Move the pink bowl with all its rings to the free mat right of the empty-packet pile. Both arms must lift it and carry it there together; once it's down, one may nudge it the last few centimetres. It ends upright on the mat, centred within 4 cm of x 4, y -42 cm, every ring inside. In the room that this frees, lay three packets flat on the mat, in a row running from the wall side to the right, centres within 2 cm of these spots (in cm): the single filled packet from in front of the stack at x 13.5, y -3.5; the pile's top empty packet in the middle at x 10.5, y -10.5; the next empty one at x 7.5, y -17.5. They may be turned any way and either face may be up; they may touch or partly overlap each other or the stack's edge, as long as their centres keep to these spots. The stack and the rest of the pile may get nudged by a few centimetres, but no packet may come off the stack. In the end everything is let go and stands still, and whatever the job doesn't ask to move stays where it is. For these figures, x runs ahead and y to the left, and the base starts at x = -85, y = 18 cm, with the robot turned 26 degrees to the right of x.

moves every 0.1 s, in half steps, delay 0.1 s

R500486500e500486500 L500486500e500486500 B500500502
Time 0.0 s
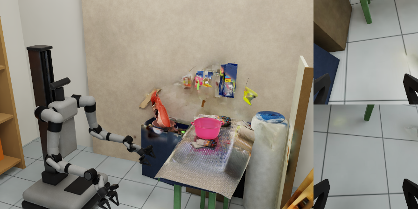C520 R438803626563566459464477409089e334750681 L493801758576564485464521409089e379750792

R498472496e500472500 L502468499e499472498
R499460498e501462502 L501456497e499462498
R499458498e501458502 L502454499e500458500
R499458498e500458500 L502454499e500458500
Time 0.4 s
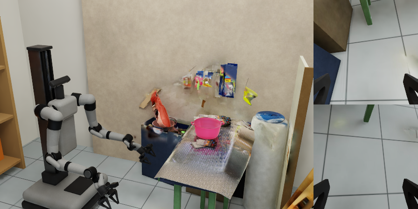C520 R438799626563566459464477409089e334746681 L493797758576564485464521409089e379747792

R499456498e500456500 L502452499e499458498
R499456498e500456500 L502452499e499458498
R499456498e501456502 L502454499e500456500
R499456498e501458502 L501454497e500456500
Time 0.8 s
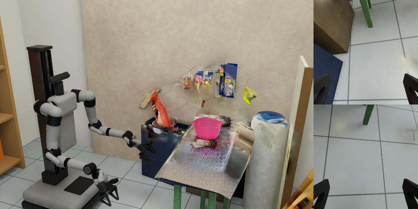C520 R438792626563566459464477409089e334739681 L493790758576564485464521409089e379740792

R499456498e500456500 L502452499e500458500
R500456500e500456500 L500454500e499458498
R499456498e500456500 L500454500e499458498
R499456498e501456502 L502454499e500456500
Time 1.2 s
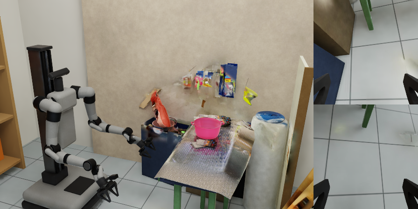C520 R438785626563566459464477409089e334732681 L493783758576564485464521409089e379733792

R499456498e501458502 L502452499e500456500
R499456498e500458500 L502452499e499458498
R499456498e500456500 L502454499e499458498
R499458498e500456500 L502454499e500456500
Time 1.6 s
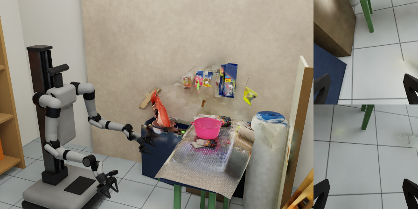C520 R438778626563566459464477409089e334725681 L493776758576564485464521409089e379726792

R499458498e501456502 L500454500e500456500
R499456498e501458502 L500452500e500458500
R499456498e500458500 L502454499e499458498
R499456498e500456500 L502454499e499458498
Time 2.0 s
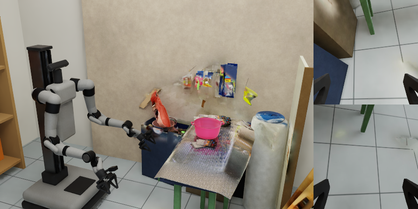C520 R438771626563566459464477409089e334718681 L493769758576564485464521409089e379719792

R499456498e500456500 L502454499e499456498
R499456498e500456500 L502452499e500456500
R499456498e501458502 L501452497e500456500
R499456498e501458502 L502454499e500458500
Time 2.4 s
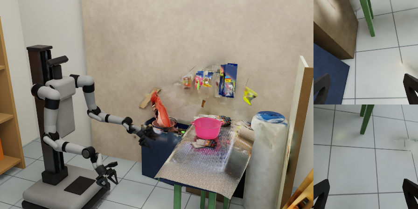C520 R438764626563566459464477409089e334711681 L493762758576564485464521409089e379712792

R500458500e500456500 L500454500e499458498
R500458500e500456500 L500452500e499456498
R499456498e500456500 L502454499e500456500
R498456496e500458500 L502454499e500456500
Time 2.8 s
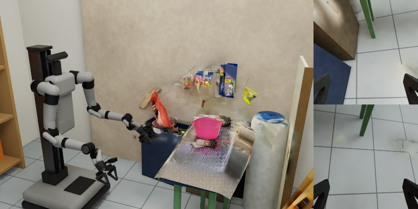C520 R438757626563566459464477409089e334704681 L493755758576564485464521409089e379705792

R499456498e500458500 L502452499e499458498
R499456498e501458502 L502454499e499458498
R499456498e501456502 L502454499e499456498
R499456498e500456500 L499454498e500456500
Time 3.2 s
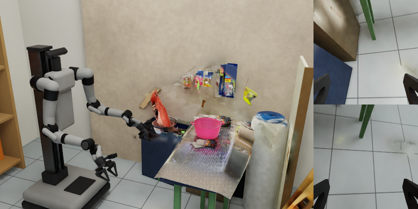C520 R438750626563566459464477409089e334697681 L493748758576564485464521409089e379698792

R499456498e500456500 L501452497e500456500
R499456498e500458500 L502452499e499458498
R499458498e501458502 L502454499e499458498
R499458498e501456502 L502454499e500456500
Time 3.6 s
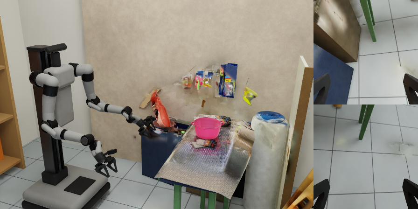C520 R438743626563566459464477409089e334690681 L493741758576564485464521409089e379691792

R500456500e500456500 L502454499e500456500
R499456498e500456500 L500452500e500456500
R499456498e500458500 L500454500e499458498
R499456498e500458500 L502454499e499458498
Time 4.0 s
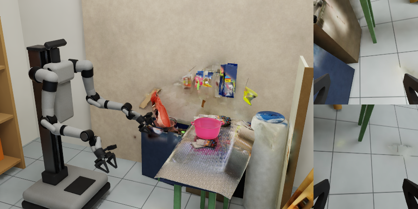C520 R438736626563566459464477409089e334683681 L493734758576564485464521409089e379684792

R499456498e500458500 L502452499e499456498
R499456498e501456502 L502452499e500456500
R499456498e501456502 L501454497e500456500
R499456498e500456500 L502454499e499456498
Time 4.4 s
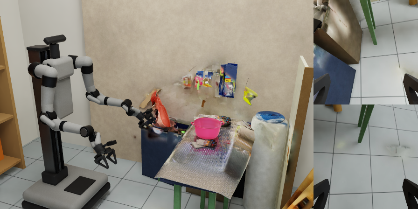C520 R438729626563566459464477409089e334676681 L493727758576564485464521409089e379677792

R499456498e500456500 L500454500e499458498
R499456498e500458500 L502452499e500458500
R499458498e501458502 L502452499e500456500
R499458498e501458502 L502454499e499456498
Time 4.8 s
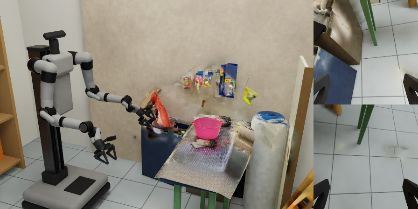C520 R438722626563566459464477409089e334669681 L493720758576564485464521409089e379670792

R499456498e500456500 L502454499e499456498
R498456501e500456500 L502454499e500456500
R497456499e500458500 L500452500e500458500
R499456498e501458502 L500454500e498458501
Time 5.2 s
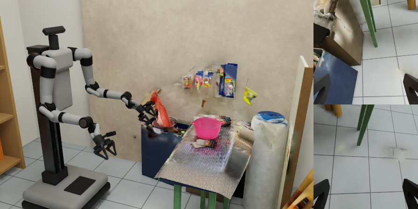C520 R438715626563566459464477409089e334662681 L493713758576564485464521409089e379663792

R501456497e501456502 L502454499e499458498
R499456498e500456500 L502454499e499456498
R499456498e500456500 L502454499e499456498
R499456498e500456500 L500452500e500456500
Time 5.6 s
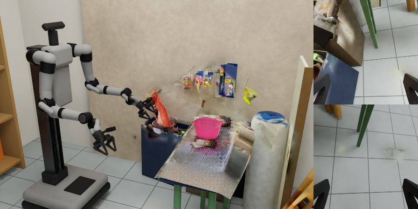C520 R438708626563566459464477409089e334656681 L493706758576564485464521409089e379656792

R499468498e501470502 L500466500e500470500
R499482498e501484502 L502480499e500484500
R500494500e500494500 L502490499e499494498
Re500496500 L502494499e499498498
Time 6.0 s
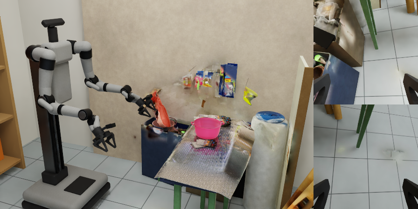C520 R438703626563566459464477409089e334651681 L493702758576564485464521409089e379651792

Re500498500 L502496499e499498498
Re501498502 L502494499e500498500
L502494499
L500496500
L500496500
L502496499
L502494499
L502494499
L502494499
L502496499
L502496499
L500496500
L502494499
L502494499
L502494499
R508490525504498500500 L493488494497500503500
R515480548508494503500 L488480486494502507500
R521476567512492504491 L485470480492504507491
R523478573514492503491 L482476483494504511491
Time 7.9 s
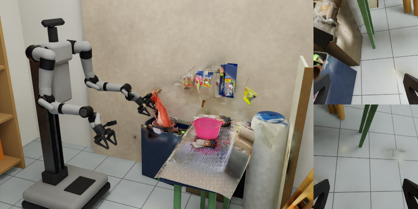C520 R440700631563568462466479408087e334651681 L492699756574565482462518409087e379651793

R521478567512492504495 L481480484494502511495
R520480570513492505494 L481476484494502511494e495502493
R522478569512492504494e519504527 L482474483493504509494
R525470567512492502500e522504528 L482476483493502509500
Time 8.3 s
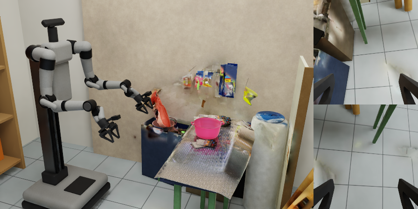C520 R443697645562573472472487405076e336652684 L488695753567571478458512410076e379651793

R518480549507494501500 L487484490496500506500
R514486550509494505494 L488482486494502507494
R516480556511494506494 L484478483494502511494
R526470569512492502500 L484470481493502509500
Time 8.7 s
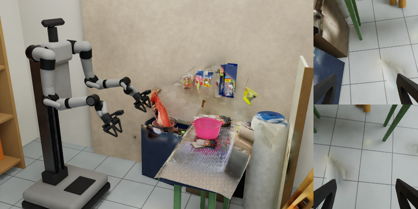C520 R446694656561576479476492403070e339652687 L484693751562574476457507410070e379651793

R524472549508494499500 L494472485493502505500
R517480547508494503494 L494472485493502505494
R517478558510492504494 L488472486493502509494
R526472574512492504500 L486468477491504510500
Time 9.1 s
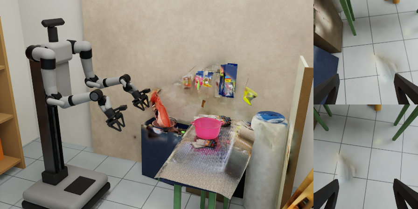C520 R450689667560579486481498402064e343651690 L481689749557578473455501411064e379651792

R518476551509494501500e524496523 L495472483493502505500
R517478547507494501493 L494472485495502504493
R516478556509494505493 L487472484492502507493
R522474571511492506500 L487466479490502508500
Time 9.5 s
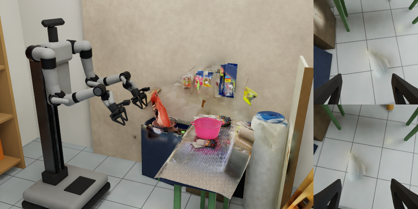C520 R454685678560580495486504401058e348650694 L478686746551580469454496411058e381650791

R520476548507494501500 L493472483493502505500
R515480543507494501494 L492474481493502505494
R513486547509494505494 L489474483494502507494
R516484554509494505500 L491472482494502507500
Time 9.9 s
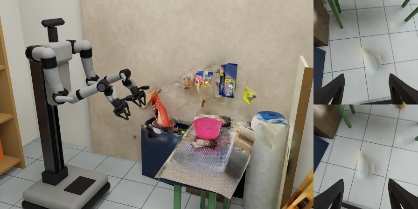C520 R457681688558581502490510401052e353649697 L475682743546582466453490412052e382650790

R516478545507494501500 L495472487495502504500
R509486529505496502500 L498480490e510492504
R505494524 L498484490496502502500
R505494524503498503500 L501484497498500501500
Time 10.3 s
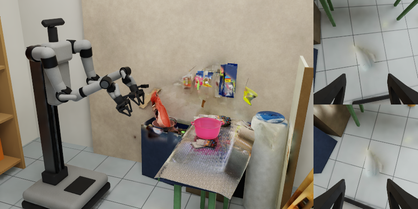C520 R460678695557582507492513401050e356647700 L473678740542582462452485414050e383649789

R505492524505496502500 L500488500
R504494520 L497490499499500503500
R504494520 L497492499
R505496522503496503500 L501488497
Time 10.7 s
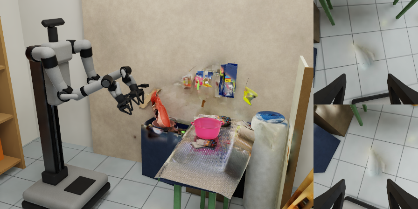C520 R461676698557582509493515401050e358646701 L473678740541583462452484414050e384649789

R503498518 L498488496498500501500
R502496514 L498488494
R501494513 L503488497
R499498507 L504488498
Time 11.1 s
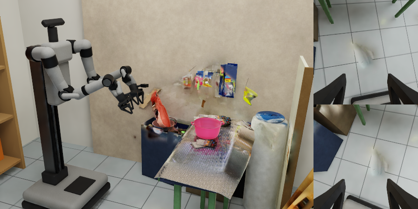C520 R462676701556582511494517402050e359645702 L472678740540583462452483414050e384649789

L504490498
L504490498
L502490499
L501492497
L501492497
L503492497
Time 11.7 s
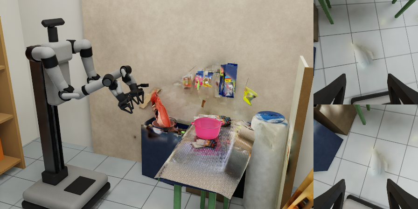C520 R461676701556582511495517402050e360645703 L472677740540583461452483414050e385649788

L501492497
L501492497
L502492499
L502492499
L502492499
L502492499 B505500500
L502492499 B510500500
L502494499 B515500500
L502496499 B518500500
B520501500
L502496499 B520501500
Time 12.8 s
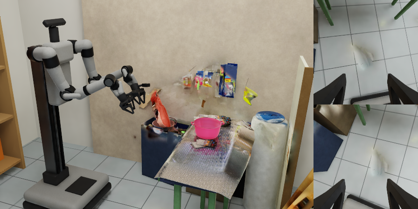C520 R464676701555583511495517402050e362645702 L475677738540583461452483414050e387649787

B520501500
B520501500
B520501500
B519501500
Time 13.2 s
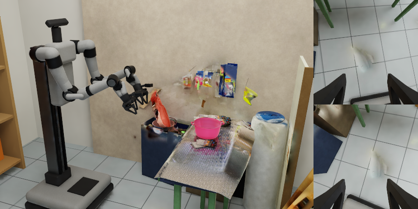C520 R469676699555583511495517402050e367645700 L480676736540583461452483414050e392649785

B519501500
B519501500
B520501500
B520501500
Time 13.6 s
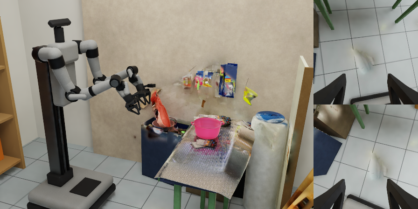C520 R474676697555583511495517402050e371645698 L485676735540583461452483414050e397649783

B520501500
B520502500
B520502500
B520502500
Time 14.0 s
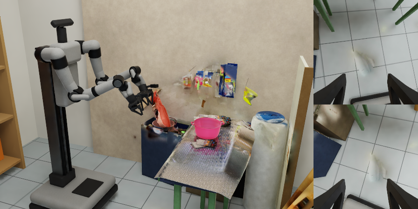C520 R478676695555583511495517402050e376645696 L489676733540583461452483414050e401649782

B520501500
B519501500
B519501500
B519501500
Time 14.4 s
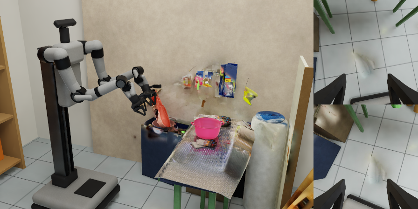C520 R483676693555583511495517402050e381645694 L494676731540583461452483414050e406649780

B520501500
B520501500
B520501500
B520501500
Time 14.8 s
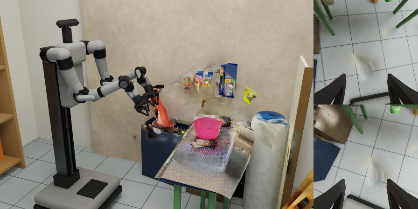C520 R488676692555583511495517402050e386645693 L499676730540583461452483414050e411649778

B520502500
B520502500
B520502500
B519501500
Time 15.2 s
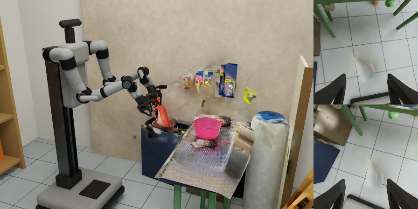C520 R493676690555583511495517402050e390645691 L504676728540583461452483414050e416649777

B519501500
B519501500
B520501500
B520501500
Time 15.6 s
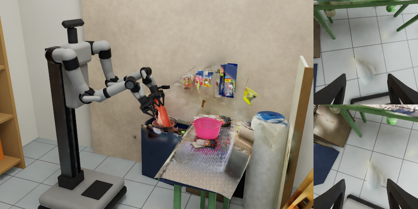C520 R497676688555583511495517402050e395645689 L508676726540583461452483414050e420649775

B520501500
B520501500
B520501500
B520502500
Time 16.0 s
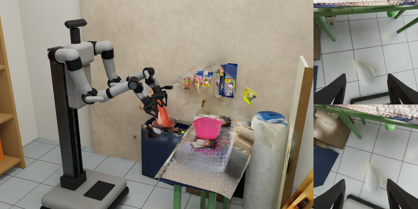C520 R502676686555583511495517402050e400645687 L513676724540583461452483414050e425649773

B520502500
B519502500
B519501500
B519501500
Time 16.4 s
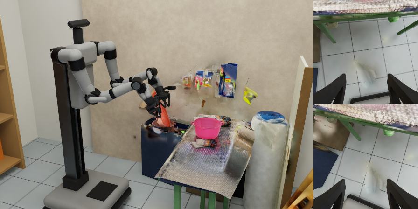C520 R507676685555583511495517402050e405645686 L518676723540583461452483414050e430649771

B520501500
B520501500
B520501500
B520501500
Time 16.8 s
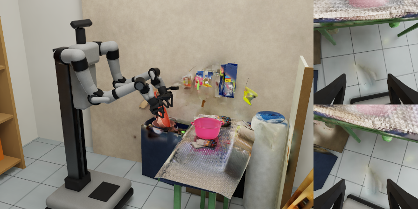C520 R511676683555583511495517402050e409645684 L522676721540583461452483414050e434649770

B520501500
B520501500
B519502500
B519502500
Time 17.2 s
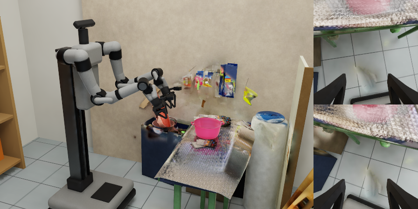C520 R516676681555583511495517402050e414645682 L527676719540583461452483414050e439649768

B519502500
B520501500
B520501500
B520501500
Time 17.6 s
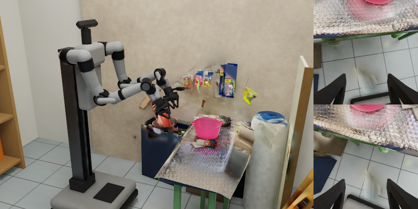C520 R521676680555583511495517402050e418645681 L532676718540583461452483414050e444649766

B520501500
B520501500
B520501500
B520501500
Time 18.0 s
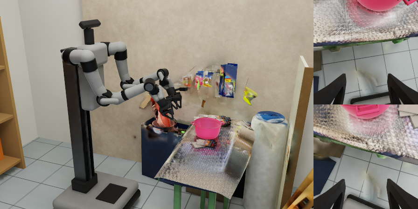C520 R525676678555583511495517402050e423645679 L536676716540583461452483414050e448649764

B519501500
B519502500
B519502500
B520502500
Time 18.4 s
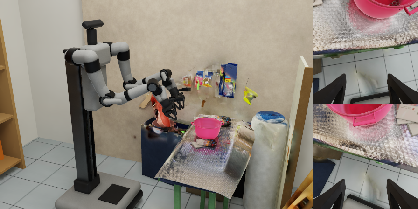C520 R530676676555583511495517402050e428645677 L541676714540583461452483414050e453649763

B520501500
B520501500
B520501500
B520501500
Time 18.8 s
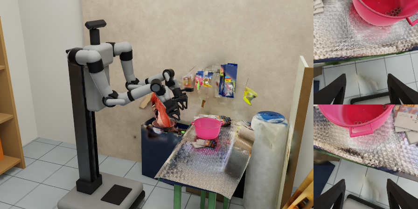C520 R535676674555583511495517402050e433645675 L546676712540583461452483414050e458649761

B520501500
B520501500
B519501500
B519501500
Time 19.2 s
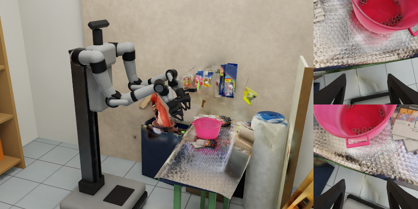C520 R539676673555583511495517402050e437645674 L551676710540583461452483414050e463649759

B519501500
B519502500
B520502500
B520502500
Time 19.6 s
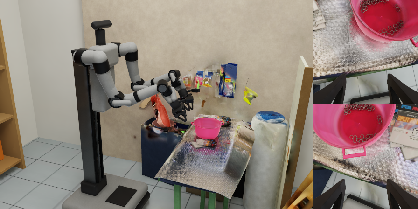C520 R544676671555583511495517402050e442645672 L555676709540583461452483414050e467649757

B520501500
B520501500
B520501500
B520501500
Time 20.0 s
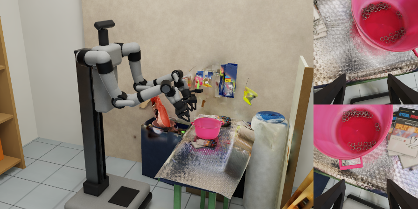C520 R549676669555583511495517402050e447645670 L560676707540583461452483414050e472649756

B520501500
B520501500
B519501500
B519502500
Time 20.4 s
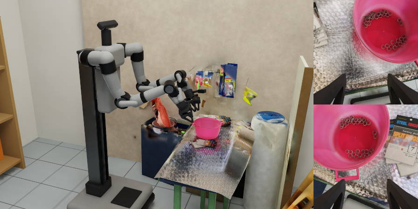C520 R553676667555583511495517402050e451645668 L565676705540583461452483414050e477649754

B519502500
B520502500
B520501500
B520501500
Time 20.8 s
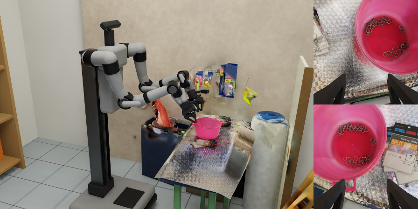C520 R558676666555583511495517402050e456645667 L569676704540583461452483414050e481649752

B520501500
B520501500
B520501500
B520501500
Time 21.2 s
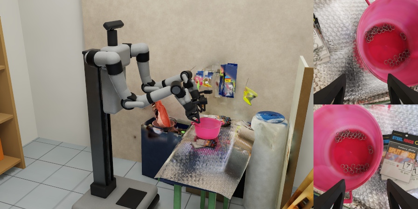C520 R563676664555583511495517402050e461645665 L574676702540583461452483414050e486649750

B519501500
B519501500
B519502500
B520502500
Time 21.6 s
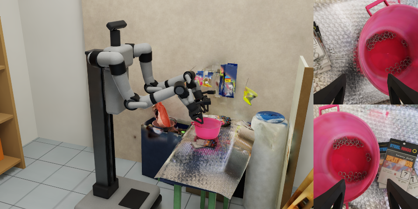C520 R567676662555583511495517402050e465645663 L579676700540583461452483414050e491649749

B520502500
B520501500
B520501500
B520501500
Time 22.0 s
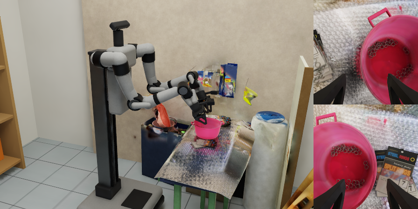C520 R572676661555583511495517402050e470645662 L583676698540583461452483414050e495649747

B520501500
B520501500
B520501500
B519501500
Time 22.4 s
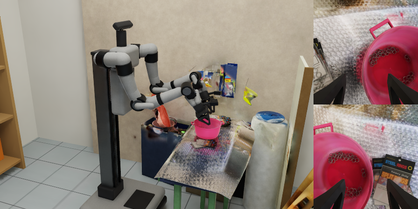C520 R577676659555583511495517402050e475645660 L588676697540583461452483414050e500649745

B514501500
B509501500
B505501500
hold
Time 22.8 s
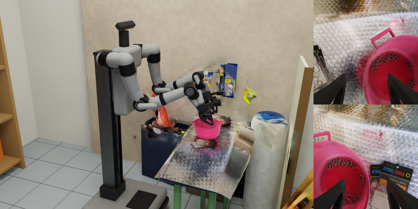C520 R580676657555583511495517402050e478645659 L591676695540583461452483414050e503649744

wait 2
R496514502 L496510500
R493528503 L494522500
R491544506503500501500 L490536502
R488558507 L487550499499500503500
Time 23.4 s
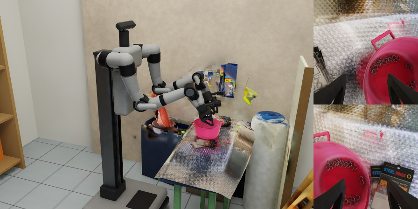C520 R581678658556582511495517402050e478646659 L592677695541582460452483414050e503649744

R492558507 L487558499
R495554509 L490558502
R497542510 L491548499
R496536506 L493540499
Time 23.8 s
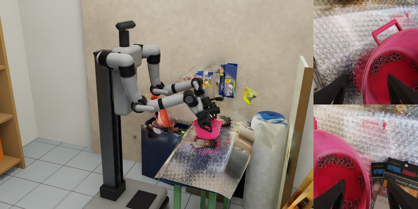C520 R580688659555583512494518402050e475648659 L590686694541582460452482414050e500651745

R499520503499498498495 L494524500501500502495
R498510501500498500495 L494512502501500502495
R497502499498500501490 L496506502501500502490
R497502499498500501490 L496506502501500502490
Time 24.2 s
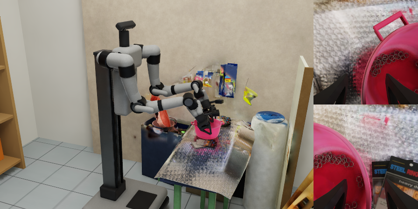C520 R579692660555582513495519402044e474648659 L590690693541582460452481414043e499651745

R499500498497500499490 L497506503503500501490
R499500498500500500490 L497504503502500499490
R500500500500500500490 L499504503500500500490
R499502498500500500490 L496506502501500502490e502496510
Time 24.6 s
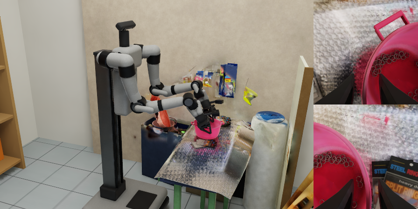C520 R579692660555583513495518402027e474648659 L590690694540582460452482414027e499651745

R497502499498500501490 L496504502500500500490
R497500499498500501490 L497506503502500499490
R498502496500500500491 L500502504502500499491
R499502498500500500493 L499502503501500502493
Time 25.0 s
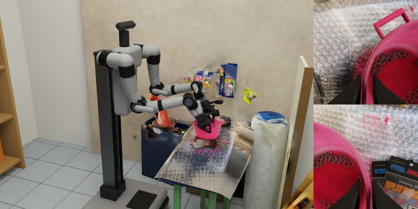C520 R579692660555583513495518402012e474648659 L590690693540582460452482414011e499651746

R499500498498500501495 L499502503501500502495
R499500498498500501495 L499502503500500500495
R497502497500500500495 L500500500500500500495
R497504497500500500495 L498502501500502500495
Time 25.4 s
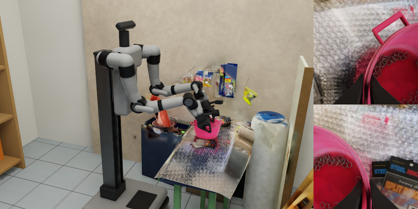C520 R579692660555583512495518402008e474648659 L590690693540582460452482414007e499651746

R499490498500500500505 L498490501500502500505
R497480499 L500480504
R500466500 L499468503
R499458498 L501458502
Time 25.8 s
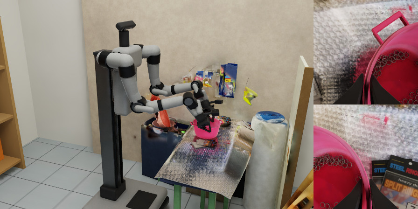C520 R579690660555583512495518402008e474648659 L589689693540583460452482414007e500651746

R501460497 L503458501
R503464497 L503464501
R502478499 L501482502
R501490497 L501492502
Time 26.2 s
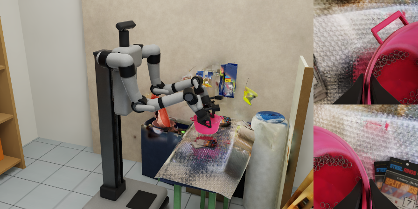C520 R579684660555583512495518402008e476647660 L589683694540583460451482414007e501650746

R499496498
R500496500
R500496500
R499496498
R499496498
R499496498
R499496498
R499496498
R499496498
R500496500
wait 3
R492498475 L495500476
R485498452500502500500 L489500453
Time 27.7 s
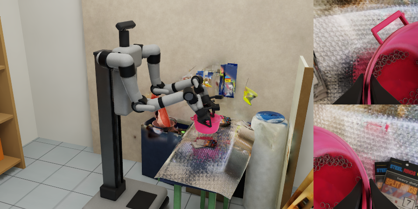C520 R579683660555582512495518402008e475648659 L589682693540583460452482414007e501650745

R477500434500504500500 L484498435502504499500
R474504431 L484498429
R478504440501504502500 L487498441500504500500
R478504440 L488498438
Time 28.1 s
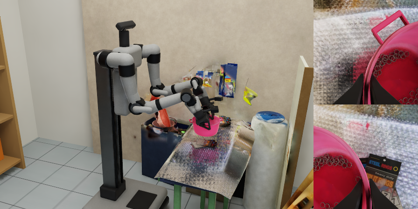C520 R576683648556582511493518402008e472648653 L586682682539583459450482415007e501650738

R478502435500504500500 L485496431499504498500
R478500429 L484498429
R477502432500504500500 L485498431500504500500e489496442
R477502427 L486498428e490492437
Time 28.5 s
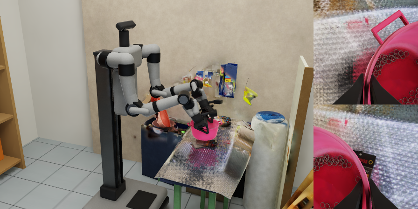C520 R572683636556582510491518402007e469649646 L583682669538583459448482417007e500650730

R477502432500504500500 L484496429497504499500
R476504434 L482498429
R477502432500504500500e479486453 L482498429500504500500
R478500429 L487494430
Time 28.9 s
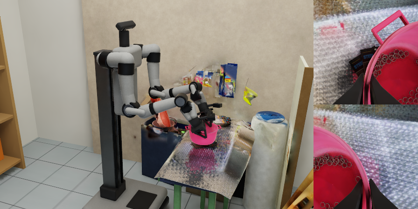C520 R567683623555583508488518402007e465647639 L579682656536583457446482418007e499648720

R481498432500504500500 L489494429499504498500e488482442
R479500431 L486494428e487480441
R477502432500504500500 L484496429499502498500
R475510432501504502500 L484500429499504498500
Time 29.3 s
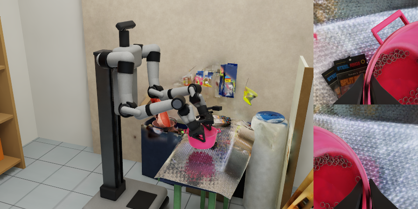C520 R563682609556583506485517403007e462645631 L576681641535583457443482420007e498645709

R477512438 L484502433
R482506445502504499500 L490498444e492478458
R488508455 L495502455499502496500e490480465
R491516467e487486479 L496510463
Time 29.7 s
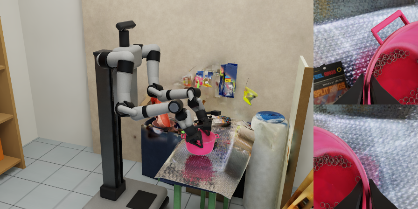C520 R559684597556583505482517403007e459642626 L573683629534583457441483421007e497641702

R488524475e486488482 L492516471
R490516480 L494512481
R496516491 L499512492
R499518496 L501514497
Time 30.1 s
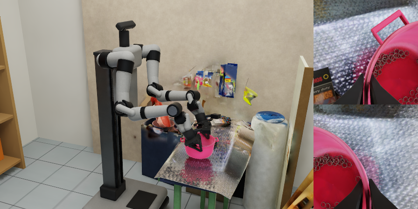C520 R557686593556583505482518403007e457641623 L572686625534583455441482422007e497639699

R497522497 L501514497
R497520497 L501516497
R497516497 L502512499
R497516499 L502512499
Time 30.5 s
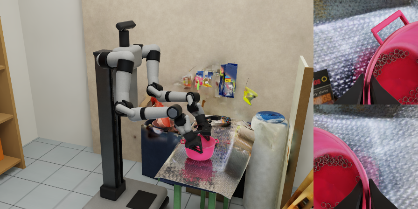C520 R558689592556583505482518403007e457641623 L572688624534583455441482421007e497639699

R497518499 L500514500
R496516500 L501512502
R496510501 L501506502
R496510501
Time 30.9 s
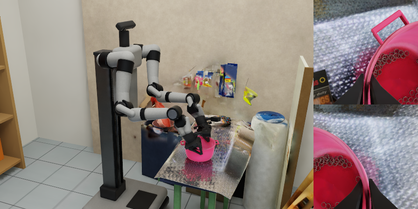C520 R558690592556582505482518403007e457641623 L572689624534583455441482421007e497639699

R498508501
R498508501
R496508501
R496508501
R496508501
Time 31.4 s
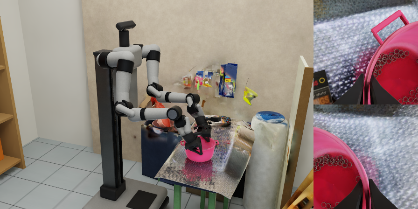C520 R558690592556582505482518403007e457641623 L572690624534582455441481422007e497640699

R496508501
R496508501
R496508501
R496506501
R498504501
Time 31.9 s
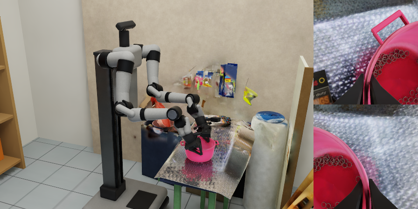C520 R558691592556582505482518403007e457641623 L572690624534582455441482421007e497640699

hold
hold
R500502500500500500538 L502498499500502500538
R500502500500500500538 L500498500500502500538
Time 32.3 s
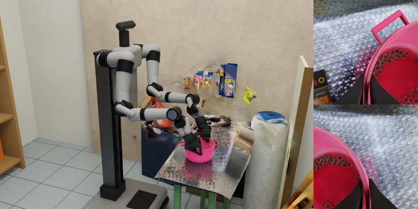C520 R557691592556583505482518403013e457641623 L572690624534582455441482422012e497640699

R500498500500502500526 L499496498500500500527
R502496499499500498506 L497498499501500502507
hold
hold
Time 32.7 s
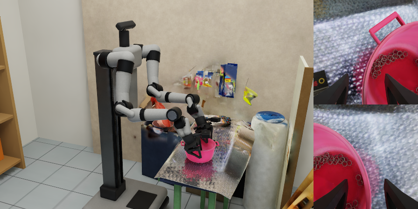C520 R557692592556583505482519403043e457641623 L572690624534582455441482422043e497640699

R504494499
R502472495 L501476504
R500450494 L504452505
R500426496498502501505 L508426510499500498505
R501412493498502501505 L507414512499502498505
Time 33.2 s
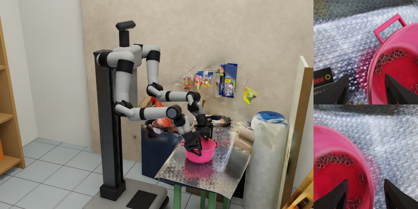C520 R557688592556583505482518403044e457641623 L572686626534583456441482421044e497640699

R511426517497502499508 L510434535502500499508
R514450540496502500506 L512462558504500499506
R511478539 L503490546
R510498546499502503506 L500510548504502500507
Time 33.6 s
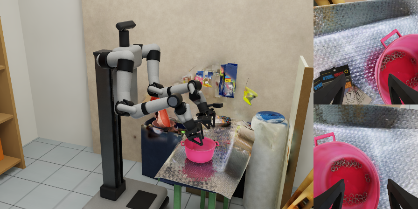C520 R559674595557582502481515403052e460640624 L576672633537583457442485420051e498640701

R508504553498504505506 L500514558503502503507
R513504570497502503500e518518538 L506514573505500502500
R511500543e508508519 L501512545
R508500542499500503506 L501512545503502501507
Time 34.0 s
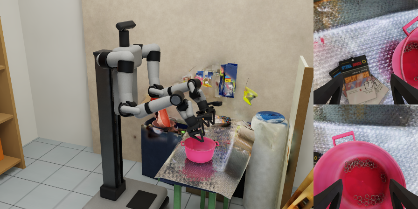C520 R561675605555584499479513403057e463644630 L577675645537584460441488420057e499644709

R512500551497502503506 L501510556503502501507
R516498567496502501500 L505514571504500500500
R510500546 L500514548
R505500539499502503506 L497512546503502503506
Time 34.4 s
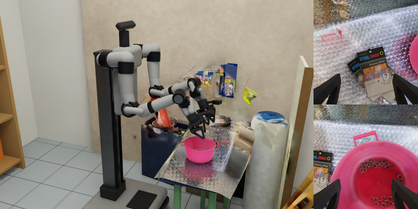C520 R564675615555584498478512403061e466646637 L579676656538585462442490419063e500647717

R507500545495504504506 L497514557503502503506
R514500561497504503500 L506514573507500501500
R510498546 L502514547
R506498536496504502506e516506550 L498512544503502501507
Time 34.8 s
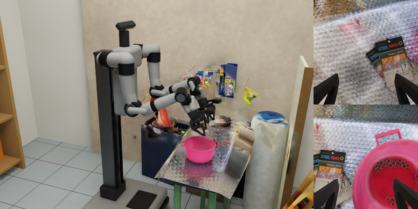C520 R566675625554584495477510403066e469648645 L581678667538586466442493419068e500649725

R508500546493504503506e517506562 L501510556503502501507
R515502574 L504514574505502502505
R511498549503500501500 L498516548
R507498534497504503506 L500512548503500501507
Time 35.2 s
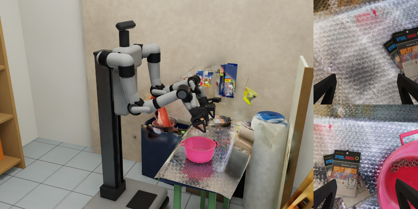C520 R569675635553584493476507403071e472649655 L582680679538587468442495419074e501650734

R507504545493504505506 L501508556503500501506
R512504566 L503516570505502502500
R508500542499502503500e512494551 L500516548
R509500529496504502507e512492551 L495512545503498503507
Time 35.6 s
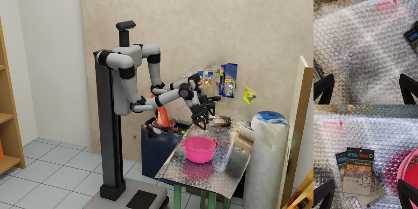C520 R570676643551585489474503404076e474649663 L584681690538588471442498418079e501650743

R510502541499504503507 L494510554501496502507
R512506556 L495512567503496503500
R508506529500504504500 L485518573504490505500
R505510511499504507500 L475514566502486506500
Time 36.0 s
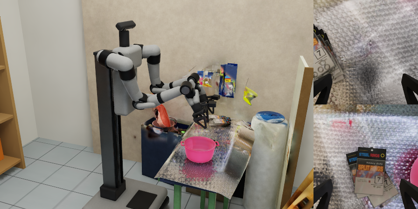C520 R572677651549586488472502404082e476648672 L585683702539588474445499416084e499650749

R503510503498504505500 L472516563502484506500
R503510497500504504500e512488525 L468516565502480506500
R501514491500506506500e514486523 L464514566502476506500
R499516498505504507500 L464514560501478508500
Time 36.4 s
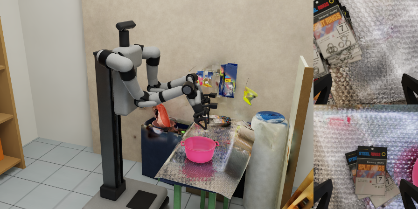C520 R573679651545588485469499405082e478646675 L581684715541589480458499409084e494652755

R499514498505502507500 L464516560501480508500
R501510491502504506500e509472507 L465508562500478506500e452496498
R504508494502504506500 L465508557500478506500
R504506494502504506500 L462512556500478506500
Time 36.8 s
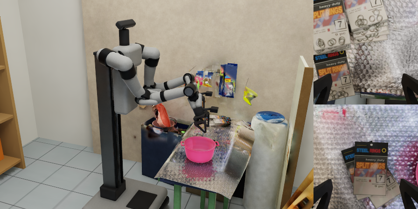C520 R572684650540590486467500405082e480642677 L576686729541590488473499404084e486653755

R501512493502504506500 L466508559502478506500
R503510490502502504500 L470510553500480506500
R503498492 L479506528500490506500
R508506493498502501500 L486512519501492508500
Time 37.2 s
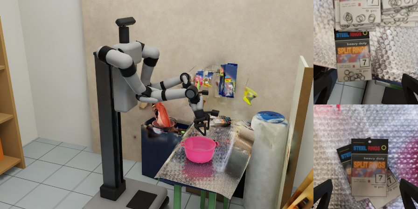C520 R572688650537592488466501406082e481638677 L571688740540591494487499401084e479652753

R506522493499502503500 L488520518500492511500
R501522493 L487522521501492513500
R504512494 L492514516501494508500
R506504493 L496510506500498506500
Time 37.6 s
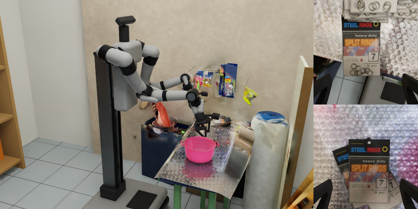C520 R573693649535593488465501406082e482636677 L569692744535594496492499400084e479650753

R506504493 L501510502500500506500
R506508493 L501512502500500506500
R507510495 L500512500
R507508495 L501510497500500506500
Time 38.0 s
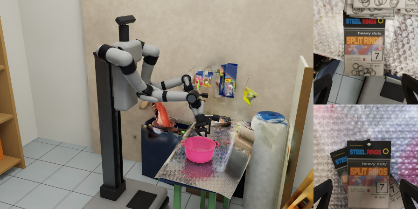C520 R573695649535593488465501406082e483635676 L569694745532595496494498400084e480650752

R504506494 L501512497500500506500
R504500494 L504502498
R504496494
R504492494
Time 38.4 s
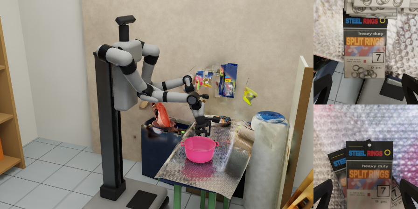C520 R574697649535593488465501406082e483635676 L569695745530595497494498400084e481649752

R502494495
R502494495
R502494495
R502494495
R502494495
R502494495
R501496497
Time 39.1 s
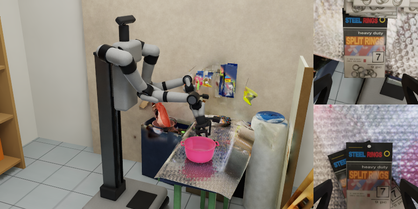C520 R574697649536593488465501406082e483635676 L569696745529596497494499400084e481649752

hold
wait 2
R500504496 L502510499
R500510496499500503500 L504522500503502501500
R500516496 L505528502
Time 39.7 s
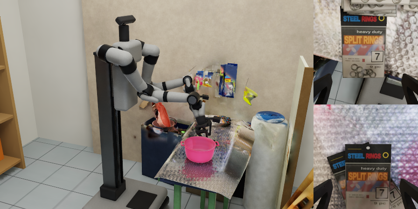C520 R574697648535593487465500406082e484634676 L569697744528596497493499400084e481649752

R504512498498500501500 L509520507504500498500
R503508497 L509516505e499502487
R502504499498500501500 L507510501e497504482
R501508497 L504508494
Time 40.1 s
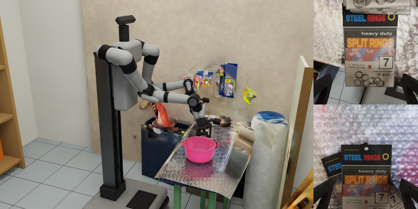C520 R574700647535593486465499406082e485634675 L570702747528596501493503400084e482649753

R502510499 L501510493
R500508500 L503508497
R500508500 L501510497
R502508499 L501510497
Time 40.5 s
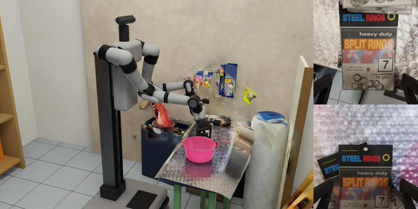C520 R575702647534593486465499406082e485633675 L570704746528596500493502400084e482649751

R499506498 L501506497e495502487
Le495502487
L500500496
hold
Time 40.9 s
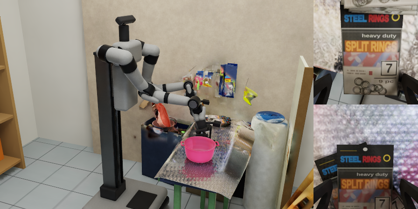C520 R575703647534593486465499406082e485633675 L570705747528596501493503400084e482650750

hold
L498498496
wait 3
L500500494
L501500491
R500500500500500500495 L500500494500500500495
R499500503500500500495 L498502496502500499495
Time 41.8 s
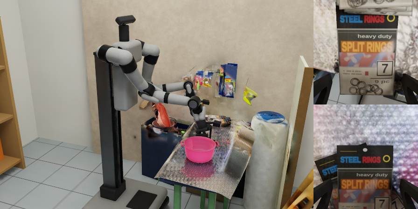C520 R575703647534593486465499406081e485633675 L570705745529596499493501400084e482650750

R500498500500500500492 L500500500502500499492
R498500501500500500492 L499500503502500499492
R498500501500500500492 L500500504502500499492
R499500503500502500492 L500500504502500499492
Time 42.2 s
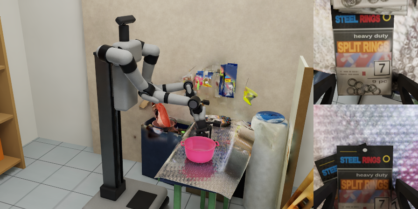C520 R575703647534593485465498406070e485633675 L570705744528596499493501400073e482650749

R499500503500502500492 L500500504502500499492
R501498502500500500492 L499500503502500499492
R498502501501500502492 L499500503502500499492
R496502502501500502495 L499500503502500499495
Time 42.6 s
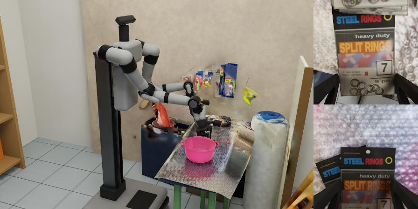C520 R575702647535593485464498407058e486633675 L570705744529596499493501400067e481650749

L499500503502500499495
L499500503502500499506
hold
hold
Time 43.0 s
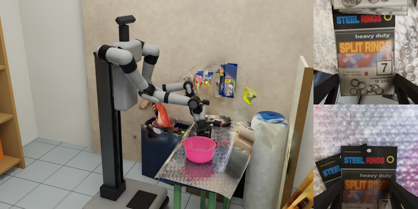C520 R575703647534593485464498407054e486633675 L570705744529596499493501400067e482650749

R498494501 L499492503502500510500
R500488500 L501484502502500521500
R500482500 L505472502502500527500
R500480506 L507474501498502522500
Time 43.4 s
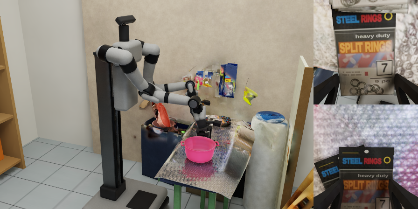C520 R575702646534593484464498407054e486632675 L570704744521598500492501400067e486648750

R500482506 L501472508503500518500
R503476503502500499500 L488476503502500510500
R505472507 L480480498500500506500
R508476510 L477488501
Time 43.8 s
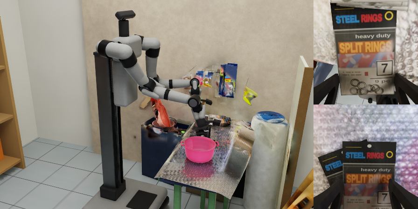C520 R574700648533593485464498407054e486625674 L569702745511599501492502400067e492639752

R506482509 L480494499
R502490506503500497500 L485494500
R500492506 L485494500
R499494509 L483498500
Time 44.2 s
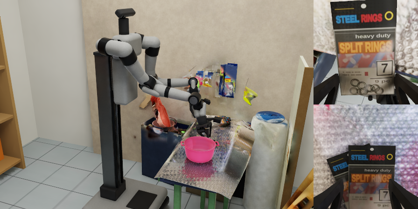C520 R575697648534593485464499407054e487622675 L566701745510599501492502400067e489637752

R501496513 L480500499
R500496511 L485498500
R499498509 L491496499
R500498506 L496496500
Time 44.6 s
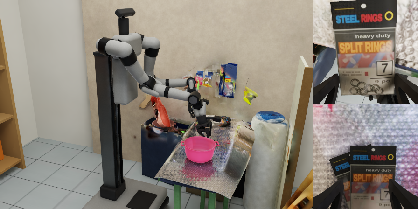C520 R576696649535592485464499407054e486622675 L563701745510599501492502400067e486638752

R500498506 L498494501
R500500506 L498494501
R500500506 L498494501
R500498504 L499496498
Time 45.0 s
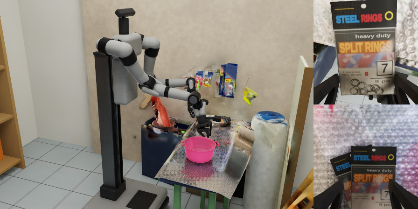C520 R576696649535592485464499407054e486622675 L563701745510599501492502400067e486638752

R500498506 L499496498
R499500507 L499496498
R500500506 L499496498
R500500504 L499496498
R500498504 L499496498
R500498506 L500496500
R499500507 L499496498
R496502502503500501509 L500498500500500500500
R497504497501500502509
R494506491501500502519
R494506490498502501514
R493510488498502501514
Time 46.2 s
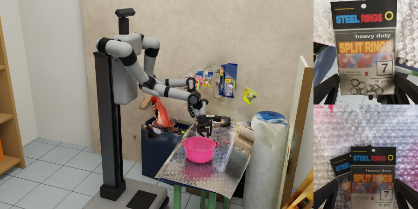C520 R576696649535592485464499407071e486622675 L563701745510599501492502400067e486638752

R494512491499500503508
R496516495501500502505
R502514495
R503506497
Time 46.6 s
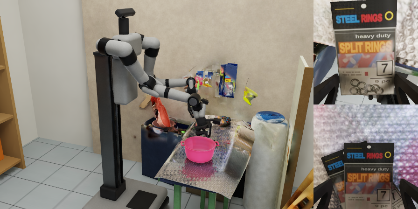C520 R574699647533593485464498407081e487622674 L563701745510599501492502400067e486638752

R502506499
R502510499
R502510499
R502508499
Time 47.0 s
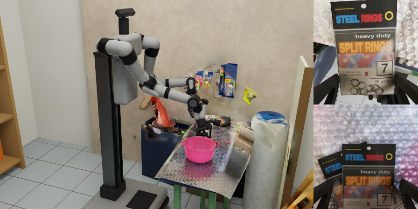C520 R574702647533593485464498407081e488622673 L563701745510599501492502400067e486638752

R504508498
R501504497
hold
hold
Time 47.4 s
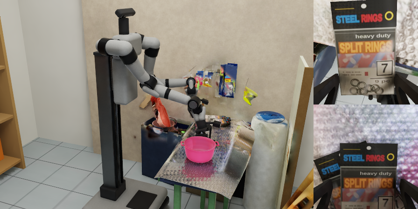C520 R574703647533593485464498407081e488621673 L563701745510599501492502400067e486638752

hold
R500500500500500500495
R500500500500500500495
R502498499500500500492
R502496499499500498492
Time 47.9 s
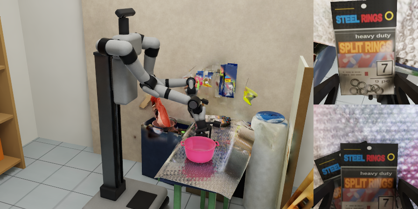C520 R574703647533593485464498407076e488621673 L563701745510599501492502400067e486638752

R502498499499500498492
R499500498500500500492
R500500500500500500492
R500498500500500500492
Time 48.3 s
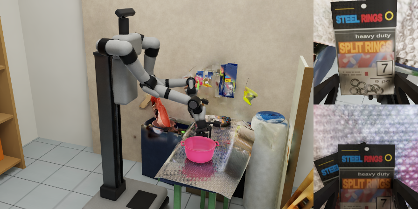C520 R574703647534593485464498407064e488621673 L563701745510599501492502400067e486638752

R500500500500500500492
R500500500500500500494
hold
hold
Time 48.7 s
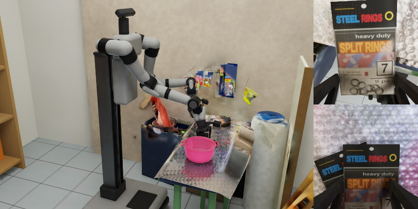C520 R574703647534593485464498407054e488621673 L563701745510599501492502400067e486638752

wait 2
R501488502
R501476502
R503462507504502498500
R503462518508502499500
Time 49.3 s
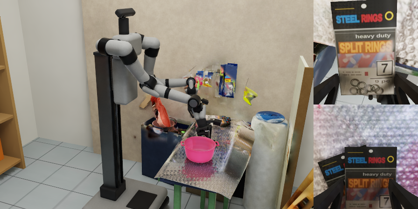C520 R575700646534592484463497407054e488621673 L563701745510599501492502400067e486638752

R498480516506502500500
R501492513
R499500507
R499500507
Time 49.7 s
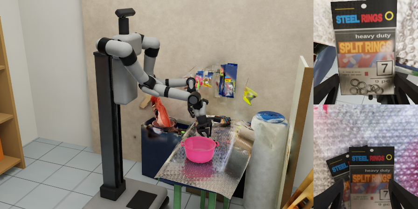C520 R575696647535592484463498407054e486622675 L563701745510599501492502400067e486638752

R500498506
R500498504
R500498504
R500498504
R500498506
R500498506
R500498506
R500498504
R500498504
R500500504
hold
R499502498502500499511
R498504490502500499511
R498508486502498499523
R496512480502498499517
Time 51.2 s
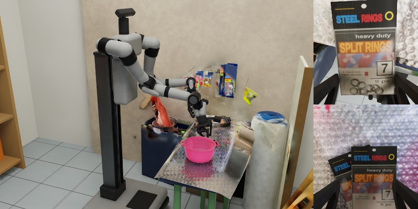C520 R575697647535593486463500407067e487622675 L563701745510599501492502400067e486638752

R498514484500500500511
R501514491
R503508497
R505506496
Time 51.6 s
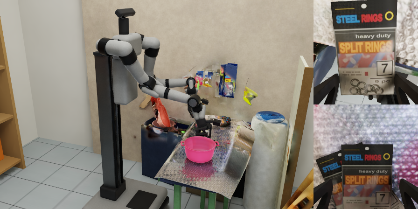C520 R574700646534593487464500407081e487622673 L563701745510599501492502400067e486638752

R505508496
R503508497
R505506496
R504508494
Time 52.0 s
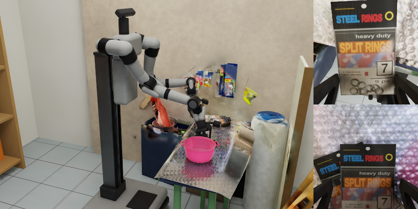C520 R574703646534593487464500407081e487622672 L563701745510599501492502400067e486638752

R504502494
R503498497
R502498495
R500498496e498502490
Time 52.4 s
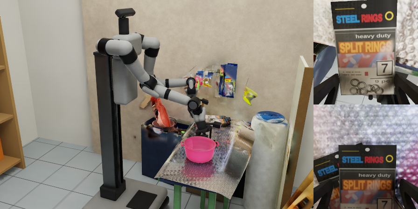C520 R574703646534593487464500407081e488621671 L563701745510599501492502400067e486638752

R500498496
R499500492
R500500494
R498498496
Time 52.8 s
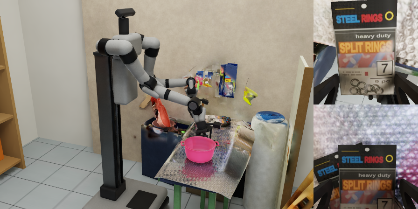C520 R575704645535593487463501407081e488621670 L563701745510599501492502400067e486638752

R500498496
R498500494
R498498496
R498498496
R498500496
R498500496500500500495
R498500496500500500495
R500498496500500500495
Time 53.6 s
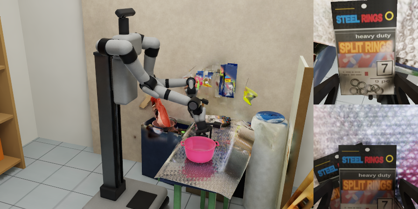C520 R575704645535593487463501407079e488621670 L563701745510599501492502400067e486638752

R498500494498500501495
R498498494498500501495
R498498496500500500495
R500500496500500500495
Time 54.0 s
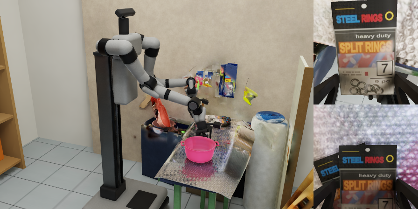C520 R575704645535593487463501407072e488621670 L563701745510599501492502400067e486638752

R500500496499500498495
R500498496497500499495
R497500497498500501495
R499500498500500500495
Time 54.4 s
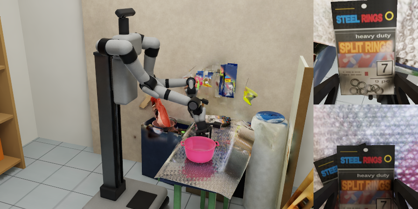C520 R575703645535593487463500407067e488621670 L563701745510599501492502400067e486638752

R499500498500500500495
R498498496500500500508
hold
hold
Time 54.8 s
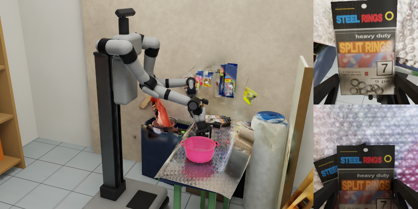C520 R575703645535593487463500407067e488621670 L563701745510599501492502400067e486638752

hold
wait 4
R501492502
R501486502
R500476506
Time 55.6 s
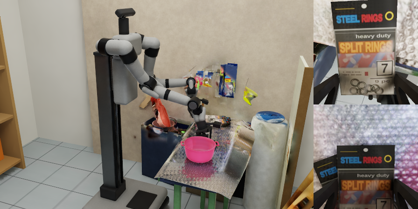C520 R575702644535593486463500407067e487622670 L563701745510599501492502400067e486638752

R501472513
R505472517
R504476520
R503484514
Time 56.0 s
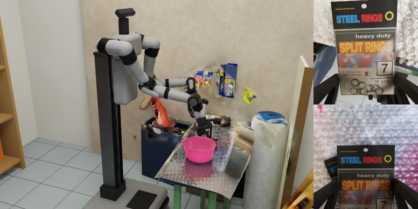C520 R575698646535593486464500407067e486623672 L563701745510599501492502400067e486638752

R500494504
hold
hold
hold
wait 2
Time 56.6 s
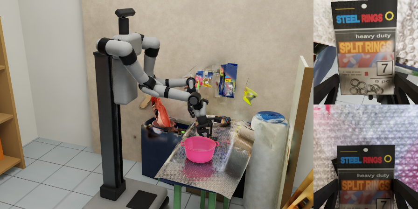C520 R576696647535593487464500407067e486623673 L563701745510599501492502400067e486638752

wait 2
L497492493499504492500
L493486483495508483500
L488486470493516477500
L484488461494520474500
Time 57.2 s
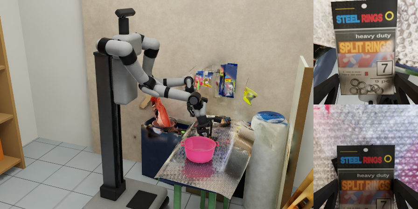C520 R576696647535593486464500407067e486622673 L563698743519598498488501401067e482639754

L493492445495526483500e467500515
L503496434497530493500e500498504
L511492452500520494500
L521488450500520496500
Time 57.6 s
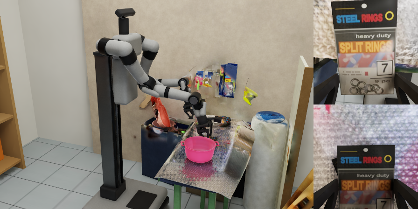C520 R576696648535593486464500407067e486622673 L561698731527596490471498404067e476639758

L526492446503526497500
L529490439498528496500
L528496447500524496500
L524502453503522497500e542486496
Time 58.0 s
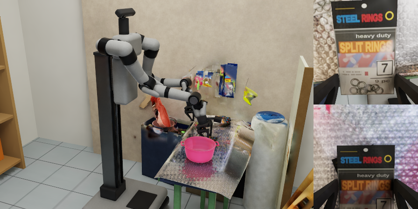C520 R576696648535593486464500407067e487622673 L564697719526595485455498411067e483637759

L520502453502520499500
L518510471501512497500
L517516482501508497500
L509520490500506500500
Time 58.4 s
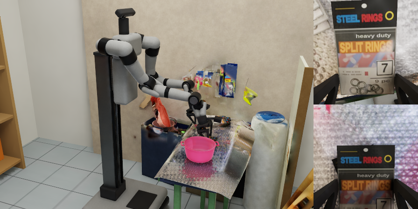C520 R576696648535593486464500407067e487622673 L566700712525595483445499416067e489635759

L508510493
L511506500
L510508503
L508512503
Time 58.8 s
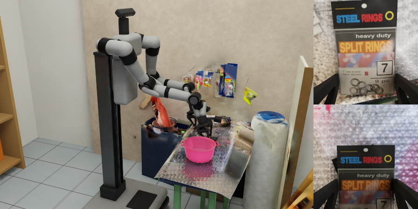C520 R576696648535593486464500407067e487622673 L567703711524595482444499417067e491634759

L508508503
L509502507
L513500510
L513500510
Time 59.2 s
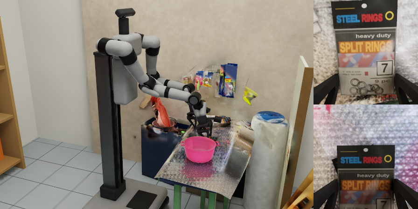C520 R576696648535593486464500407067e487622673 L567705712524596482444498417067e491634759

L509498507
L504498505
L503498503
L503498503
L503498503
L503500503
L503498501
L503498503
L503498503
L503498503
L503498503
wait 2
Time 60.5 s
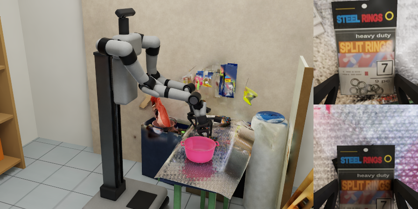C520 R576696648535593486464500407067e487622673 L568705712524595482443499418067e492633759

hold
hold
hold
L502498499499500498514
L502500499499500498514
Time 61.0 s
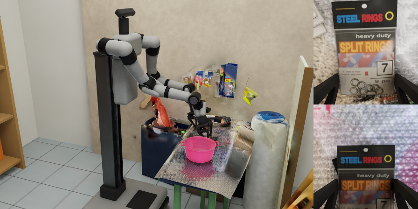C520 R576696648535593486464500407067e487622673 L568705713524595482443499418068e492633759

L499500498500500500510
hold
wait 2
R498498512500492500500 L497478503
R496498521500482500500 L496456506
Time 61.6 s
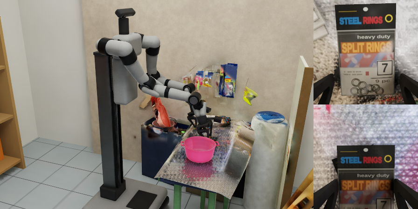C520 R576696648535593487464500407067e486623673 L569705713525595482443499418079e492633760

R495500545500476500500 L500442511498508496500
R487506557501474502500 L500444515496514495500
R488506572503478501500 L498460522494520496500
R491506568500484500500 L499474524493522494500
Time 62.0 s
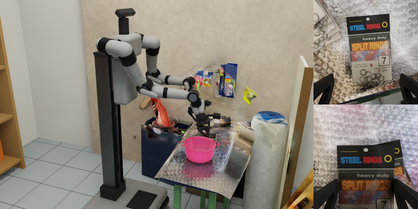C520 R575695658537593493480500402067e483626673 L570694715527594479438500422079e493630766

R493504561500488500500 L498484520494520496500
R495502562500488500500 L499486520494520496500
R497500568500486500500 L502482516491522493500
R497498568500486500500 L503482518491520495500
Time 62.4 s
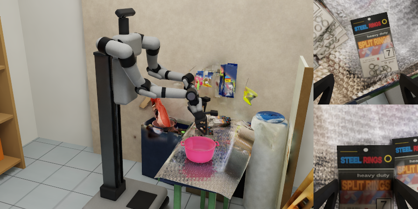C520 R574696671537593496489501401067e480627676 L572690719527591470427500432079e494624777

R497500566500488500500 L499484520492522497500
R497502566500488500500 L501482519491524495500
R499500561500488500500 L501484519493520494500
R500500548499490498500 L504484526494516496500
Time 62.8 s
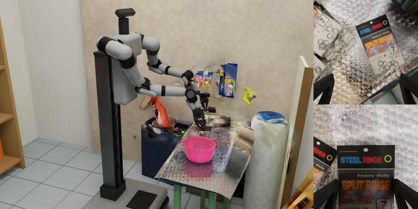C520 R572697685536593501499501400067e480626679 L574685723527588461417500444079e494616786

R504502542498492496500 L511480532492516497500
R502508527 L524478549492510497500
R503510512 L527482550493506499500
R504504500 L509498533
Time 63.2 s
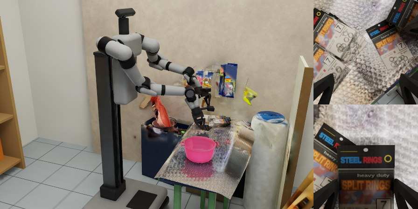C520 R572698692536593502504501400067e480626681 L580679730527584453413502452079e494610791

R506502500 L508496525496502502500
R507502495 L510492524
R505504496 L517490532496500500500
R505502496 L510492520
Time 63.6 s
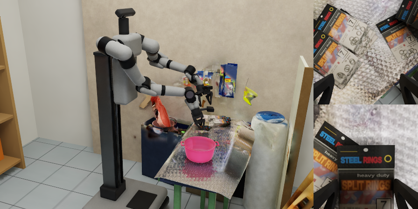C520 R572700693536593503504501400067e480626681 L583678736527583452412501453079e494608793

R505502496 L504498516e503486507
R507502495 L501498513e502486506
R507504495 L505494513498502501500
R507500497 L503496507
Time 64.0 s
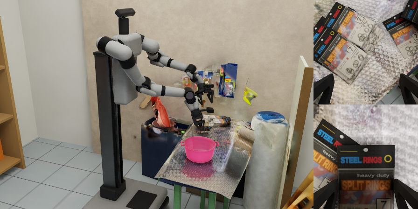C520 R571702693536593503504501400067e480625681 L585677740527583451412501453079e495606794

R509498496 L506496510497500499500
R509498496 L502496506
R507502495 L502496504
R507504495 L497500503
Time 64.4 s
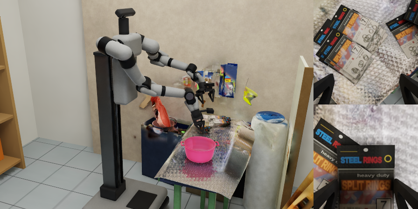C520 R571703693536593503504501400067e481625681 L587675742528582450411502454079e495605794

R507502495 L496502502
R509498496
R509494496 L496500500
R509492494 L495500498
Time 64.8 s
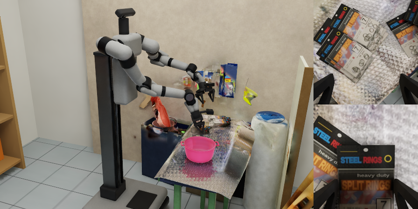C520 R571704693536593503504501400067e481625681 L587675742528582450411502454079e495605794

R507494495 L495502498
R505496496 L495502498
R505496496 L495502498
R505496496 L494502496
R506496498 L494502496
R506494498 L495502498
R506496498 L495502498
R503496497 L495502498
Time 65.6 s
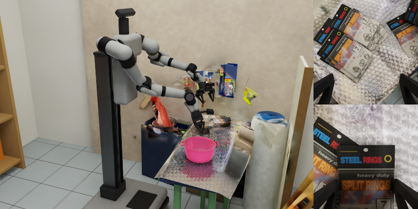C520 R572704693536593502504501400067e481625681 L587675742528582450411502454079e495605794

R504496498 L495502498
L495502498
L495502498
R502498499
R504496498
R502496499
R502496499500500500514
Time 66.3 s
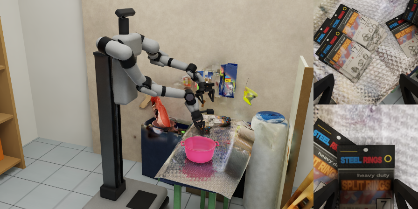C520 R572704693537593502504501400067e481625681 L587676742527582449411501453079e495605794

R502498499500500500514
R500498500500500500509
R502496499
hold
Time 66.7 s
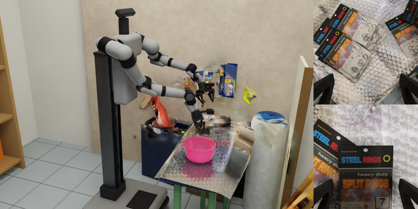C520 R572704693537593502504501400079e481625681 L587676742527582449412501453079e495605794

hold
R498482496
R494466491
R493460473
R485472457503502503500
R484490440
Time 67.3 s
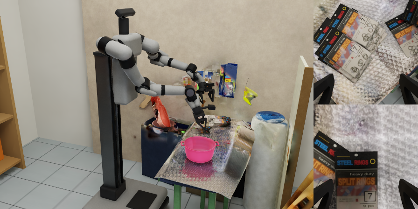C520 R573695687539592500503499400079e479627679 L587676742527582449412501453079e495605794

R492496432502502504500
R496496432
R498496432503504501500
R498498432
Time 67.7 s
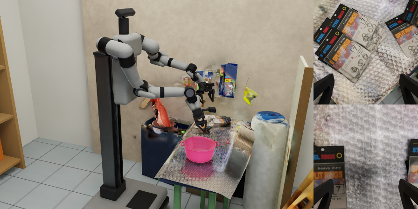C520 R572694674538592499501499400079e477629673 L587676742527582449412501453079e495605794

R496498431503504501500
R497498460
R498500473
R497504471
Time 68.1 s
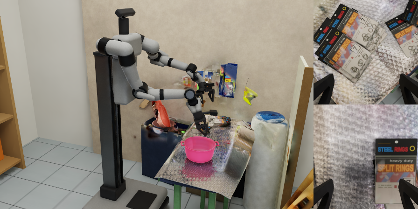C520 R572694662538592498498499400079e477630667 L587676742527582449412501453079e495605794

R496504465
R496504469
R498502479503502501500
R500500489
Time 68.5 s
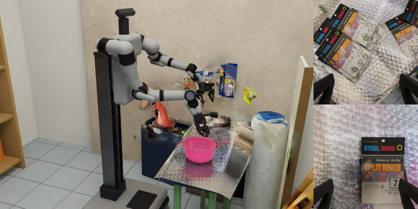C520 R571695656538593498498499400079e477630664 L587676742527582449412501453079e495605794

R500504494
R500506494
R495510489
R498510490
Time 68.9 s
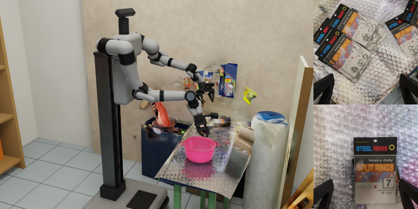C520 R571695653537593498497499400079e477629663 L587676742527582449412501453079e495605794

R499508492
R500506496
hold
R500502504
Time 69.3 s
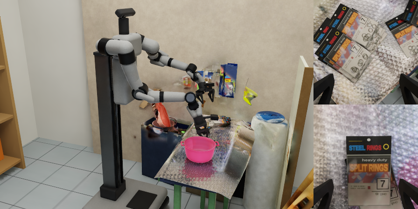C520 R571696651537593498497498400079e477629661 L587676742527582449412501453079e495605794

R500500504
R500500504
R500502504
R500502506
R500500506
R500500506
R502500506
R500500506
R500500506
R500500506
R500500506
R493510503502498499500
R486518497498498501500
R481524495
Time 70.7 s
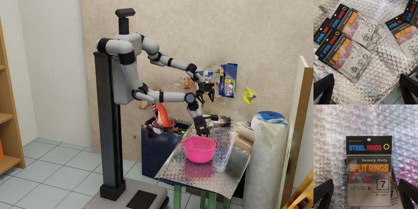C520 R571697650537593498498499400079e476630661 L587676742527582449412501453079e495605794

R483524496496500502500
R488518496
R490512497
R492514497
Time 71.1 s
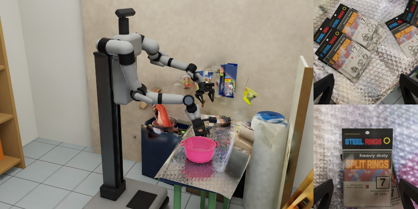C520 R569700650538593498498498400079e475631661 L587676742527582449412501453079e495605794

R495516498
R496514500
R497512497
R497512497
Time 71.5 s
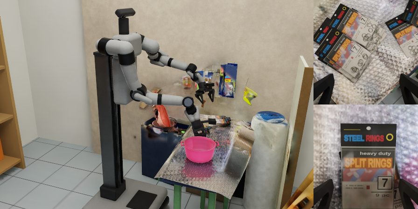C520 R568703650537593498499498400079e475631661 L587676742527582449412501453079e495605794

R497508497
hold
hold
hold
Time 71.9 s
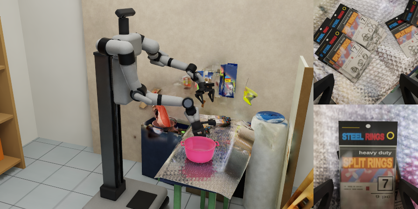C520 R568704650537593498499498400079e475631661 L587676742527582449412501453079e495605794

hold
hold
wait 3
R500498500500500500495
R500498500500500500495
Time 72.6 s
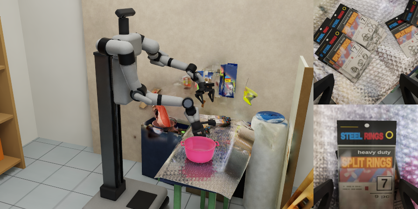C520 R568704650537593497498497400079e475631661 L587676742527582449412501453079e495605794

R500498500500500500495
R500498500500500500495
R500498500500500500495
R500498500500500500495
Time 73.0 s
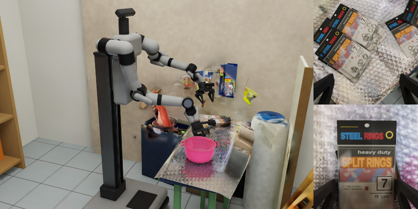C520 R568704650537593497498497400071e475631661 L587676742527582449412501453079e495605794

R500498500500500500495
R500498500500500500495
R500498500500500500495
R500500500500500500495
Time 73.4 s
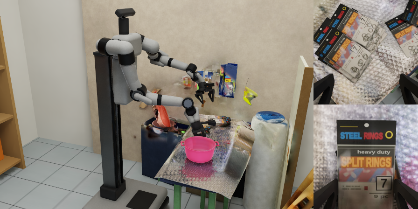C520 R568704650537593497498497400067e475631661 L587676742527582449412501453079e495605794

R500500500500500500495
R500490500500500500508
R500484500
R500474504
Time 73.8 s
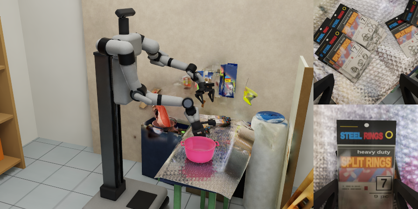C520 R568704650537593497498497400067e474631661 L587676742527582449412501453079e495605794

R500466511504500500500
R499468518506498500500
R498472520506498500500
R495488519507498501500
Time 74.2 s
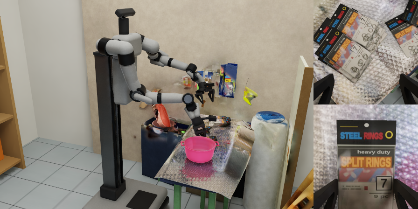C520 R569697650538592497497497400067e474631661 L587676742527582449412501453079e495605794

R494498513505500502500
R495502509
R497500508
R498500505
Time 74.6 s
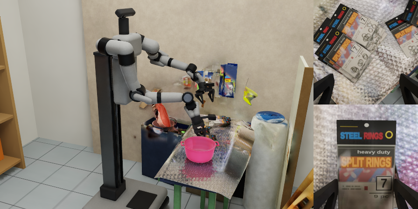C520 R568696652538593498498499400067e473632662 L587676742527582449412501453079e495605794

R498498505
R498498505
R498498505
R500498504
R500498504
R500498504
R500498506
R500498504
R500498504
R500500504
R489500532503494501500
R477500559503488501500
R479502550503490501500
R473510541503492501500
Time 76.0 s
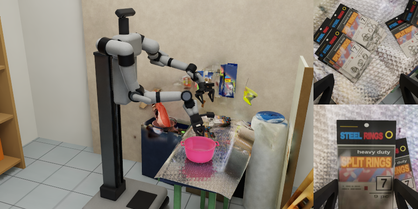C520 R566696659538592501503500400067e471633663 L587676742527582449412501453079e495605794

R472508542500492500500
R474506554501490502500
R477508544501492502500
R485510528500494500500
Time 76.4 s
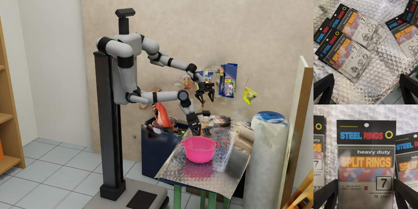C520 R562697668538593504508501400067e466635665 L587676742527582449412501453079e495605794

R489514522
R490518517499496503500
R493514516
R495508515499496498500
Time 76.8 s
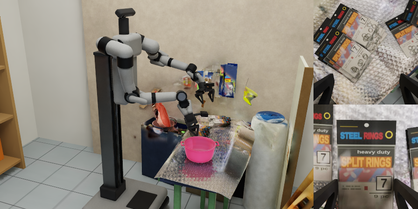C520 R559700671536593505510501401067e465636666 L587676742527582449412501453079e495605794

R500504511
R500508506
R503512501
R500514500
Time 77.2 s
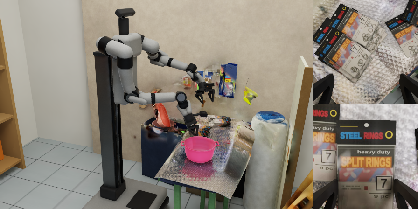C520 R559701673537593506512501401067e464636667 L587676742527582449412501453079e495605794

R500508500
hold
R503498497
R503498497
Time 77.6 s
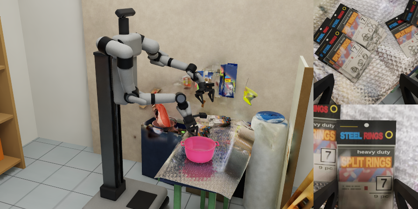C520 R558703674537593506513501401067e464636667 L587676742527582449412501453079e495605794

R504498498
R504498498
hold
R503500497
R503500497
hold
R503496497
R501498497
hold
R501498497500500500514
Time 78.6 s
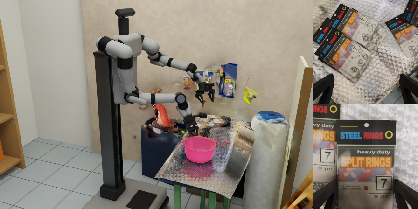C520 R559703674537593506513501401067e464636667 L587676742527582449412501453079e495605794

R502498499500500500514
R502498499500500500509
hold
hold
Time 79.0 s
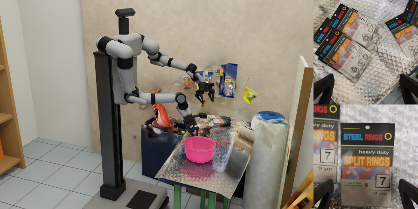C520 R559703674537593506513501401079e464636667 L587676742527582449412501453079e495605794

hold
R498482496
R494466496
R494444490501500497500
R487436488502498495500
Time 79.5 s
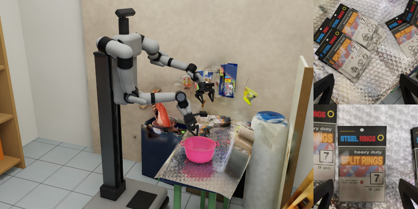C520 R559699672538592504511500401079e463636666 L587676742527582449412501453079e495605794

R485430474503500492500
R484430470503500490500
R482432466503500490500
R484432470504498490500
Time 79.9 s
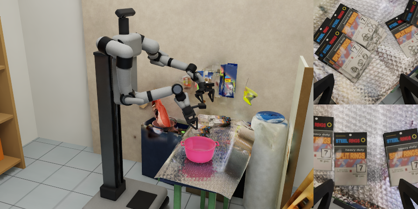C520 R557684665545589504510499400079e458638661 L587676742527582449412501453079e495605794

R485442474503498492500
R489452479502498495500
R492476490
R495492498
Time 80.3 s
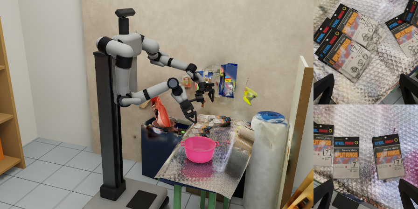C520 R555673660550586505510500401079e455638656 L587676742527582449412501453079e495605794

R496500506
R496500506
R497500508
R497500508
R497498508
R497498508
R496500506
R497500508
R497500508
R497498508
R497498508
R496500506
R497500508
R497500508
R497500508
R497498508
R497498508
R498500505
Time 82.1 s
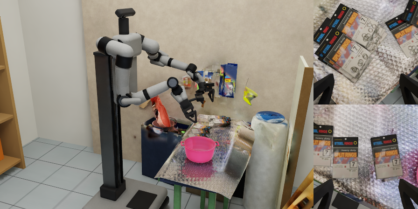C520 R555672660550586505510500401079e455638655 L587676742527582449412501453079e495605794

R497500503
R498498505
R498498505
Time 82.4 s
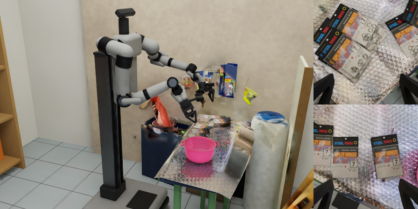C520 R555673660550587505510500401079e455638655 L587676742527582449412501453079e495605794

done
